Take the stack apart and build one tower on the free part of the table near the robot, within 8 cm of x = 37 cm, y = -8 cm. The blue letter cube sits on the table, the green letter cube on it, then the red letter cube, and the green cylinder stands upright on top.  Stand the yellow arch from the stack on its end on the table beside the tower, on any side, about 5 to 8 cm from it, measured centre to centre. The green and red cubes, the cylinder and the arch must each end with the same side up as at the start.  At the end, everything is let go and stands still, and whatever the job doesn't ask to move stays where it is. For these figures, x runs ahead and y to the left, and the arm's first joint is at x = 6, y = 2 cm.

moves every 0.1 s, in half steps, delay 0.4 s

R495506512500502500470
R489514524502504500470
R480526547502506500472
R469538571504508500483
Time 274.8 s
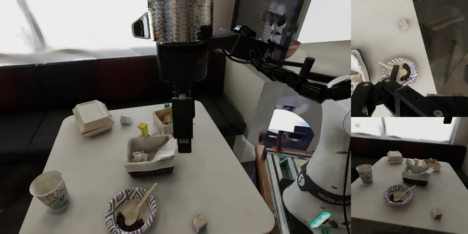C537 R502566314506599487493487401088e617480323

R469538571504508500492
R466542577504508500500
R464542580506508502500
R462544586506508502500
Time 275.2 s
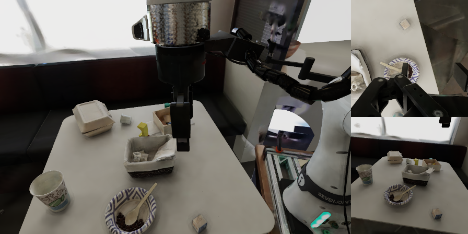C537 R501568318505599487490487401058e615480323

R471532565506504502500
R471534567504504500500
R467534571506504500500
R460538582506506502500
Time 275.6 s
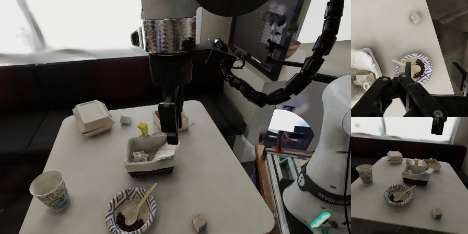C537 R496574329504599488484489402058e610479324

R467528567504504500500
R465530570504504500500
R461530574506504500500
R456536586506506502500
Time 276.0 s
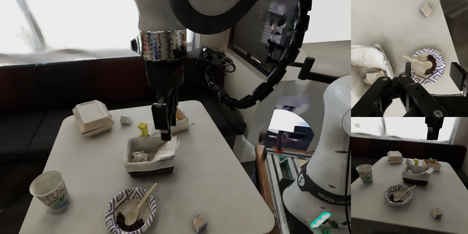C537 R493579336504599489480490402058e605479325

R465526568506504500500
R463530570506504500500
R461532574506504500500
R456536586506506500500
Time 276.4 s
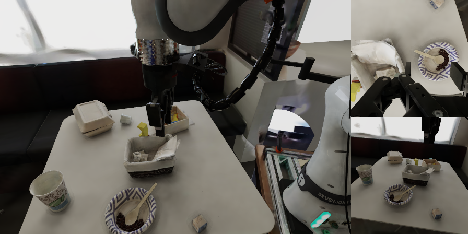C537 R489585347502600491476492403058e598478327

R465528570504504500500
R463532572504504500500
R458534576506506500500
R454538586506506500500
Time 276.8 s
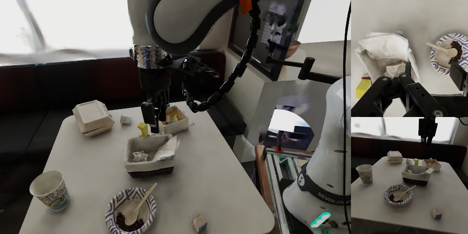C537 R485590356502600492472493404058e591479329

R463528570506504500500
R463532574506504500500
R460534578506504500500
R458538588506506500500
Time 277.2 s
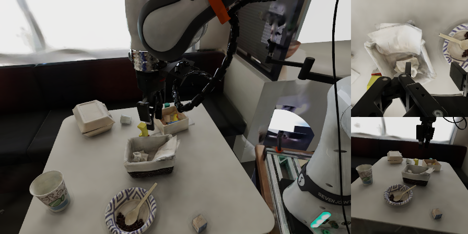C537 R481595365501600493467494406058e584480332

R465528570506504500500
R463532574506504500500
R460534578506504500500
R458536582506506500500
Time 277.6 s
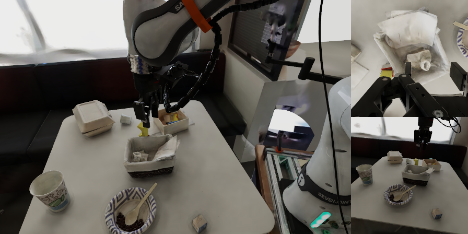C537 R477600374501600495463495407058e576482335

R465530572506504500500
R467528567504502500500
R467524557504502500500
R470518553
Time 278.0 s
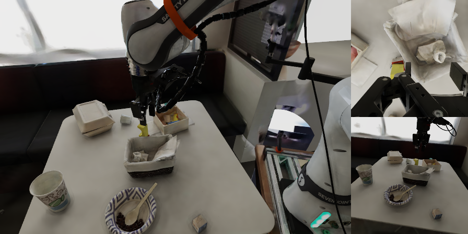C537 R473605383500600496459497409058e569485338

R472516547504502500500
R476512543
R478510537
R480508533
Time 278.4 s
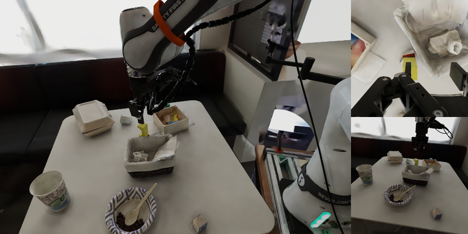C537 R470610390501600498457498410058e564488342

R481508531504500502500
R483508531
R483508531
R487504525
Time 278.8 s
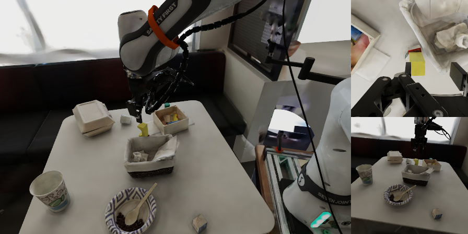C537 R469612394501600499456499410058e560490343

R487502521
R489500518
R489498516
R491498516
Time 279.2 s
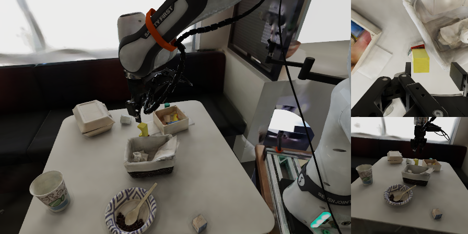C537 R467613396501600499455500411058e559491344

R491498516
R493498514
R496500510
R498500504
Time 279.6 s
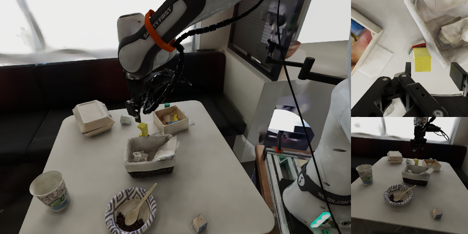C537 R467613397500600499455500411058e558492344

hold
hold
hold
hold
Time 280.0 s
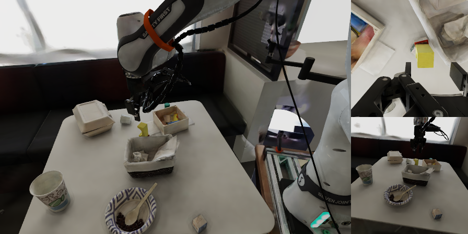C537 R466613399500600500456500410058e558492345

R498512498
R498524500
R496544500500498500500
R496558500500496500500
R496556500
R496552498
R496542496
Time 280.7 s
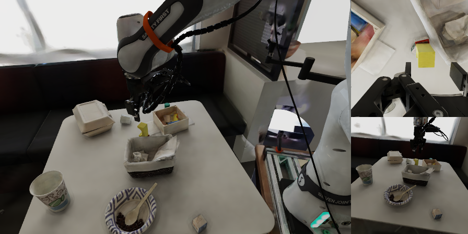C537 R466615399500600500456500410058e556493345

R496534494
R496528494
R496522494
R496516492
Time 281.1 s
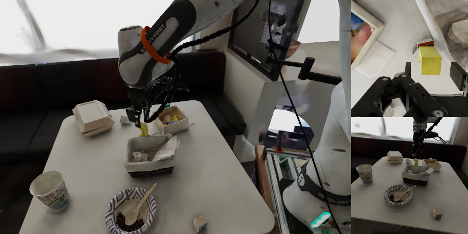C537 R466623400501600501458501409058e553496347

R496514492
R496516492
R496518492
R498516492
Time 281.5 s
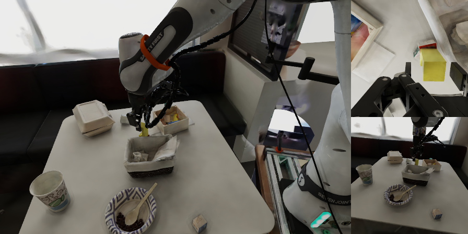C537 R466627400501600502458502409058e551498347

R498510492
R498506492
R496502492
R496500492
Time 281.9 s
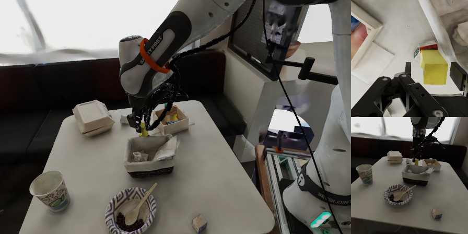C537 R465629400501600502458502409058e550498348

R496500492
R498500492
R500500496
hold
hold
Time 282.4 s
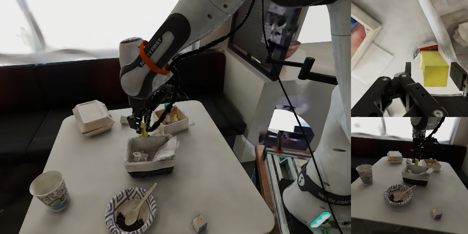C537 R465630400501600501458501409058e550499348

hold
hold
hold
R502500498500500500460
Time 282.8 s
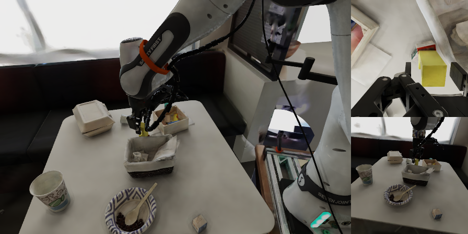C537 R465630399500600500457500410058e550499348

R502500498500500500460
R502500498500500500460
R502500498500500500460
R502500498500500500465
R502500498500500500470
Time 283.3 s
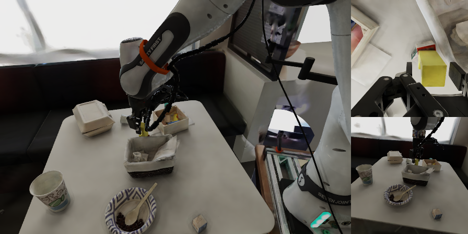C537 R465630399500600500457500410045e550499348

R502500498500500500470
R502500498500500500470
hold
hold
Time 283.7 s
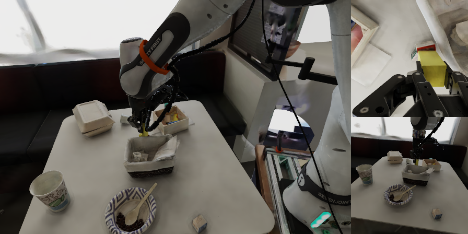C537 R465630399500600500457500410030e550499348

hold
hold
R502496498
R502494498
R502494498
R502494498
R502494498
R500494498
R500494500
R500494500
R500494500
R500494500
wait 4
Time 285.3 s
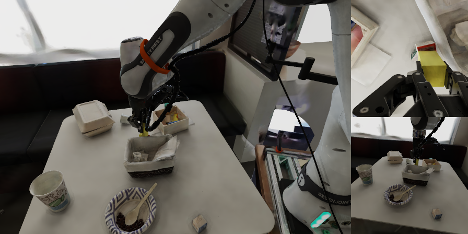C537 R465630399499600500457500410030e550498348

hold
hold
hold
hold
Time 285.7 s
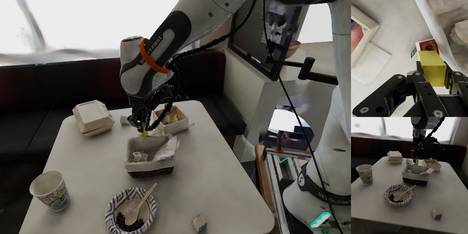C537 R465629399499600500457500410030e550498348

hold
hold
hold
R496486504
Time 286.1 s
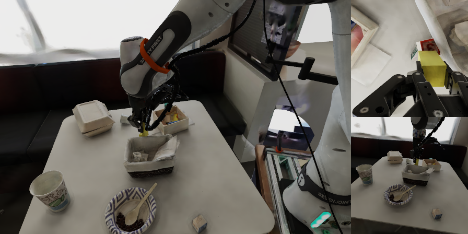C537 R465629399500600500457500410030e551498348

R492472506
R488442507
R483418511
R516404511
R552398510
R582426508
R604458501
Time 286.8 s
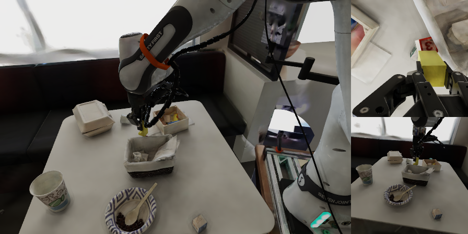C537 R464624399500600499457499410030e553496347

R614484495
R588498494
R584502498
R584504502506496502490
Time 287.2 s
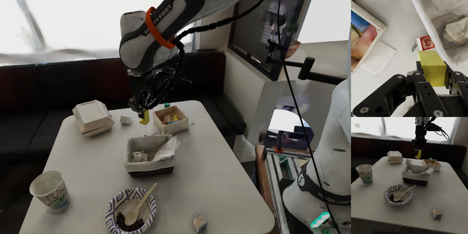C537 R471610400499600498456498410030e561490344

R592506504506496502490
R574504507508496502490
R576500505508498504490
R580500504508498504490
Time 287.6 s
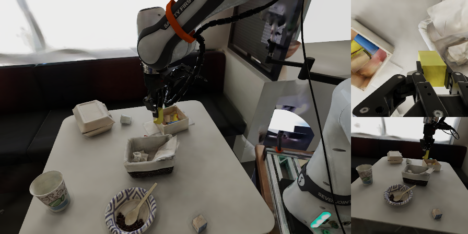C537 R483610397501600497456498410030e569486342

R590502502508498504490
R572500505508498504490
R574504505508496504490
R578510506508496504490
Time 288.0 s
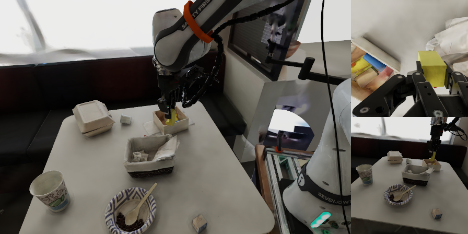C537 R496611396502600496457497410030e577483340

R588516506508496504490
R568512509510498504490
R560528509510498504490
R552546508510498504490
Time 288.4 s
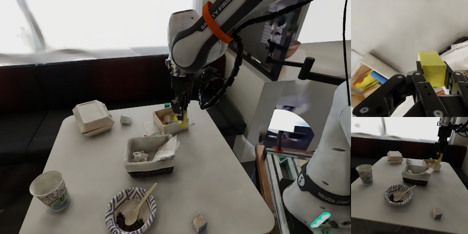C537 R507612395502600496457497410030e585481337

R554564508508498504490
R541582512508496502490
R527594515508496502490
R511598519508498502490
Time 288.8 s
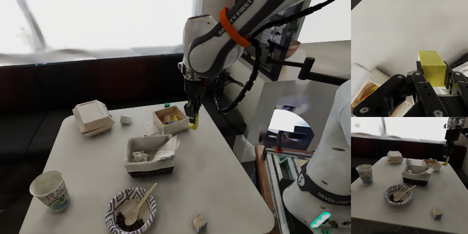C537 R518616394502600497456498410030e590480336

R501582520506498502490
R495574522
R491564522
R489558520
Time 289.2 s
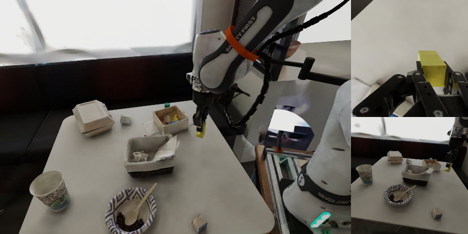C537 R524627393501600498457498410030e587480338

R487552517
R485546517
R485540519
R485528521
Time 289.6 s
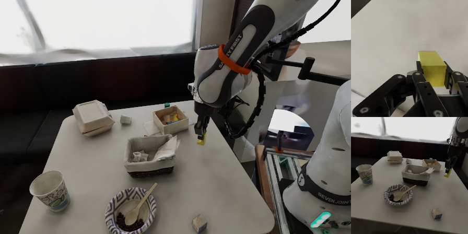C537 R525636393501600498457498410030e579483342

R485526523
R485526523
R485528521
R485530521
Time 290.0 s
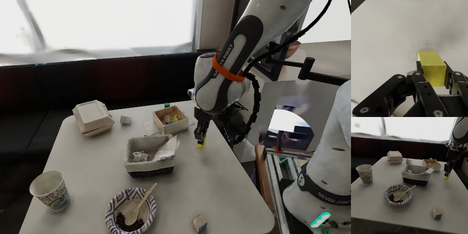C537 R525641392501600498458499409030e575484344

R487526521
R487520523
R487514523
R485512523
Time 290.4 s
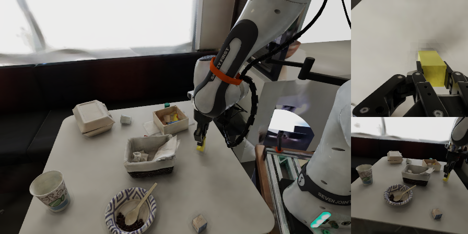C537 R525643392501600498458499409030e572485345

R485510521
R487510521
R489510518
R493508512
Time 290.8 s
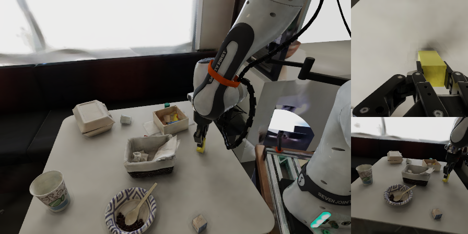C537 R525644393501600498458499409030e571486346

R496506506
hold
hold
hold
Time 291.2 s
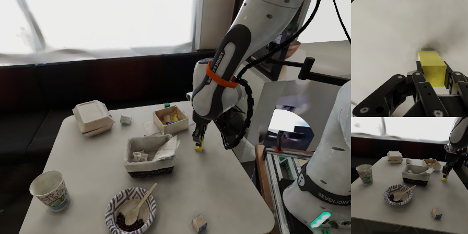C537 R524645395500600500458500409030e570487347

hold
R502498498500500500529
R502498498500500500529
R502482498500500500529
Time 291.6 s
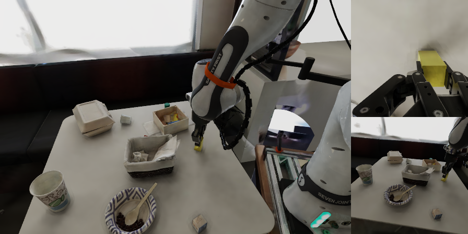C537 R523645395500600500458500409030e569487347

R502468498500500500521
R502446498500490502512
R502424498500480504500
R504410494500466508500
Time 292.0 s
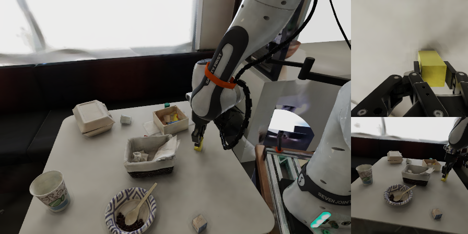C537 R523645395500600500458500409046e569487347

R506404490500456510500
R505406488499450512500
R501410486497446512500
R489418487497446514492
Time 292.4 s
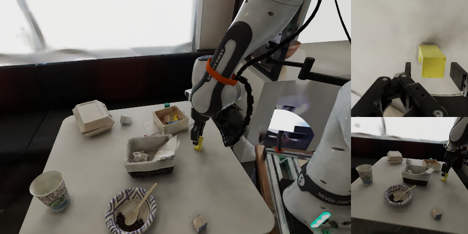C537 R521640397497600501465500406058e573485345

R477428487497446514492
R462442490497446514493
R448454492495446514500
R438470495495446514500
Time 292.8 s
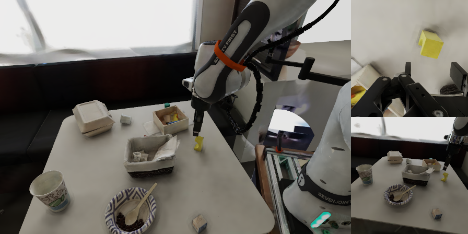C537 R518629398490600501490500400057e582482341

R432480499495446514500
R430494503497446512500
R430502505497446512500
R428508507498446510500
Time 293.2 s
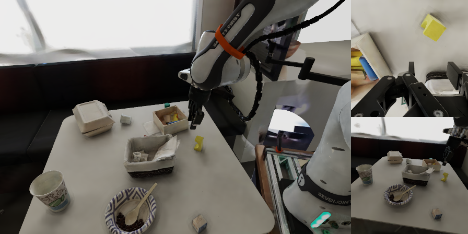C537 R512622398482598498517501402050e584481339

R426510509497444512500
R422508508497444512500
R420508508495444512500
R422508508495446512500
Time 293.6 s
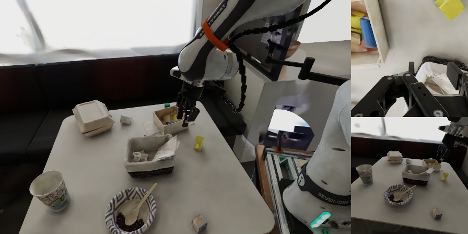C537 R502621399476597493543504410050e580482341

R421508510495446514500
R423510510497446514500
R423514510497446514500
R426520509497446514500
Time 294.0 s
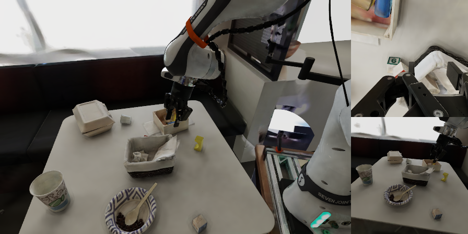C537 R491622400473595486566508425050e572485344

R430522507495448514500
R448518506496460510500
R458520504496466508500
R468520503496470508500
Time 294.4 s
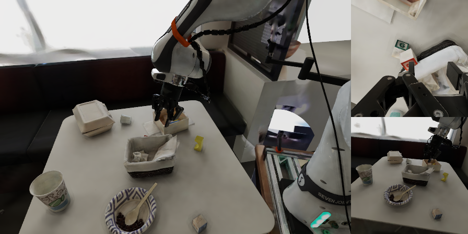C537 R481625401470593480583514446050e565490349

R472518499496472508500
R476516497494476508500
R480508497494480506500
R484506497494484504500
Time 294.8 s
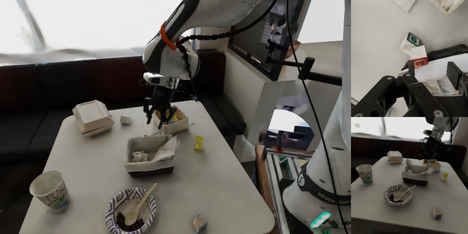C537 R475629402471592474591518462050e559494353

R488506495496484504500
R490506494496484504500
R490508494496482504500
R492504494494486504500e503510522
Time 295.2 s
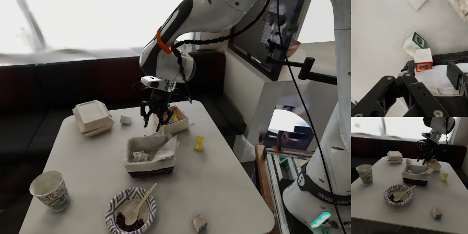C537 R473632402471591471594521472050e556497356

R494498496494492502500e505506518
R496494498494496502500
R500490500
R500490498
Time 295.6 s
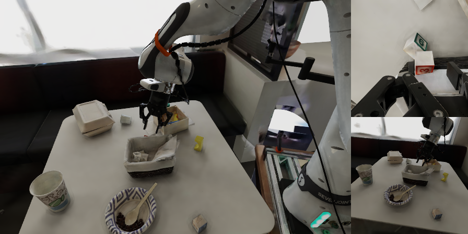C537 R471635401471591469595523479050e555499358

R500490498
R500490496
R504494498
R504496500
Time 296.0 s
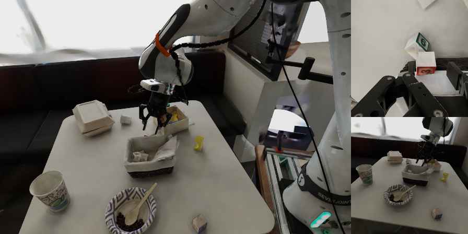C537 R471635401470590468595524478050e555500359

R506498500
R504498500
hold
hold
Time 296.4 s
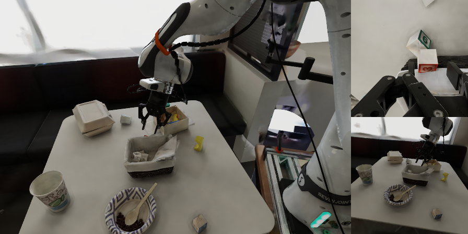C537 R471634401470589466595524480050e555500360

hold
R496508494
R494518490
R491530486
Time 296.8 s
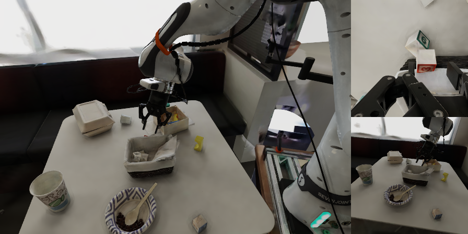C537 R471634401471590466595523480050e556500360

R487540485
R488536489
R484536495e491518518
R482532499e493518520
R482530501506502502500
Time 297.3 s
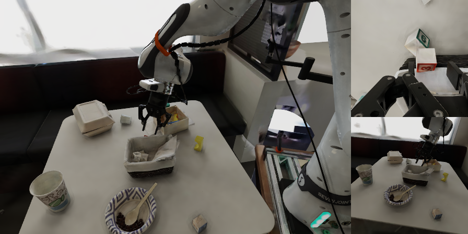C537 R471636399472589465595522480050e555501360

R486528505506502500500
R486528505506502500500
R486528503
R486530503e497518522
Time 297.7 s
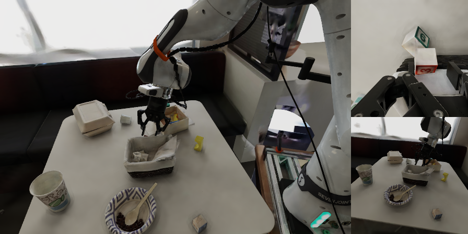C537 R470639397472589464596522481050e554502362

R486528505e499516524
R488522507
R492516510
R492512510
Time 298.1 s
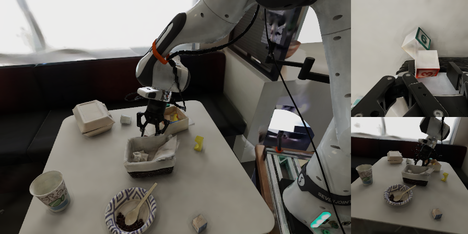C537 R469642396473589465596522481050e554503363

R492510510
R492510506
R496508504
R498506502
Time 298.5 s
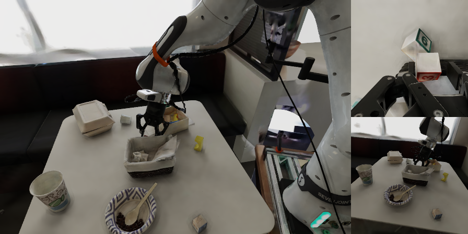C537 R468643396472590465596522481050e554504365

hold
hold
hold
hold
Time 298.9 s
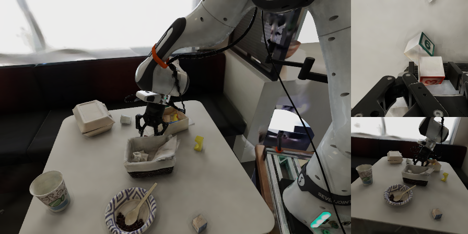C537 R467645397472590467595523480050e553505365

R502498500500500500460
R502498500500500500460
R502498498500500500460
R502498498500500500463
R502498498500500500469
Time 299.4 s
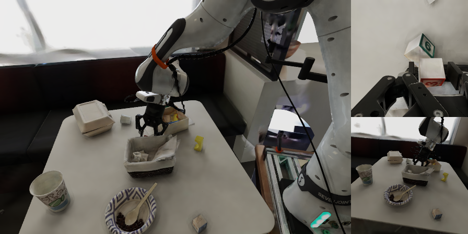C537 R467645397472590467595523480048e553505365

R502498498500500500469
R502498498500500500469
hold
hold
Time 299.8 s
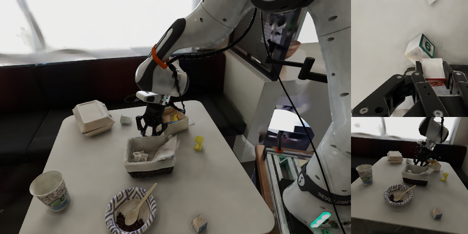C537 R467645397472590467595523480031e553505365

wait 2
R504488504
R506478510
R509464516
R513454523
R519436533494502498490
R524420541490504496490e538472502
R542404554488506493490e550466500
R559392561486506493490
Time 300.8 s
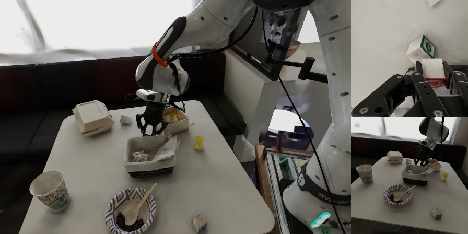C537 R467642399471590468595524480031e555504365

R576408546486506493490
R589428526486506493490
R594450508488504493490
R601470491488504493490
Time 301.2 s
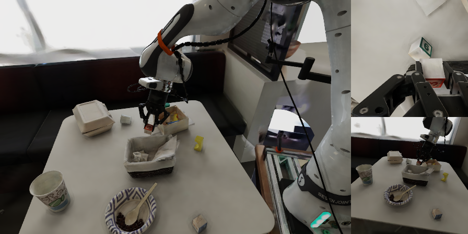C537 R472631407471590466595521476031e560500365

R605482479490504494490
R609486473490502496490
R581486474492500498490
R581484474492500498490
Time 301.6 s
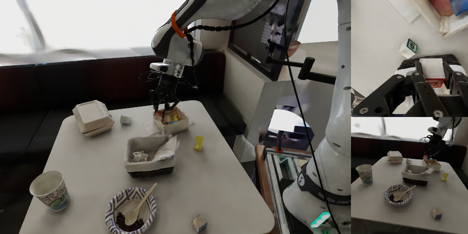C537 R484623413472588463594518471031e567495364

R583484474492500500490
R595486474492500500490
R605484475490502500490
R609484475490502500490
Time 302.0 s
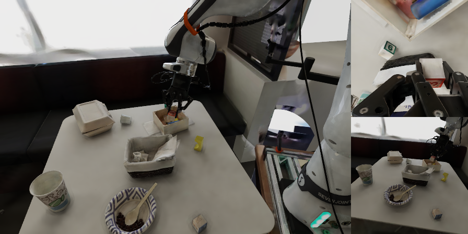C537 R497623412474588461594514468031e572492362

R607482473490502500490
R577482476492500500490
R575488475494500500490
R579494476492500500490
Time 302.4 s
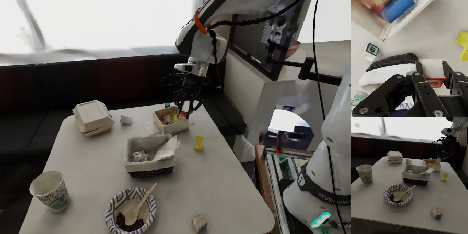C537 R510623410475587458593510465031e577489359

R591500474492500500490
R593516474490500500490
R589532474490500500490
R581542472490502500490
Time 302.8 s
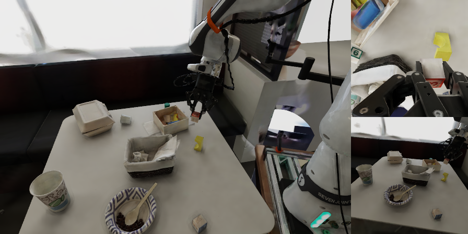C537 R522623408475587457592508462031e581487357

R561560475490502500490
R543578482492502500490
R527586489494502500490e495534566
R512574495e497532560
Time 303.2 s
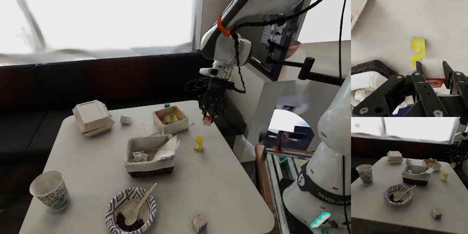C537 R535627406475585454591504459031e583487358

R504566496496502502490
R500556500
R496548504498500502490
R492542506
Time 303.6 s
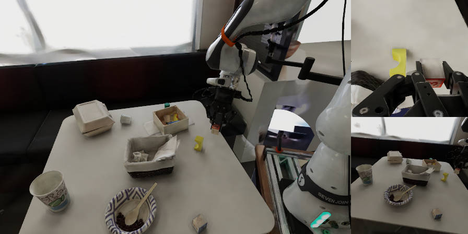C537 R541638402476584451590500457031e583489363

R492538508
R492532510498500506490e510526541
R492530510498500506490e516524539
R493528512
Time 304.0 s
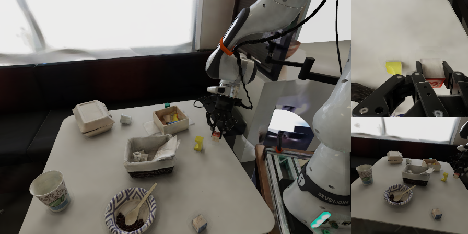C537 R542645401477583450590498456031e582493369

R497528512
R495526512
R494520510
R494514510e509514520
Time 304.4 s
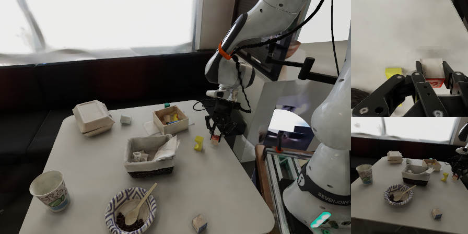C537 R542648401476583449590499456031e583495372

R496510510e511512517
R498508510
R498508510
R498508510
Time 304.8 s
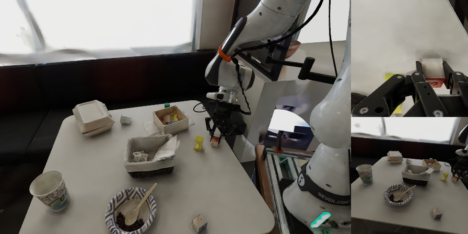C537 R542651401476583449589499455031e584496374

R496506508
R498506504
R498504502
hold
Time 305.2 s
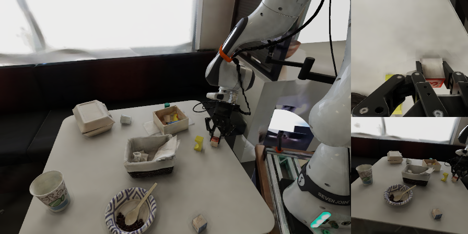C537 R542651401475583449590500456031e585497375

hold
hold
R500498500500500500527
R500498500500500500527
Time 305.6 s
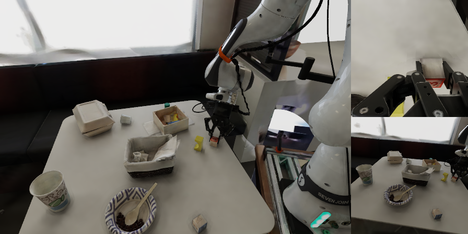C537 R541652402475582449590500456031e585498376

R502482502500500500527
R504468506500500500520
R507438512502502498511e524466461
R511410515504506494500e529448435
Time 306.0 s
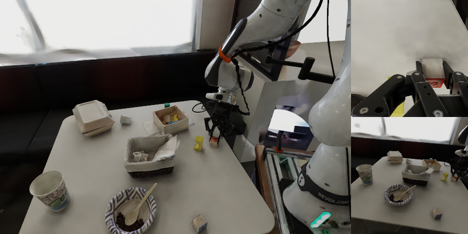C537 R541652402475582449590500456038e585498376

R510374496508510490500
R509350476513514489500
R503376434515514487500
R497408402515514485500
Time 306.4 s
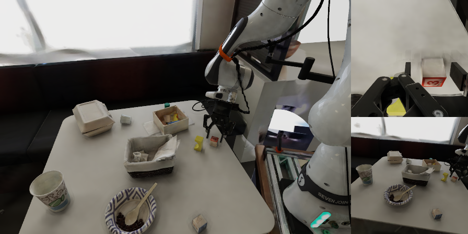C537 R541649405475583451589500455059e586495373

R490442379513514487500
R494468404510512490500
R492486410512512493500
R490496411514514493500
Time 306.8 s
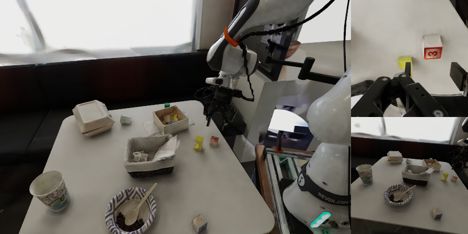C537 R540633403477587457586498450059e588487360

R484502403514516493500
R490498421512514495500
R492496420514514495500
R492496420514514493500
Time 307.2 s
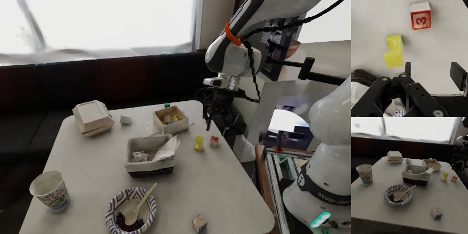C537 R537630390480590462584495446059e587482346

R488500409516516493500
R493498428514512493500
R493498426516512493500
R493498426516514493500
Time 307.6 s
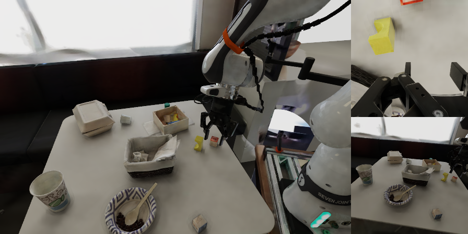C537 R533632378482593467581494441059e586480337

R490502415516516493500
R495500434514514495500
R497500434514514495500
R495500432516514495500
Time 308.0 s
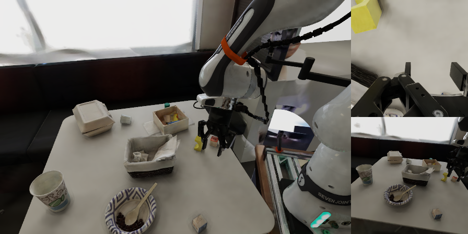C537 R530633367485595472578494437059e585480329

R490504421516516493500
R495502440514512495500
R495502438514512495500
R495502438514514495500
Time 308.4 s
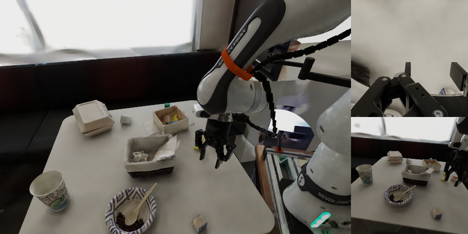C537 R526635355488597478574494433059e585480322

R491506428516516493500
R497504444514514495500
R495506442514514495500
R495508442514514493500
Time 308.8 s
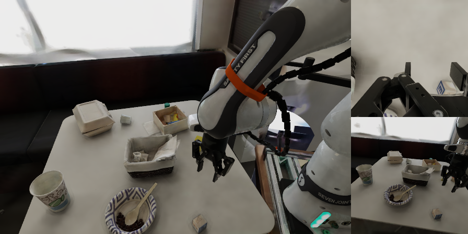C537 R523636344491598483571494430059e586480317

R491510436516514493500
R492508448512512493500
R490508455510510494500
R487508467508510496500
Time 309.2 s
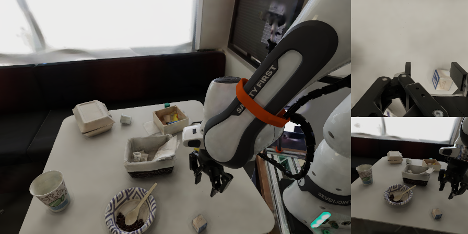C537 R520637332494599489566496425059e586480313

R487508471506510496500
R489508473504510496500
R491506480504508498500
R495504486504508498500
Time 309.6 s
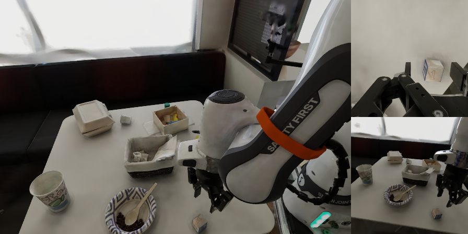C537 R518638322497600496563498423059e585481310

R498504494502506498500
R500504498502506498500e494500504
R500504498
R500504494502504498500
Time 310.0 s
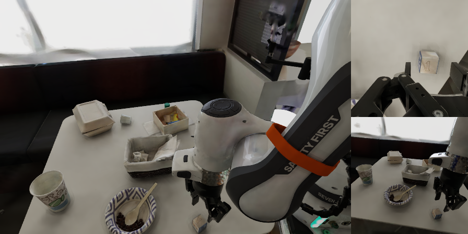C537 R516639317499600498561499421059e584482309

R498504492504504498500
R500504496
R502504502
R504502510
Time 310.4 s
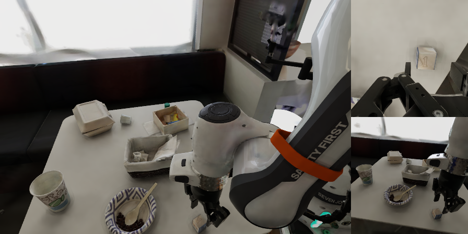C537 R516639315499600498560499420059e583482309

R505502514
R505502514
R505502514
R505502512
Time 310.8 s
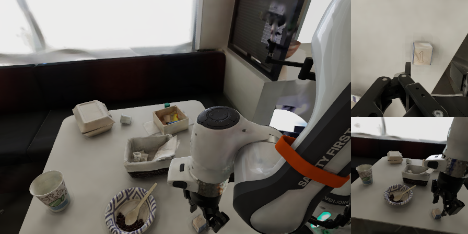C537 R515639313500600499559500420059e582482309

R506502510
R508502508
R506502506
R506502506
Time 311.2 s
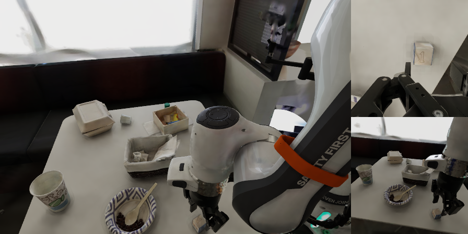C537 R515639313500600499559500419059e582482309

R502500506
R500500504
hold
hold
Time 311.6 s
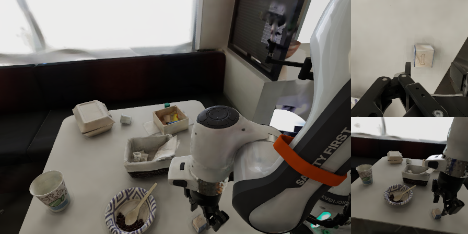C537 R516640314500600500558500419059e582482309

hold
hold
hold
R500512500498502500500
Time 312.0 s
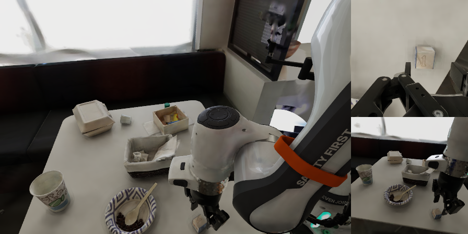C537 R516640315500600500558500419059e582482308

R500524500498504500500
R498536500498506500500
R496538496496506500500e447518484
R490536492494508502500e451522474
R486530493494504502500
R482526499
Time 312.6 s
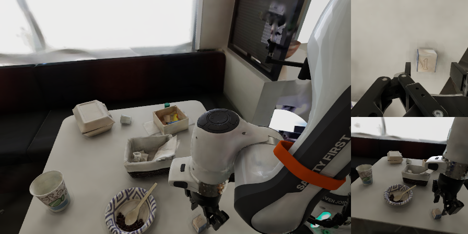C537 R516642316501600502558502419059e580483308

R480518501500500502500
R480516499
R480516499
R480516497500500504500
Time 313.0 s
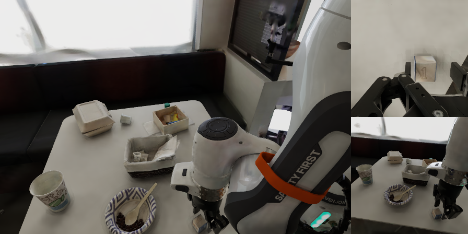C537 R518647315502600500555499416059e573485306

R478514499
R478508499
R478504499
R478500497498500506500
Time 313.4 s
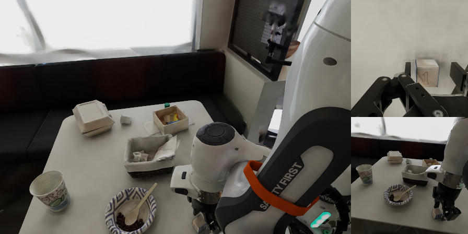C537 R518650316502600501554499416059e570487303

R478498495498500506500
R480496495498500506500
R480496495498498506500
R482498495
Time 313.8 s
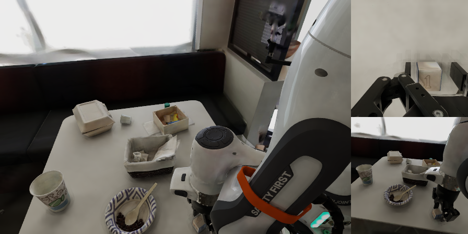C537 R518652316503600501554500416059e568488301

R488498497
R494500500
hold
hold
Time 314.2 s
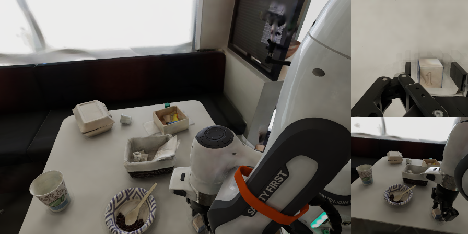C537 R516651315501600500554500416059e568489301

hold
hold
hold
R500500500500500500460
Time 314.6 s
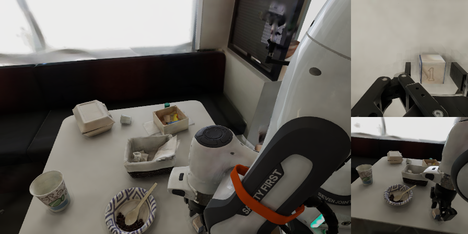C537 R515651315500600500554500416059e568489300

R500500500500500500460
R500500500500500500460
R500500500500500500460
R500500500500500500464
R502500500500500500469
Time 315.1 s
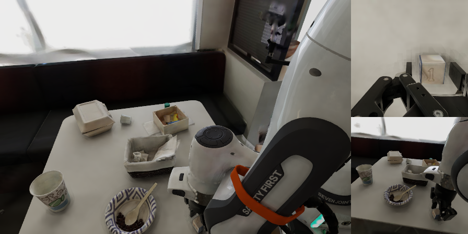C537 R515651315500600500554500416046e568489300

R502500500500500500469
R502500500500500500469
hold
hold
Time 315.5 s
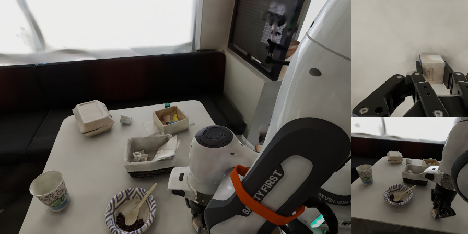C537 R515651315500600500554500416031e568489300

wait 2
R502484500
R502470500
R505450514498510498490
R517434521496522498490
R534444536492534498490
R552462546488542495490e560460587
R562480549486542493490e543472568
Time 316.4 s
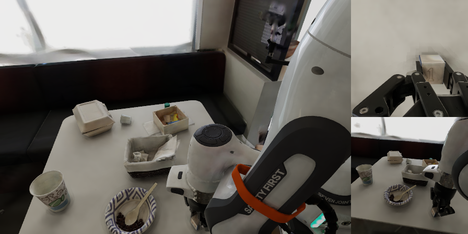C537 R513649319499600504554504416031e570487302

R563496561486544491490
R559506567488544491490
R551510556490540492490
R545512556492540492490
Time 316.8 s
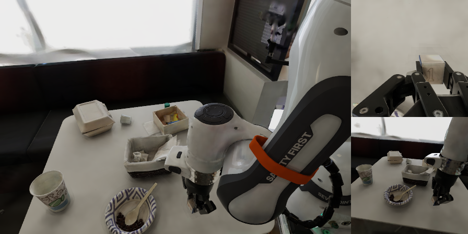C537 R513640328496600504542506409031e577483309

R543512560492542492490
R539512558492538494490
R541510566492540494490
R541512568492540494490
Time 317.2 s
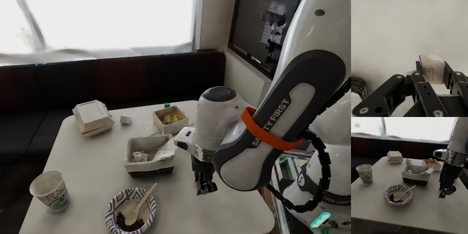C537 R518640340497600503523504403031e579482314

R537512560492538494490
R535512562492538496490
R531512562490540498490
R523510555492536498490
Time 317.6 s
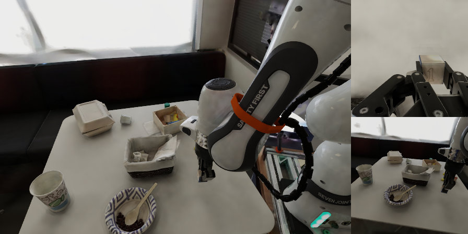C537 R522640353498600504504504400031e577482318

R519512561492538500490
R515512561492538502490
R515512561494536502490
R510508545494528502490
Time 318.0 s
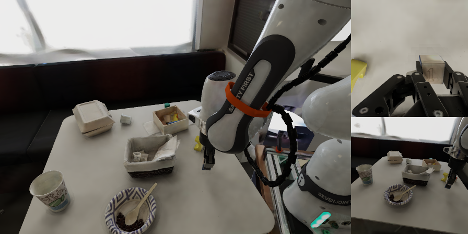C537 R528641366500600503485503401031e575482324

R508516538496524500490
R507522526496520498490
R507530522498518496490
R509530522498514494490
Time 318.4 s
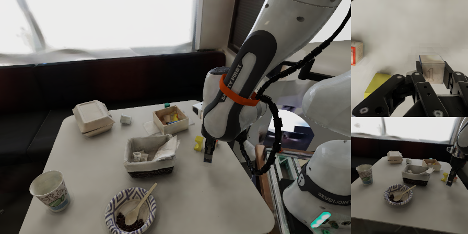C537 R530643375500600501469501405031e572483329

R509528520498510494490
R505522516498508496490
R502520508498504498490e455522482
R498520504e455522480
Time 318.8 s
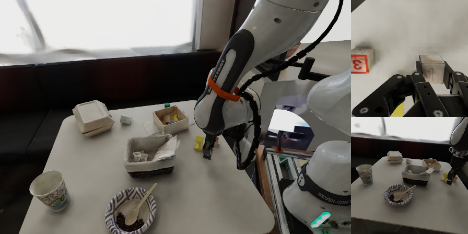C537 R531645379498600501459500409031e568485331

R496522498
R492524496
R492520494
R494514496e473516487
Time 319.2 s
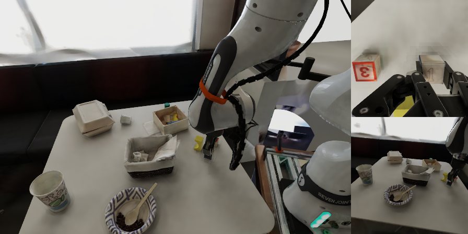C537 R533648382499600502456501410031e562487330

R494508498e482510489
R494506498
R492502496
R492502494
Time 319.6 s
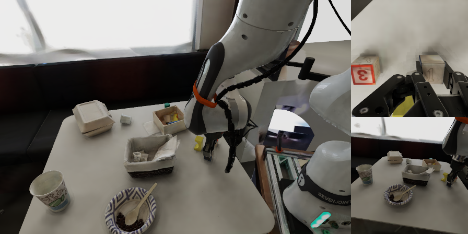C537 R532650381500600502456502410031e558489328

R494500496
R496500498
hold
hold
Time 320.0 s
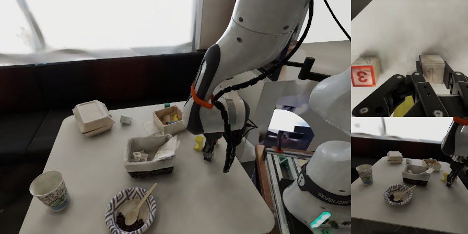C537 R532651381500600501456501410031e556490327

hold
hold
hold
R500500498500500500527
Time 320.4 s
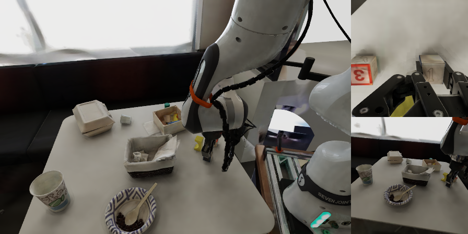C537 R531651381500600500456500410031e556491327

R500498498500500500527
R500482498500500500527
R502468500500500500520
R502438496498504498511e581458490
R503416486494508498500e611446479
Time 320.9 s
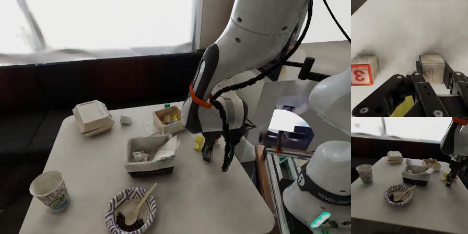C537 R532651381500600500457500410038e556490326

R501384474488516495500e614454413
R502360466484520493500e604474363
R481344473482526489496e581492356
R460328490485528485500e556504362
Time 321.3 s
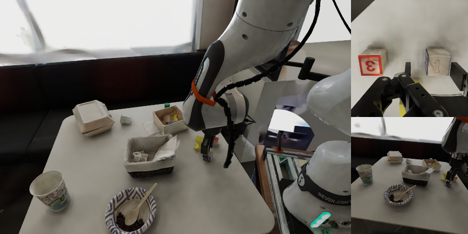C537 R531645385502600503457503410059e560488323

R460350500493522486500e537510382
R443382517499520486500e511508436
R445436521501518482500
R447478526497518480500
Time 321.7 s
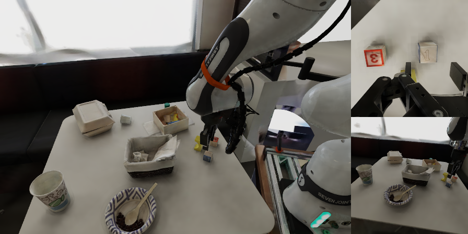C537 R529632382502600493450495414054e569485314

R465500522493516484500
R455510526491516488500
R445514527488516491500
R429514529486518491500
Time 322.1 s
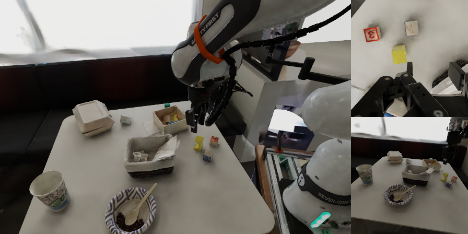C537 R517615385505600494444498417054e570486306

R441508523488514493500
R437504527490514492500
R433504529492516490500
R422508532493518488500
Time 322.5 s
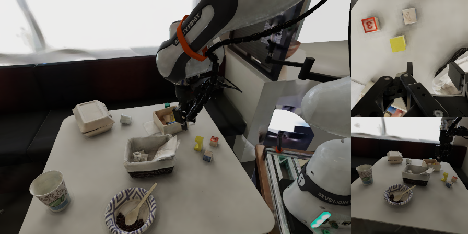C537 R508617389509599491438498421054e564487314

R440512531497516488500
R438520535499516486500
R434522539499516484500
R422520542497518484500
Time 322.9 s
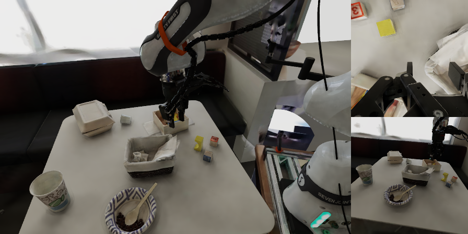C537 R497616391509598484435494425054e556491321

R438518541497516486500
R434520545497516488500
R430522545497518488500e420592532
R418520548497520488500e418604540
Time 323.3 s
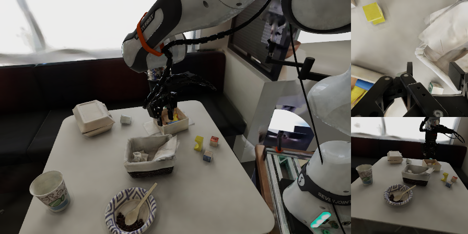C537 R486617394512598481431495428054e546499322

R434518545499516488500
R440538543499516486500
R442554541499518486500
R440562541497520486500e441616555
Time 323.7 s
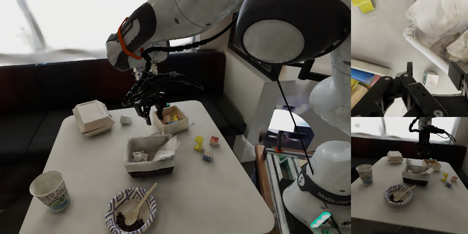C537 R477619397514597478427495432054e537507325

R454552540499518488500e452606546
R470554537499516488500
R487552531501514488500
R493546528500514490500
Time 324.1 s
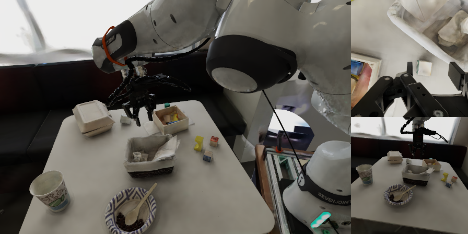C537 R466625400516595474423496436054e528521329

R497536526500516492500e481560517
R497526524500516494500e485554513
R499520526502514494500
R503510526504510494500
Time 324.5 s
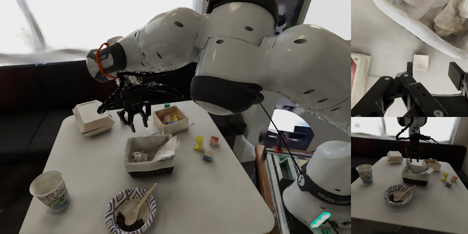C537 R462634401519594472421498439054e523532333

R505508524504510494500
R507506522504512494500e494530504
R509506522502512494500e492532504
R509510522502512494500
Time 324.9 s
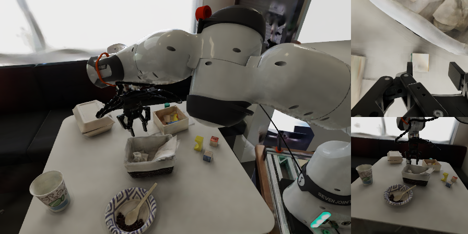C537 R461639401519593470419497441054e520539333

R511510525504510494500
R511504525504510494500
R511496525504510496500
R509490524504510496500
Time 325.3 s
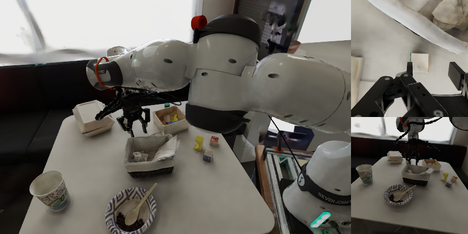C537 R461640400519593469419497442054e520542333

R509488524504510496500e500506508
R509490524502510496500
R507492520502510498500
R503498514502506498500
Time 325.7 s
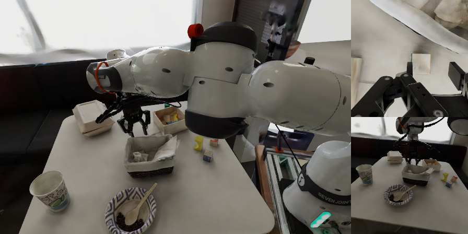C537 R461642401520593469419498442054e519545332

R502500508
hold
hold
hold
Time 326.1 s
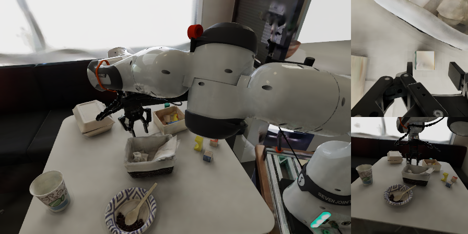C537 R462641403520593470417500445054e519545333

hold
hold
R502512496
R504524492
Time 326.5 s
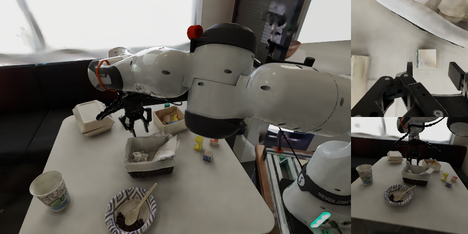C537 R462641404520593470416501445054e519545333

R509534488
R509540486
R509540486e493528476
R509536488e493528474
R510530490
R512520493
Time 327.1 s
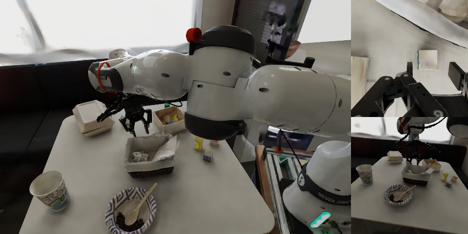C537 R463644403521593469416501446054e519547333

R512514493
R512512495
R512514495e497514474
R512512497e497514474
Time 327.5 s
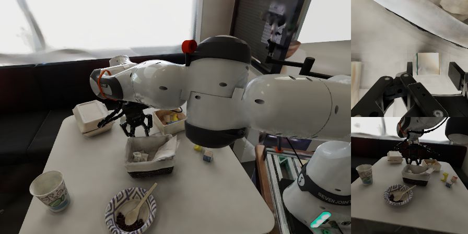C537 R463649401521593469415501447054e518551332

R512508497
R514504497
R512500497
R510496498
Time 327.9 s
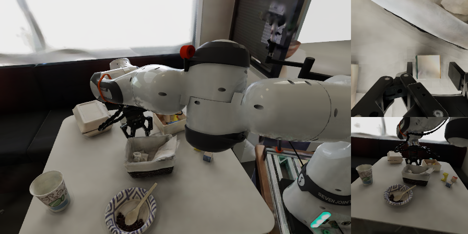C537 R463651401520593469415500447054e518552331

R508496498
R506498498
hold
hold
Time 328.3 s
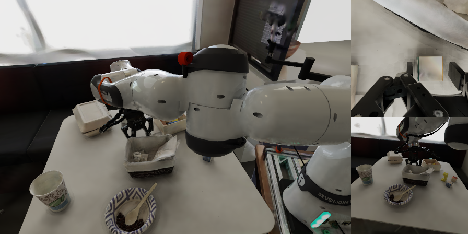C537 R464652401521593470416501446054e518554329

hold
R496500502
R496500502
R496500502
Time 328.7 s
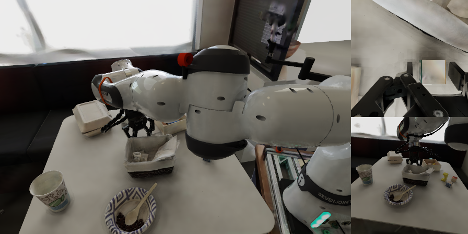C537 R465652400521593470416501445054e518554328

R496500502
R496500502
R496500500
hold
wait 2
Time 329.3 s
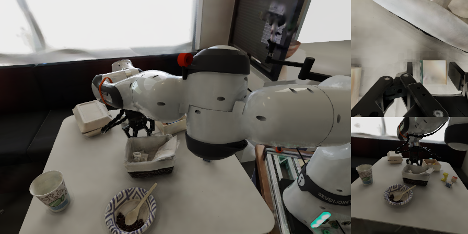C537 R465652400520593470416501445054e518554328

R498500498498500500460
R498500498498500500460
R498500498498500500460
R498498500498500500460
R500498502500500500468
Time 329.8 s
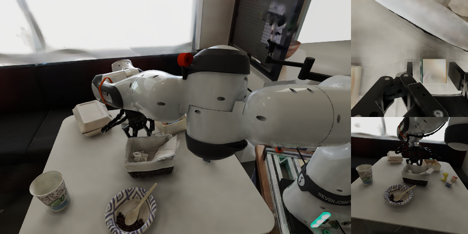C537 R465652401520593470416501445052e518554328

R500500502500500500469
R500500502500500500469
R500500502500500500469
hold
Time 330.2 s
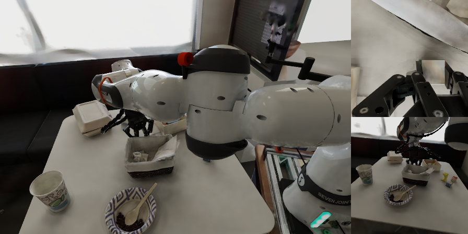C537 R464652400520593470416500445031e518553328

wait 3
R498486504
R496472508
R493444514500496498490
R493420520500492498490
R499388522500488496490
R505364520498484496490
R536358508496480494490e507454486
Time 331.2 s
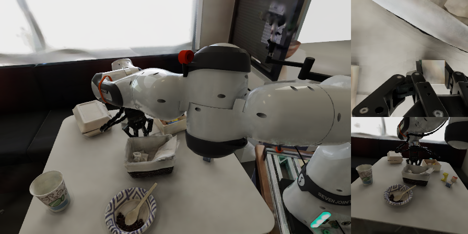C537 R463650401518594470416499445031e518552329

R564364493496478494490e508450460
R589400478498480494490
R604436461498482494490
R611460447498484494490
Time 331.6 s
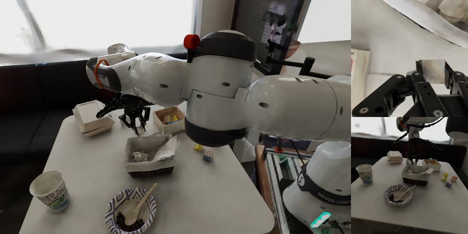C537 R462633405519594472420499440031e519546329

R588478452498488494490
R588480454500490496490
R592478458500488496490
R602474461500488498490
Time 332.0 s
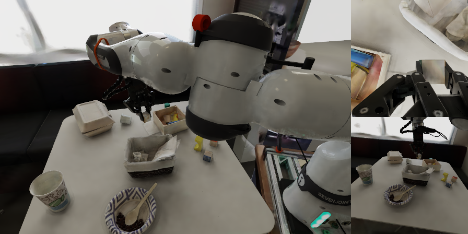C537 R472620404523594474426499433031e520540324

R582476468502490500490
R582476468502490500490
R586474466502488500490
R598472462502486500490
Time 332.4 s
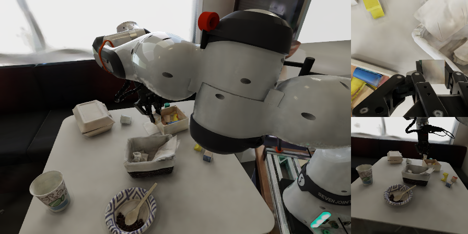C537 R483618399526593474430500429031e521538314

R575474469504490502490
R580474468504490502490
R584472466504488502490
R596470462502486500490
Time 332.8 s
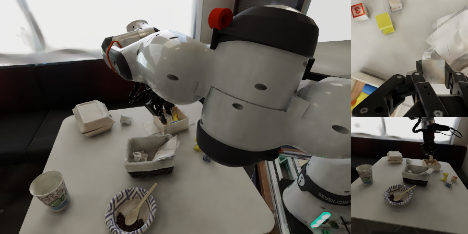C537 R494616395528593475434499425031e524536306

R575474469502490500490
R578480468504490502490
R584484468504488502490
R598484464504486502490e547476430
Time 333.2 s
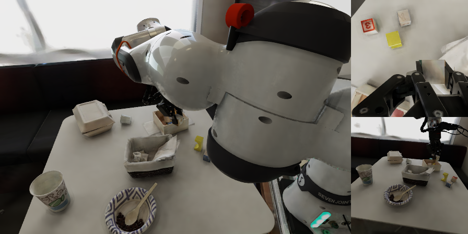C537 R505614391529593476438499422031e527534298

R575486471504490502490e541478444
R569506471502490502490
R565528471502488502490
R571544473502486502490
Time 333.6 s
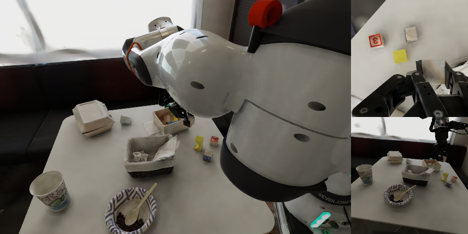C537 R515613387530593478442500419031e530533291

R561564477504484502490
R545578480504486504490
R529580487504486504490
R518560493504490504490
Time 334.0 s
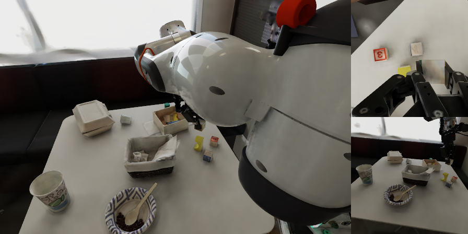C537 R525616384532593479446499416031e534532285

R514548501506492504490e505516484
R510540504506492504490e505514486
R510536506506494504490
R508532504506494506490
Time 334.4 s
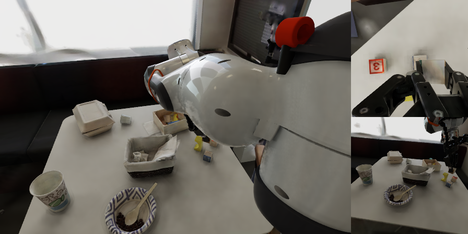C537 R530629380534592480452499412031e535534282

R508526506504496506490
R506520508504498506490
R506516508504498504490
R506516510506500504490
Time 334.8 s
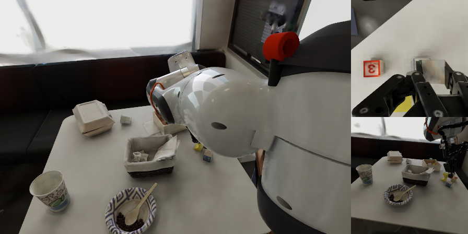C537 R531635380534592482455499411031e535535281

R506516510506500504490
R507514512506500504490
R507508512506500504490
R505502514506500504490
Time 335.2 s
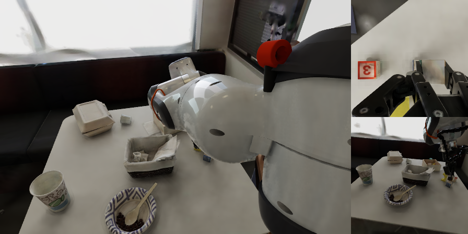C537 R532639379534592482456499410031e535536281

R505498516506500504490
R505496516506500504490
R505496516506500504490
R505496516506500504490
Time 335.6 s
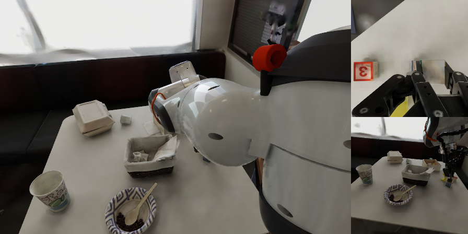C537 R532641378534592482456499410031e535536281

R505496514
R506494510
R502494506
R500496502
hold
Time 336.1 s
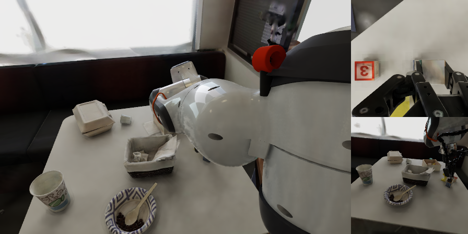C537 R532641380533593483456499410031e535537281

R498498496
R500498494
R500500494
R500500496
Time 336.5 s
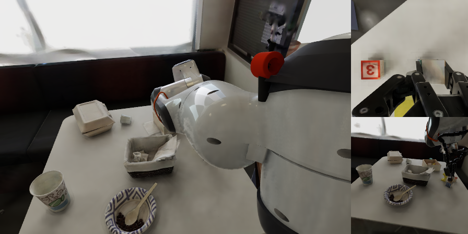C537 R532641381532593485456500410031e535538281

hold
hold
hold
R500506498
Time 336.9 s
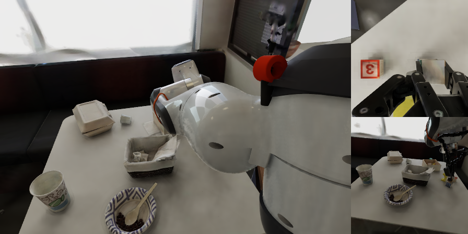C537 R532641381532593485457501410031e535538280

R500512498
R500514498
R500518498
R502522500
R502520502
R502516504
R502512506
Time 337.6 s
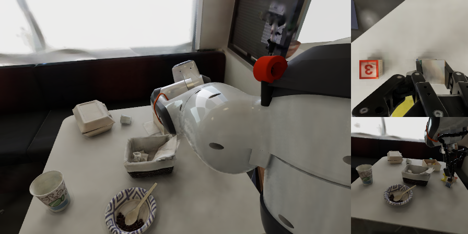C537 R532641380532594485457500410031e535538280

R500510506
R500508506
R498506506
R496504506
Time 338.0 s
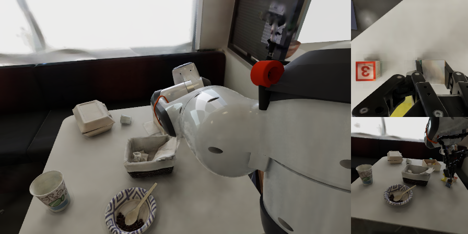C537 R532643380532593484457500410031e535539280

R494502504
R496500502
hold
hold
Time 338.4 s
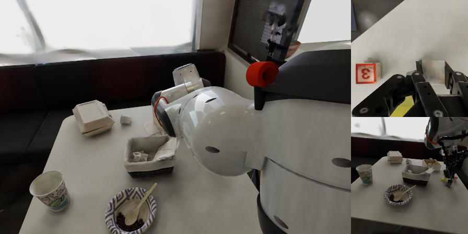C537 R533644380532593484456500410031e534539280

hold
hold
R500498500500500500527
R500498500500500500527
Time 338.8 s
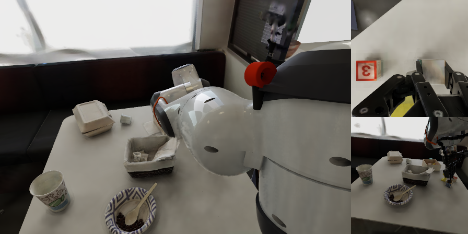C537 R532644380532593485457500410031e534540281

R498482500500500500527
R496466500500502500520
R492436504502500504511
R492408502504500510500
R501388516505500518500
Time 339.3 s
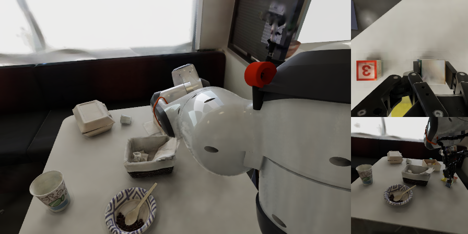C537 R532644381532593485457500410047e534539280

R517380529507500526500
R538430536505500526500
R552484542503500526500
R556528545503500524500e490454542
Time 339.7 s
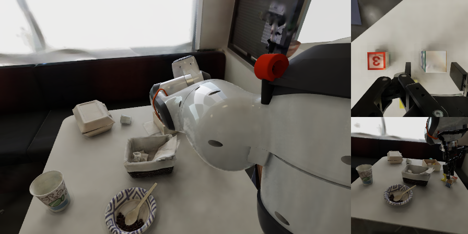C537 R529634385527596490456503410058e535537280

R542536536501500518500e488462541
R533542530501500516500
R519540521501500516500
R515540517501498516500
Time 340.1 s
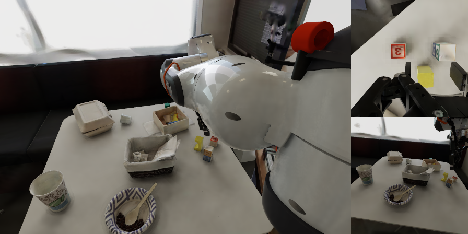C537 R534626394515599496456503410058e537533280

R513536513499498514500
R514530509499498512500
R510524506499498512500
R506516502500498510500
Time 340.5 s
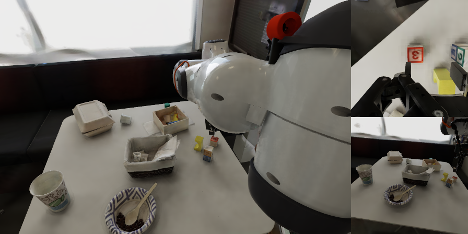C537 R539632399509600498456503410058e534532285

R502514498500498510500
R500516496500500508500
R500520494500500508500
R502522494498500508500
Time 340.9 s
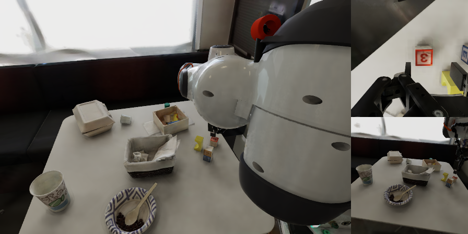C537 R541636402505600500456502410058e532532288

R504518494498498508500
R504512494498498508500
R502506494498498506500
R500504494498498506500
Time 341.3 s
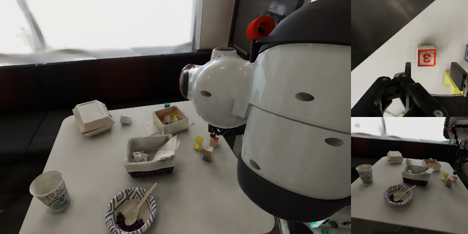C537 R541638402504600501456502410058e532532289

R498502492498500506500
R498502492
R498502492
R500502494
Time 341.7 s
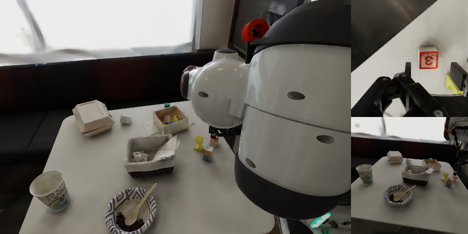C537 R541639403503600501456502410058e531532290

hold
hold
hold
hold
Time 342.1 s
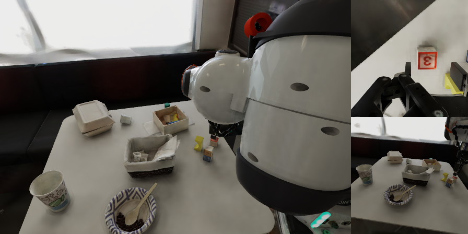C537 R541640402500600500456500410058e531531290

hold
hold
R500512502
R500524502500498498500
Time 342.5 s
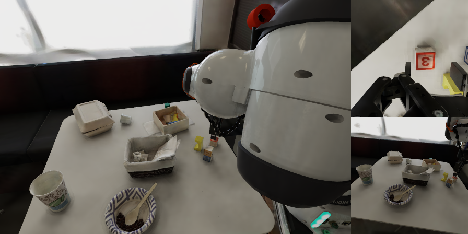C537 R541640401499600499456499410058e532529291

R502536502
R502540506
R500536508502496498500
R499530512
R499524512
R499518512
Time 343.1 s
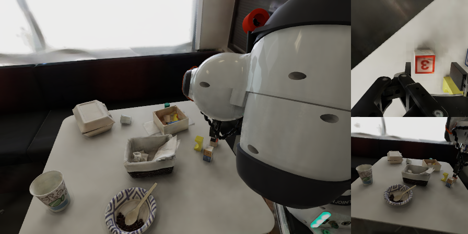C537 R541644401499600499456499410058e531530292

R499518512
R499518512
R499520512
R499518512
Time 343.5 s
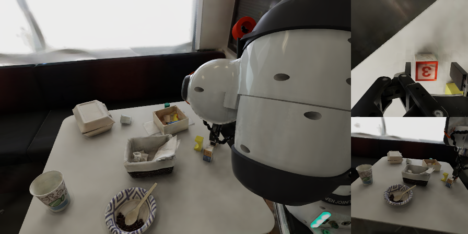C537 R542648401499600499457499410058e530531294

R501512512
R501506514
R501504514
R501504512
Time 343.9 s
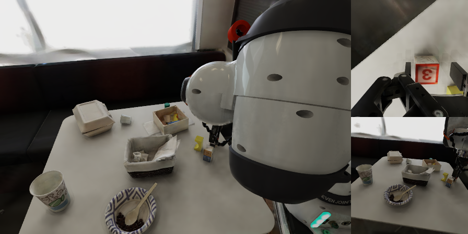C537 R541650400499600499457499410058e529532294

R501504512
R502504510
R502502508
hold
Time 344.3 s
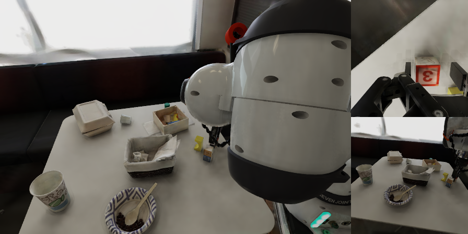C537 R541651401499600499457499410058e528533295

hold
R498500496
R498500494
R496500494
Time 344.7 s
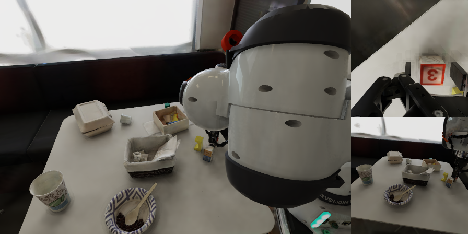C537 R542651403501600501458501409058e528535295

R498500494
R498498496
hold
hold
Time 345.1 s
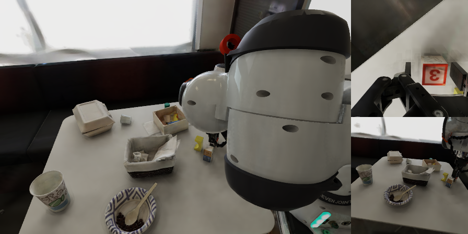C537 R542651403501600501458501409058e528535294

hold
hold
R500498500500500500460
R500498500500500500460
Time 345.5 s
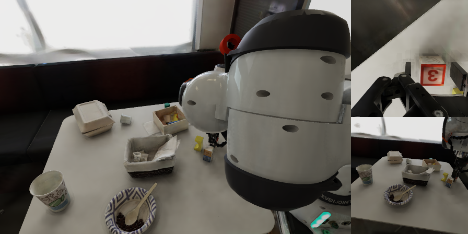C537 R542652402500600500458501409058e528535294

R500498500498500500460
R500498498498500500460
R500498500500500500464
R500498500500500500469
R500500498500500500469
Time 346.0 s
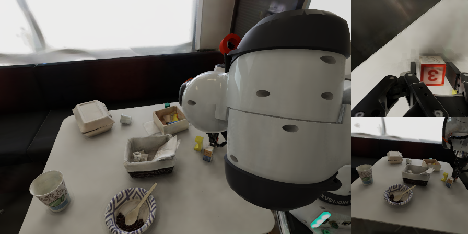C537 R541651402500600500458500409036e528535294

R500500498500500500469
hold
hold
hold
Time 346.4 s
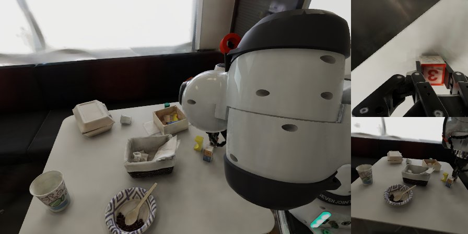C537 R541651402500600500458500409031e528535294

hold
R500488498
R500474498
R500450498
R500430492
R499404482
R495386470
R485388441
R474398415496502500490
R469438396
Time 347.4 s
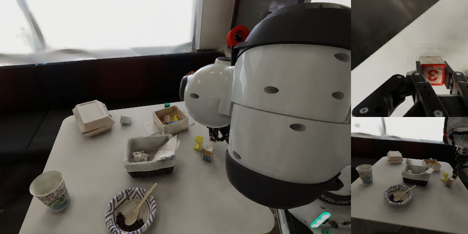C537 R541643404500600501458501409031e530532292

R469470396
R478492409
R491500434
R500510456e538504462
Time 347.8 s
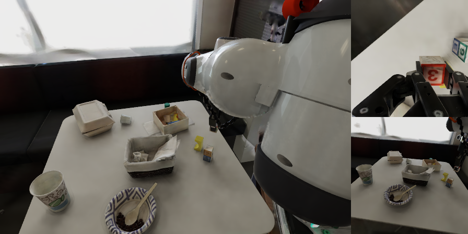C537 R536626396499600500457500410031e539527282

R503516474e523506477
R505522482
R503524486
R499524488
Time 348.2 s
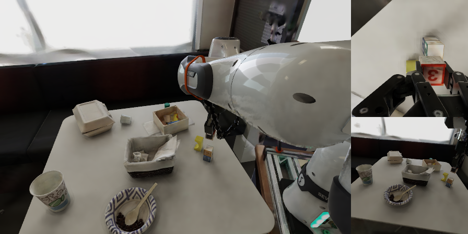C537 R532626384499600499457498410031e548526271

R496520492
R498520496
R498522500506502500490
R500524504506502500490
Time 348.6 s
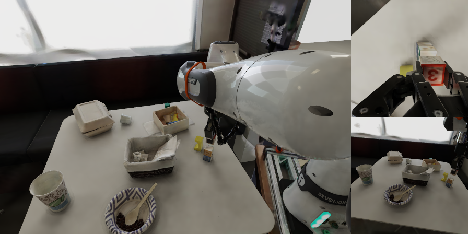C537 R532629381501600498457498410031e550526270

R500520506506502500490
R502514508506502500490
R502510508506500502490
R502508510506500502490
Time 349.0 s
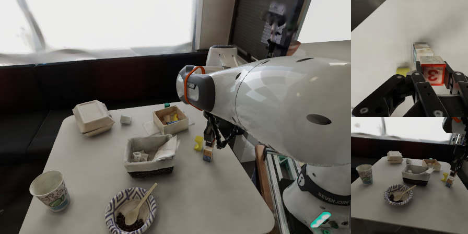C537 R532631380501600497457498410031e550527269

R502506510506500502490
R502506510506500500490
R502506506
R502504504
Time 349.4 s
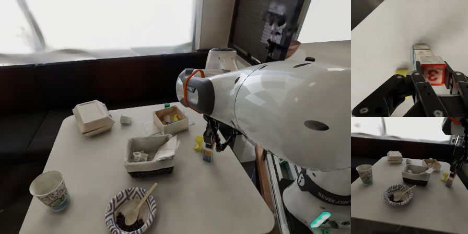C537 R532632380501600497456498410031e550527269

hold
hold
hold
hold
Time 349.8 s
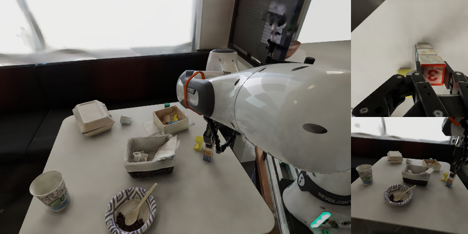C537 R532633381501600499456500410031e550527269

hold
R498504498
R498510500
R498512500
R500516500
R500518502
R500514504
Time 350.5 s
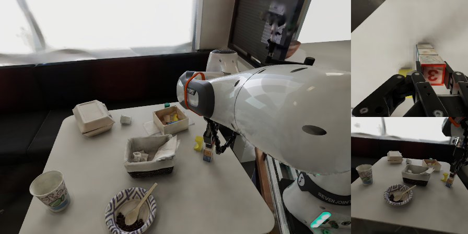C537 R532633381500600500456500410031e550528269

R502508504
R500504506
R500500506
R500500506
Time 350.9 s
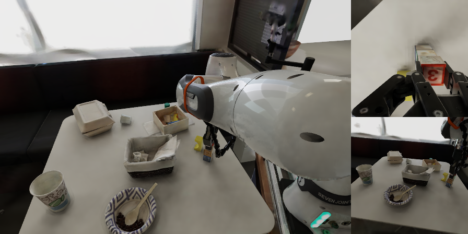C537 R532636380501600500456500410031e550528269

R500500506
R500500506
R498500504
R496500502
R494500500
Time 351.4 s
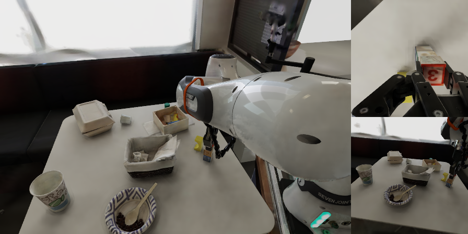C537 R532636380501600500456500410031e549528269

R494502498
R496502498
hold
hold
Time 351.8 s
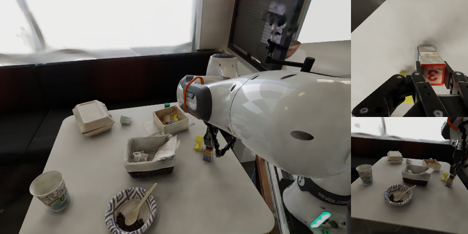C537 R532636381500600500456500410031e549528270

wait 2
R500500498500500500527
R500498498500500500527
R500484498500500500527
R500470498500500500520
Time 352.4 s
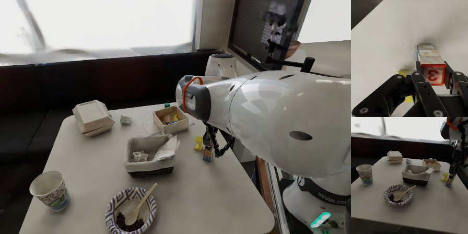C537 R532636381501600500456500410031e548528270

R498440502500504500511
R498416504498508500500
R485422523498514498500
R474436545498518498500
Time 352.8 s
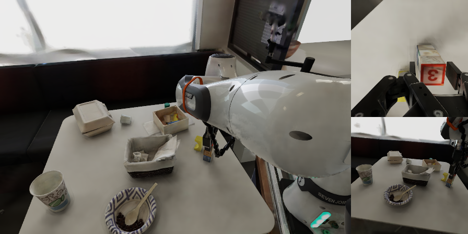C537 R531635382500600500456500410057e549528270

R467454559498520496500
R465476572496520494500
R464490580494522494500
R462502582494522494500
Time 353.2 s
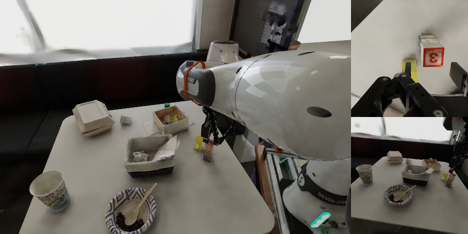C537 R528625385497600501452500412058e548526272

R471504557494516494500
R467506555494516494500e459494570
R463508554494516494500e463494572
R457508564494518494500
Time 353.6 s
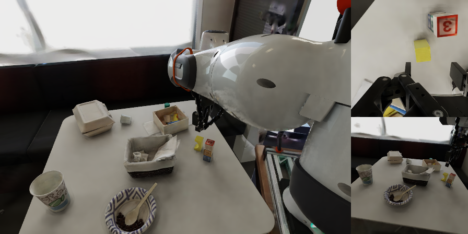C537 R523623398497600502444500417058e540526280

R468506551496514494500
R467504559496514494500
R465506562496516494500
R457508570496518494500
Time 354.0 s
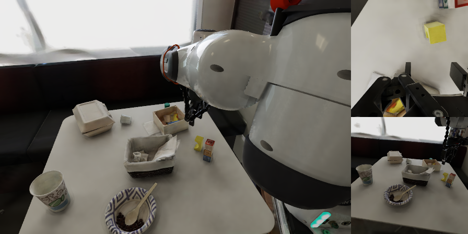C537 R518625407498600501438500422058e533527291

R467504555496514494500
R469506559498516494500
R467506563498516492500
R461510570498518492500
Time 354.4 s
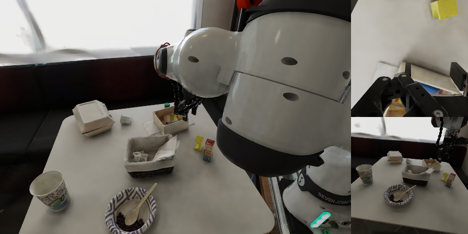C537 R512627417497600501432499427058e528529301

R471508555498514492500
R473512561498516490500
R471514565496516490500
R465516574497518488500
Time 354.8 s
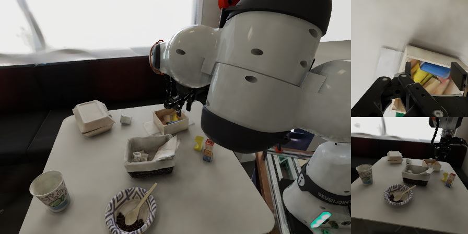C537 R506628427496600501427497432058e524530311

R473514557497514488500
R473514561499514488500
R471516565499516488500
R465516568499518488500
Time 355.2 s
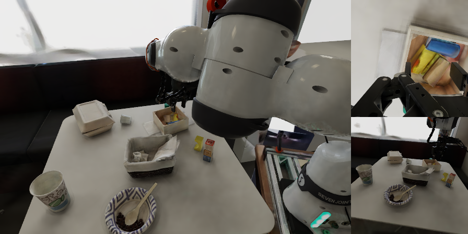C537 R500629437495600501422496438058e522533321

R473514557497514488500e489560560
R478514551497512488500e491562556
R480514545499512488500
R476512541500510490500
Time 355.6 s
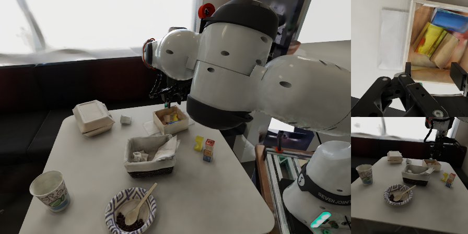C537 R495631447495600501417496444058e521537331

R476510533500510492500
R479510527498508492500
R483508521498508492500e497548524
R489506514498506494500e495544516
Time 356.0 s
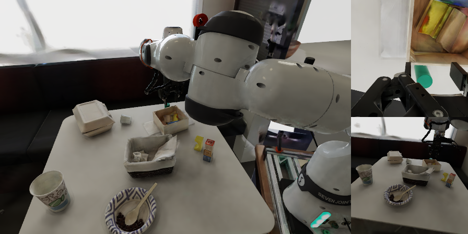C537 R493632455497600500414497449058e520542339

R495506516500506492500
R501506518500506492500
R501504520500506492500
R505506526500508490500
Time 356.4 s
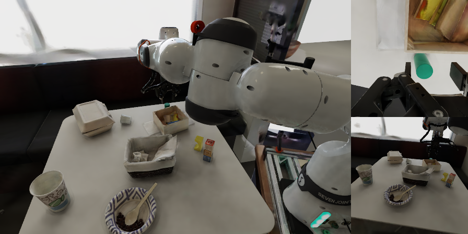C537 R489633458497600500413497451058e520546343

R511512523503506486500
R513514517503504486500
R513510513501504488500
R512500509498504490500
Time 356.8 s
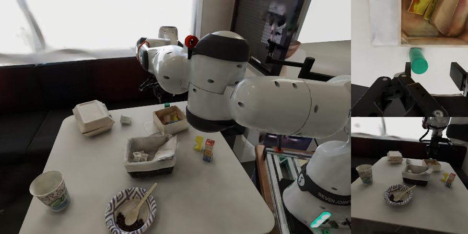C537 R487633459494600499412494452058e520553344

R510494508498506492500
R510490506498506492500
R508492506498504494500
R510498508498504496500
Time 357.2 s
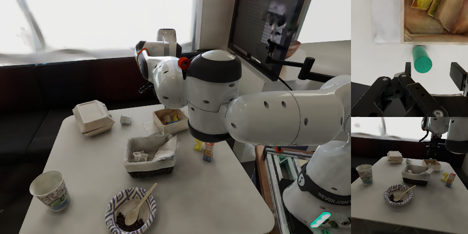C537 R487635460497600501412498452058e519561344

R512502509
R512504511
R510502510
R508498508
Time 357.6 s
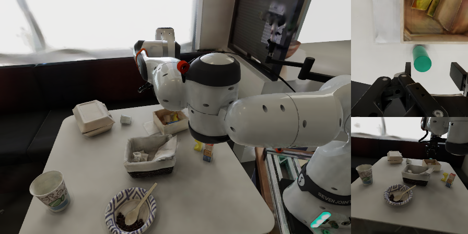C537 R487634460499600501412500453058e519562344

R508498508
R508496508
R508498508
R508498508
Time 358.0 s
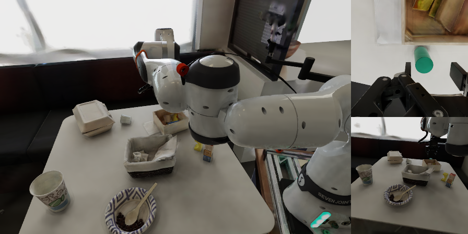C537 R488635460500600501412501453058e519563344

R508500508
R508510506500502502500
R508522506
R510536508
R510544508e502518504
R512546511
R511542513
R509534516
R509526516
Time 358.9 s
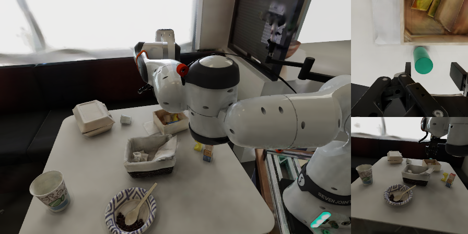C537 R487637460499600500411499454058e520564344

R509522516
R509518518
R509520518
R509516518
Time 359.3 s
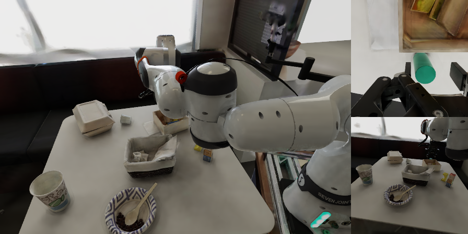C537 R487642459498600499411498454058e520567344

R509512516
R509506516
R509502516
R507502516
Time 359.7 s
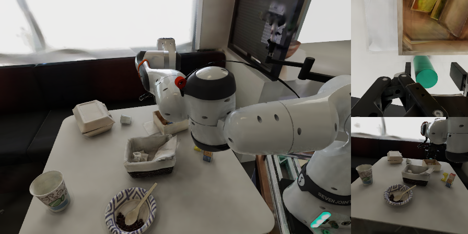C537 R487645460498600500411498454058e520570344

R507502516
R507502514
R507502512
R505502512
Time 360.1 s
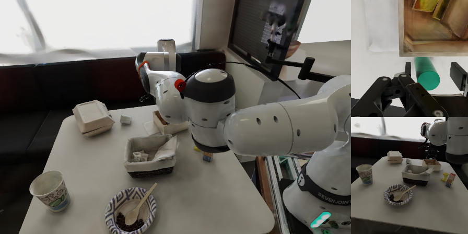C537 R488645460498600500411499454058e520571344

R504500510
R504500508
R502500506
R502500504
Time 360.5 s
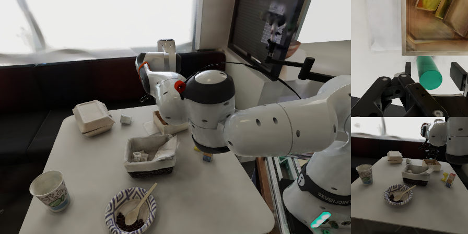C537 R488646461499600501411500454058e520571344

R502500504
R502500504
R502500504
hold
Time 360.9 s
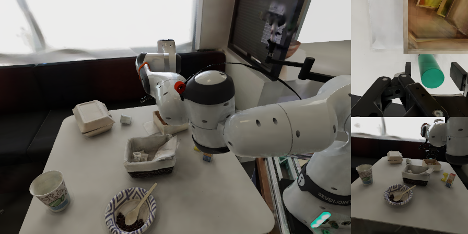C537 R488646461499600502411500454058e520572344

R502500504
R502500504
R502500504
R502500504
R502500504
R504500502500500500460
R504500502500500500460
R504500502500500500460
R504500502500500500460
R504500502500500500464
R504500502500500500472
R504500502500500500472
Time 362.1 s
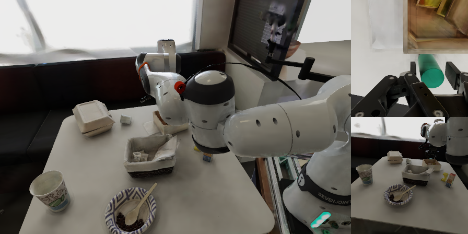C537 R488646461499600502411500454036e520572344

R504500502500500500472
hold
hold
hold
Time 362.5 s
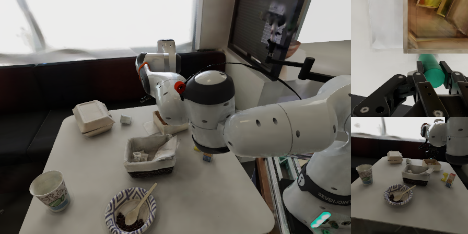C537 R489645462499600502411500454028e520571344

hold
R502486500
R502470500
R502440498e494442498
R502416494e492418496
R501380488
R493356480494500504490
R491342474494498506490e500372490
R494338464490498504490e505374488
R505352434488496503490
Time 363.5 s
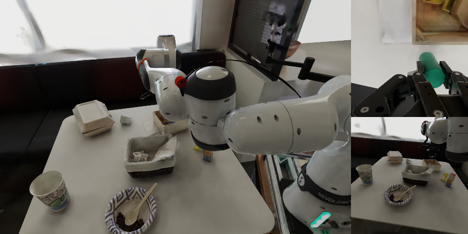C537 R490637464501600505411503455028e520566344

R512364406488496503490
R518410381488494501490
R497454348488486501490
R457486346490480500490e490460373
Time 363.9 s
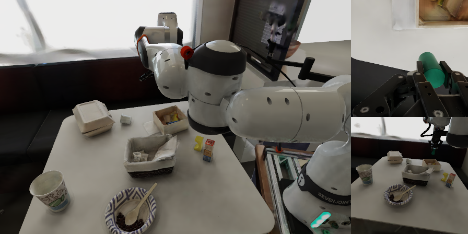C537 R492614466500600507410503457029e520553344

R431502357492478498490e491472381
R420504376494478496490
R432500371496478498490
R435498383496478498490
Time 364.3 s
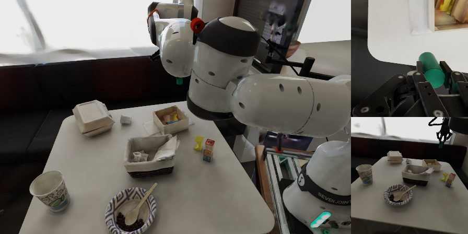C537 R506602463498600505407500463029e521544342

R446500365498478500490
R455502350498476500490
R450502362498476500490
R457504352498476498490e510474362
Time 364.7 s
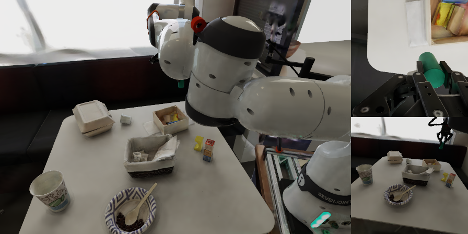C537 R507603456499600503407500463029e520543335

R450502372498478498490e511474382
R458504360498478498490
R465506350496478500490
R458504364496476500490
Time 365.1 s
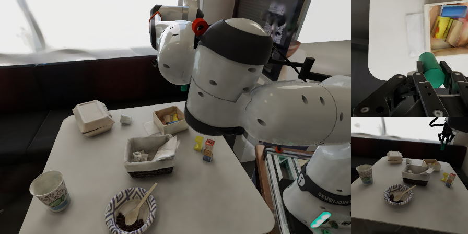C537 R510604448499600503407500463029e519543327

R465506356496476500490
R458504376498476500490
R466506364498476500490
R475508355498476498490
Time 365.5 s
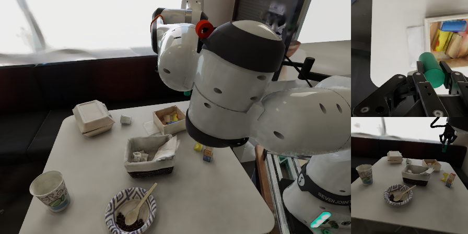C537 R514605440499600503407500464029e520542318

R483510343498476498490
R476506361498478498490
R480508359500478496490
R489508357500478496490
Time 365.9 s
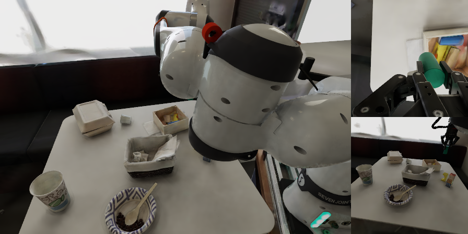C537 R517606431498600503407499463029e521542309

R497512352500478496490e569494357
R490508371500476494490e562492375
R494508368500476494490
R496508362500476496490
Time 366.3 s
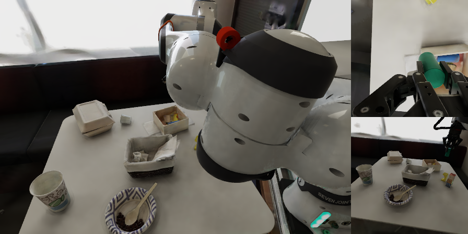C537 R520608420497600502407498464029e524541299

R503510354500478496490
R496508374500478496490
R500510372502478496490e594498376
R506514372502478494490e604498377
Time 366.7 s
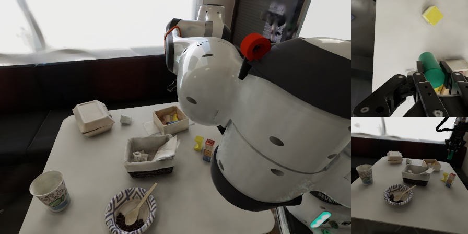C537 R525609410497600502407498463029e529541288

R510516366500480494490
R502514378500480496490
R497520390500482496490
R494524406502482496490
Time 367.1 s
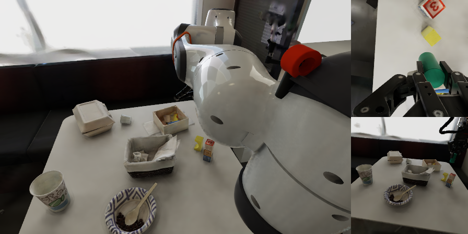C537 R529611400497600502408498462029e536541278

R492526416502482496490e584500426
R488528423502482496490e579498434
R481528427500482498490
R475526429500482500490
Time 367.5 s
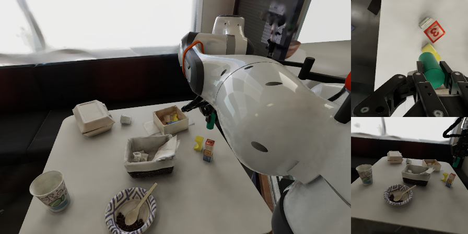C537 R533613390497600502408498461029e543540270

R469526435498482500490
R467526438498482500490
R465526442498482500490
R465528444498482500490
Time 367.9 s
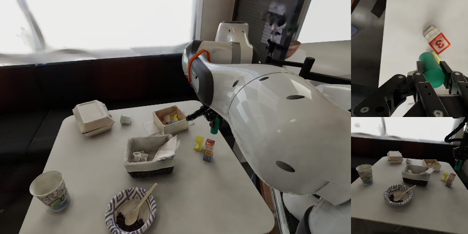C537 R536616387499600503408500461029e546541266

R465522444498482500490
R465516444498482502490
R465512444498482502490
R465510444498482502490
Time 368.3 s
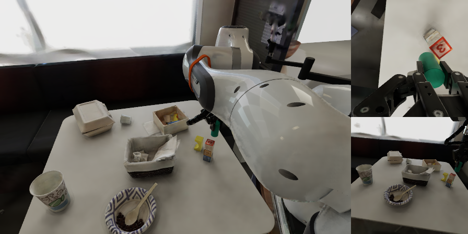C537 R536619387500600503408501461029e547541266

R467510444498482500490
R465510444498482500490
R466508446498482500490
R470506453500484502490
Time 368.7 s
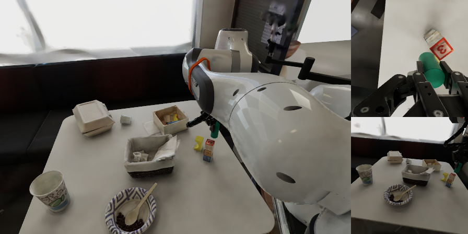C537 R536620387499600503408501461029e547542265

R476502461500486502490
R481500471500490502490
R487500483500494500490
R492498494
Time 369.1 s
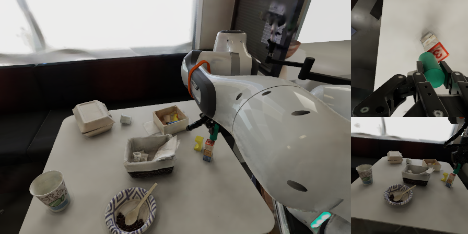C537 R534621383499600502409500458029e550541263

R496498502
R500498504
R500498504
R500498504
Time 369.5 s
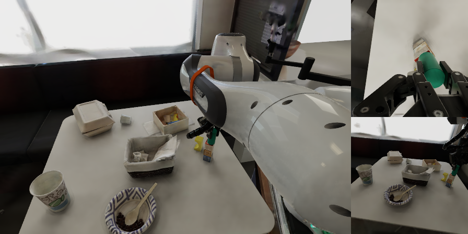C537 R532621379499600502411500454029e554541260

R500498504
R500498504
R498498504
hold
R496498500
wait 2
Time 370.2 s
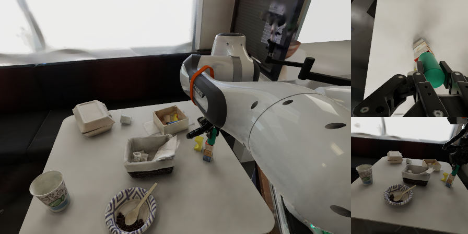C537 R533621380499600502411500455029e554541260

hold
hold
hold
hold
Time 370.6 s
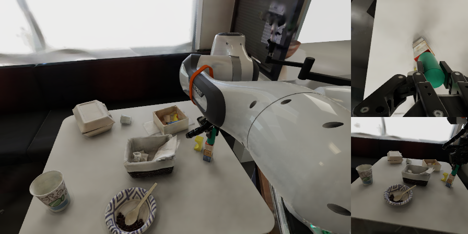C537 R532621380499600503411500455029e553541261

R502506498
R502512500
R502514500
R502520500
R500524500
R500522500
R500516502
R500514502
R500514502
R500514502
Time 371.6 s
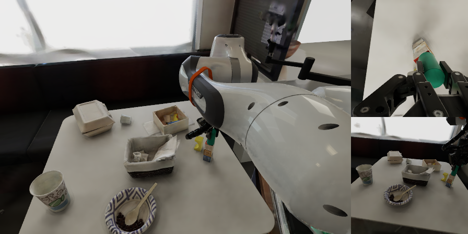C537 R532622380499600502411500455028e553541261

R500514502
R500514502
R500514502
R500514500
R502514500
R502514500
R502514500
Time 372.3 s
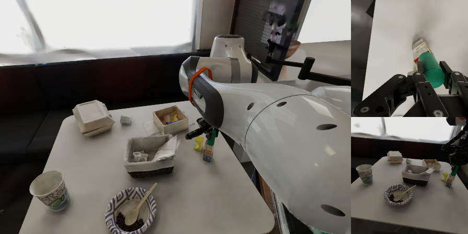C537 R532622380499600502411500455028e553541261

R502514500
R502514500500498500540
R502514500500498500540
R502514500500500500540
R504508502500500498535
R502500504502500500526
R500494502502500500517
R498494502502500500507
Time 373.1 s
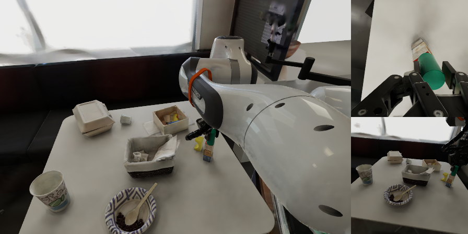C537 R532624379499600502411500454046e553542261

R498496500
R498496498
R498496498
R498496498
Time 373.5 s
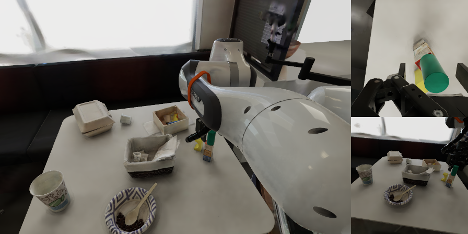C537 R532625380499600502411501454072e552542261

R498496498
R498496498
R500498496
R502486496
R502472496
R506454496
R508440494
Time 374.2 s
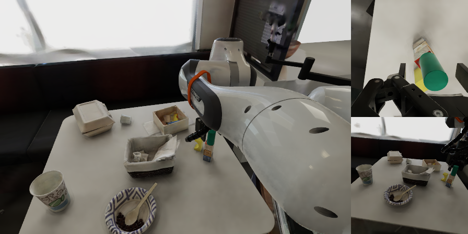C537 R532624380499600503411500454072e553542261

R508426490
R509416486494502498500e514476499
R507426486494502498500e512478499
R505442486494504496500
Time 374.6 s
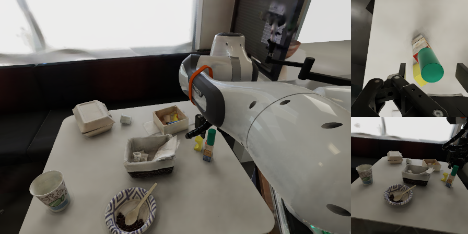C537 R531619381498600504412500453072e554540261

R505470486494504496500
R505488486494504494500
R505498486494504494500
R507500486494502494500
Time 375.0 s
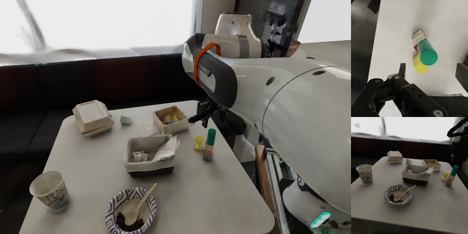C537 R532607381497600505412499453072e556537260

R505500486494502496500
R505500486494502496500
R502498490496502496500
R502498494
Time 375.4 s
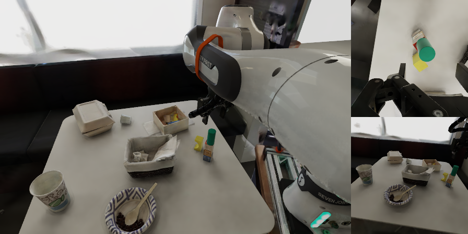C537 R532605381497600505412499453072e556536260

hold
hold
hold
hold
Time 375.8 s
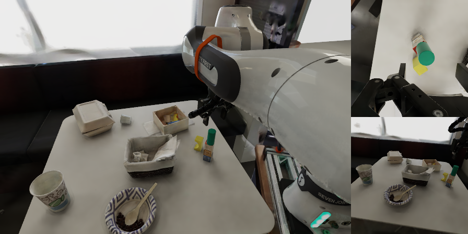C537 R532606379499600502411500454072e556536260

hold
hold
hold
hold
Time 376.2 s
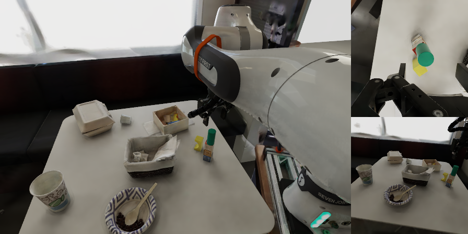C537 R532606379499600502411500454072e556536260

hold
hold
hold
hold
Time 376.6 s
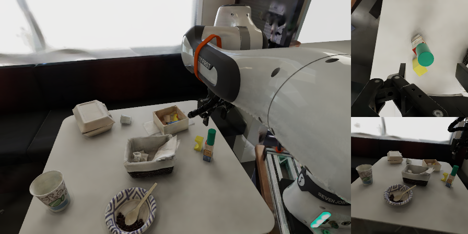C537 R532606379499600502411500454072e556536260

hold
hold
hold
hold
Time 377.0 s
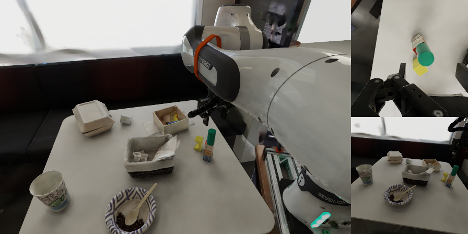C537 R532605379499600502411500454072e556536260

done
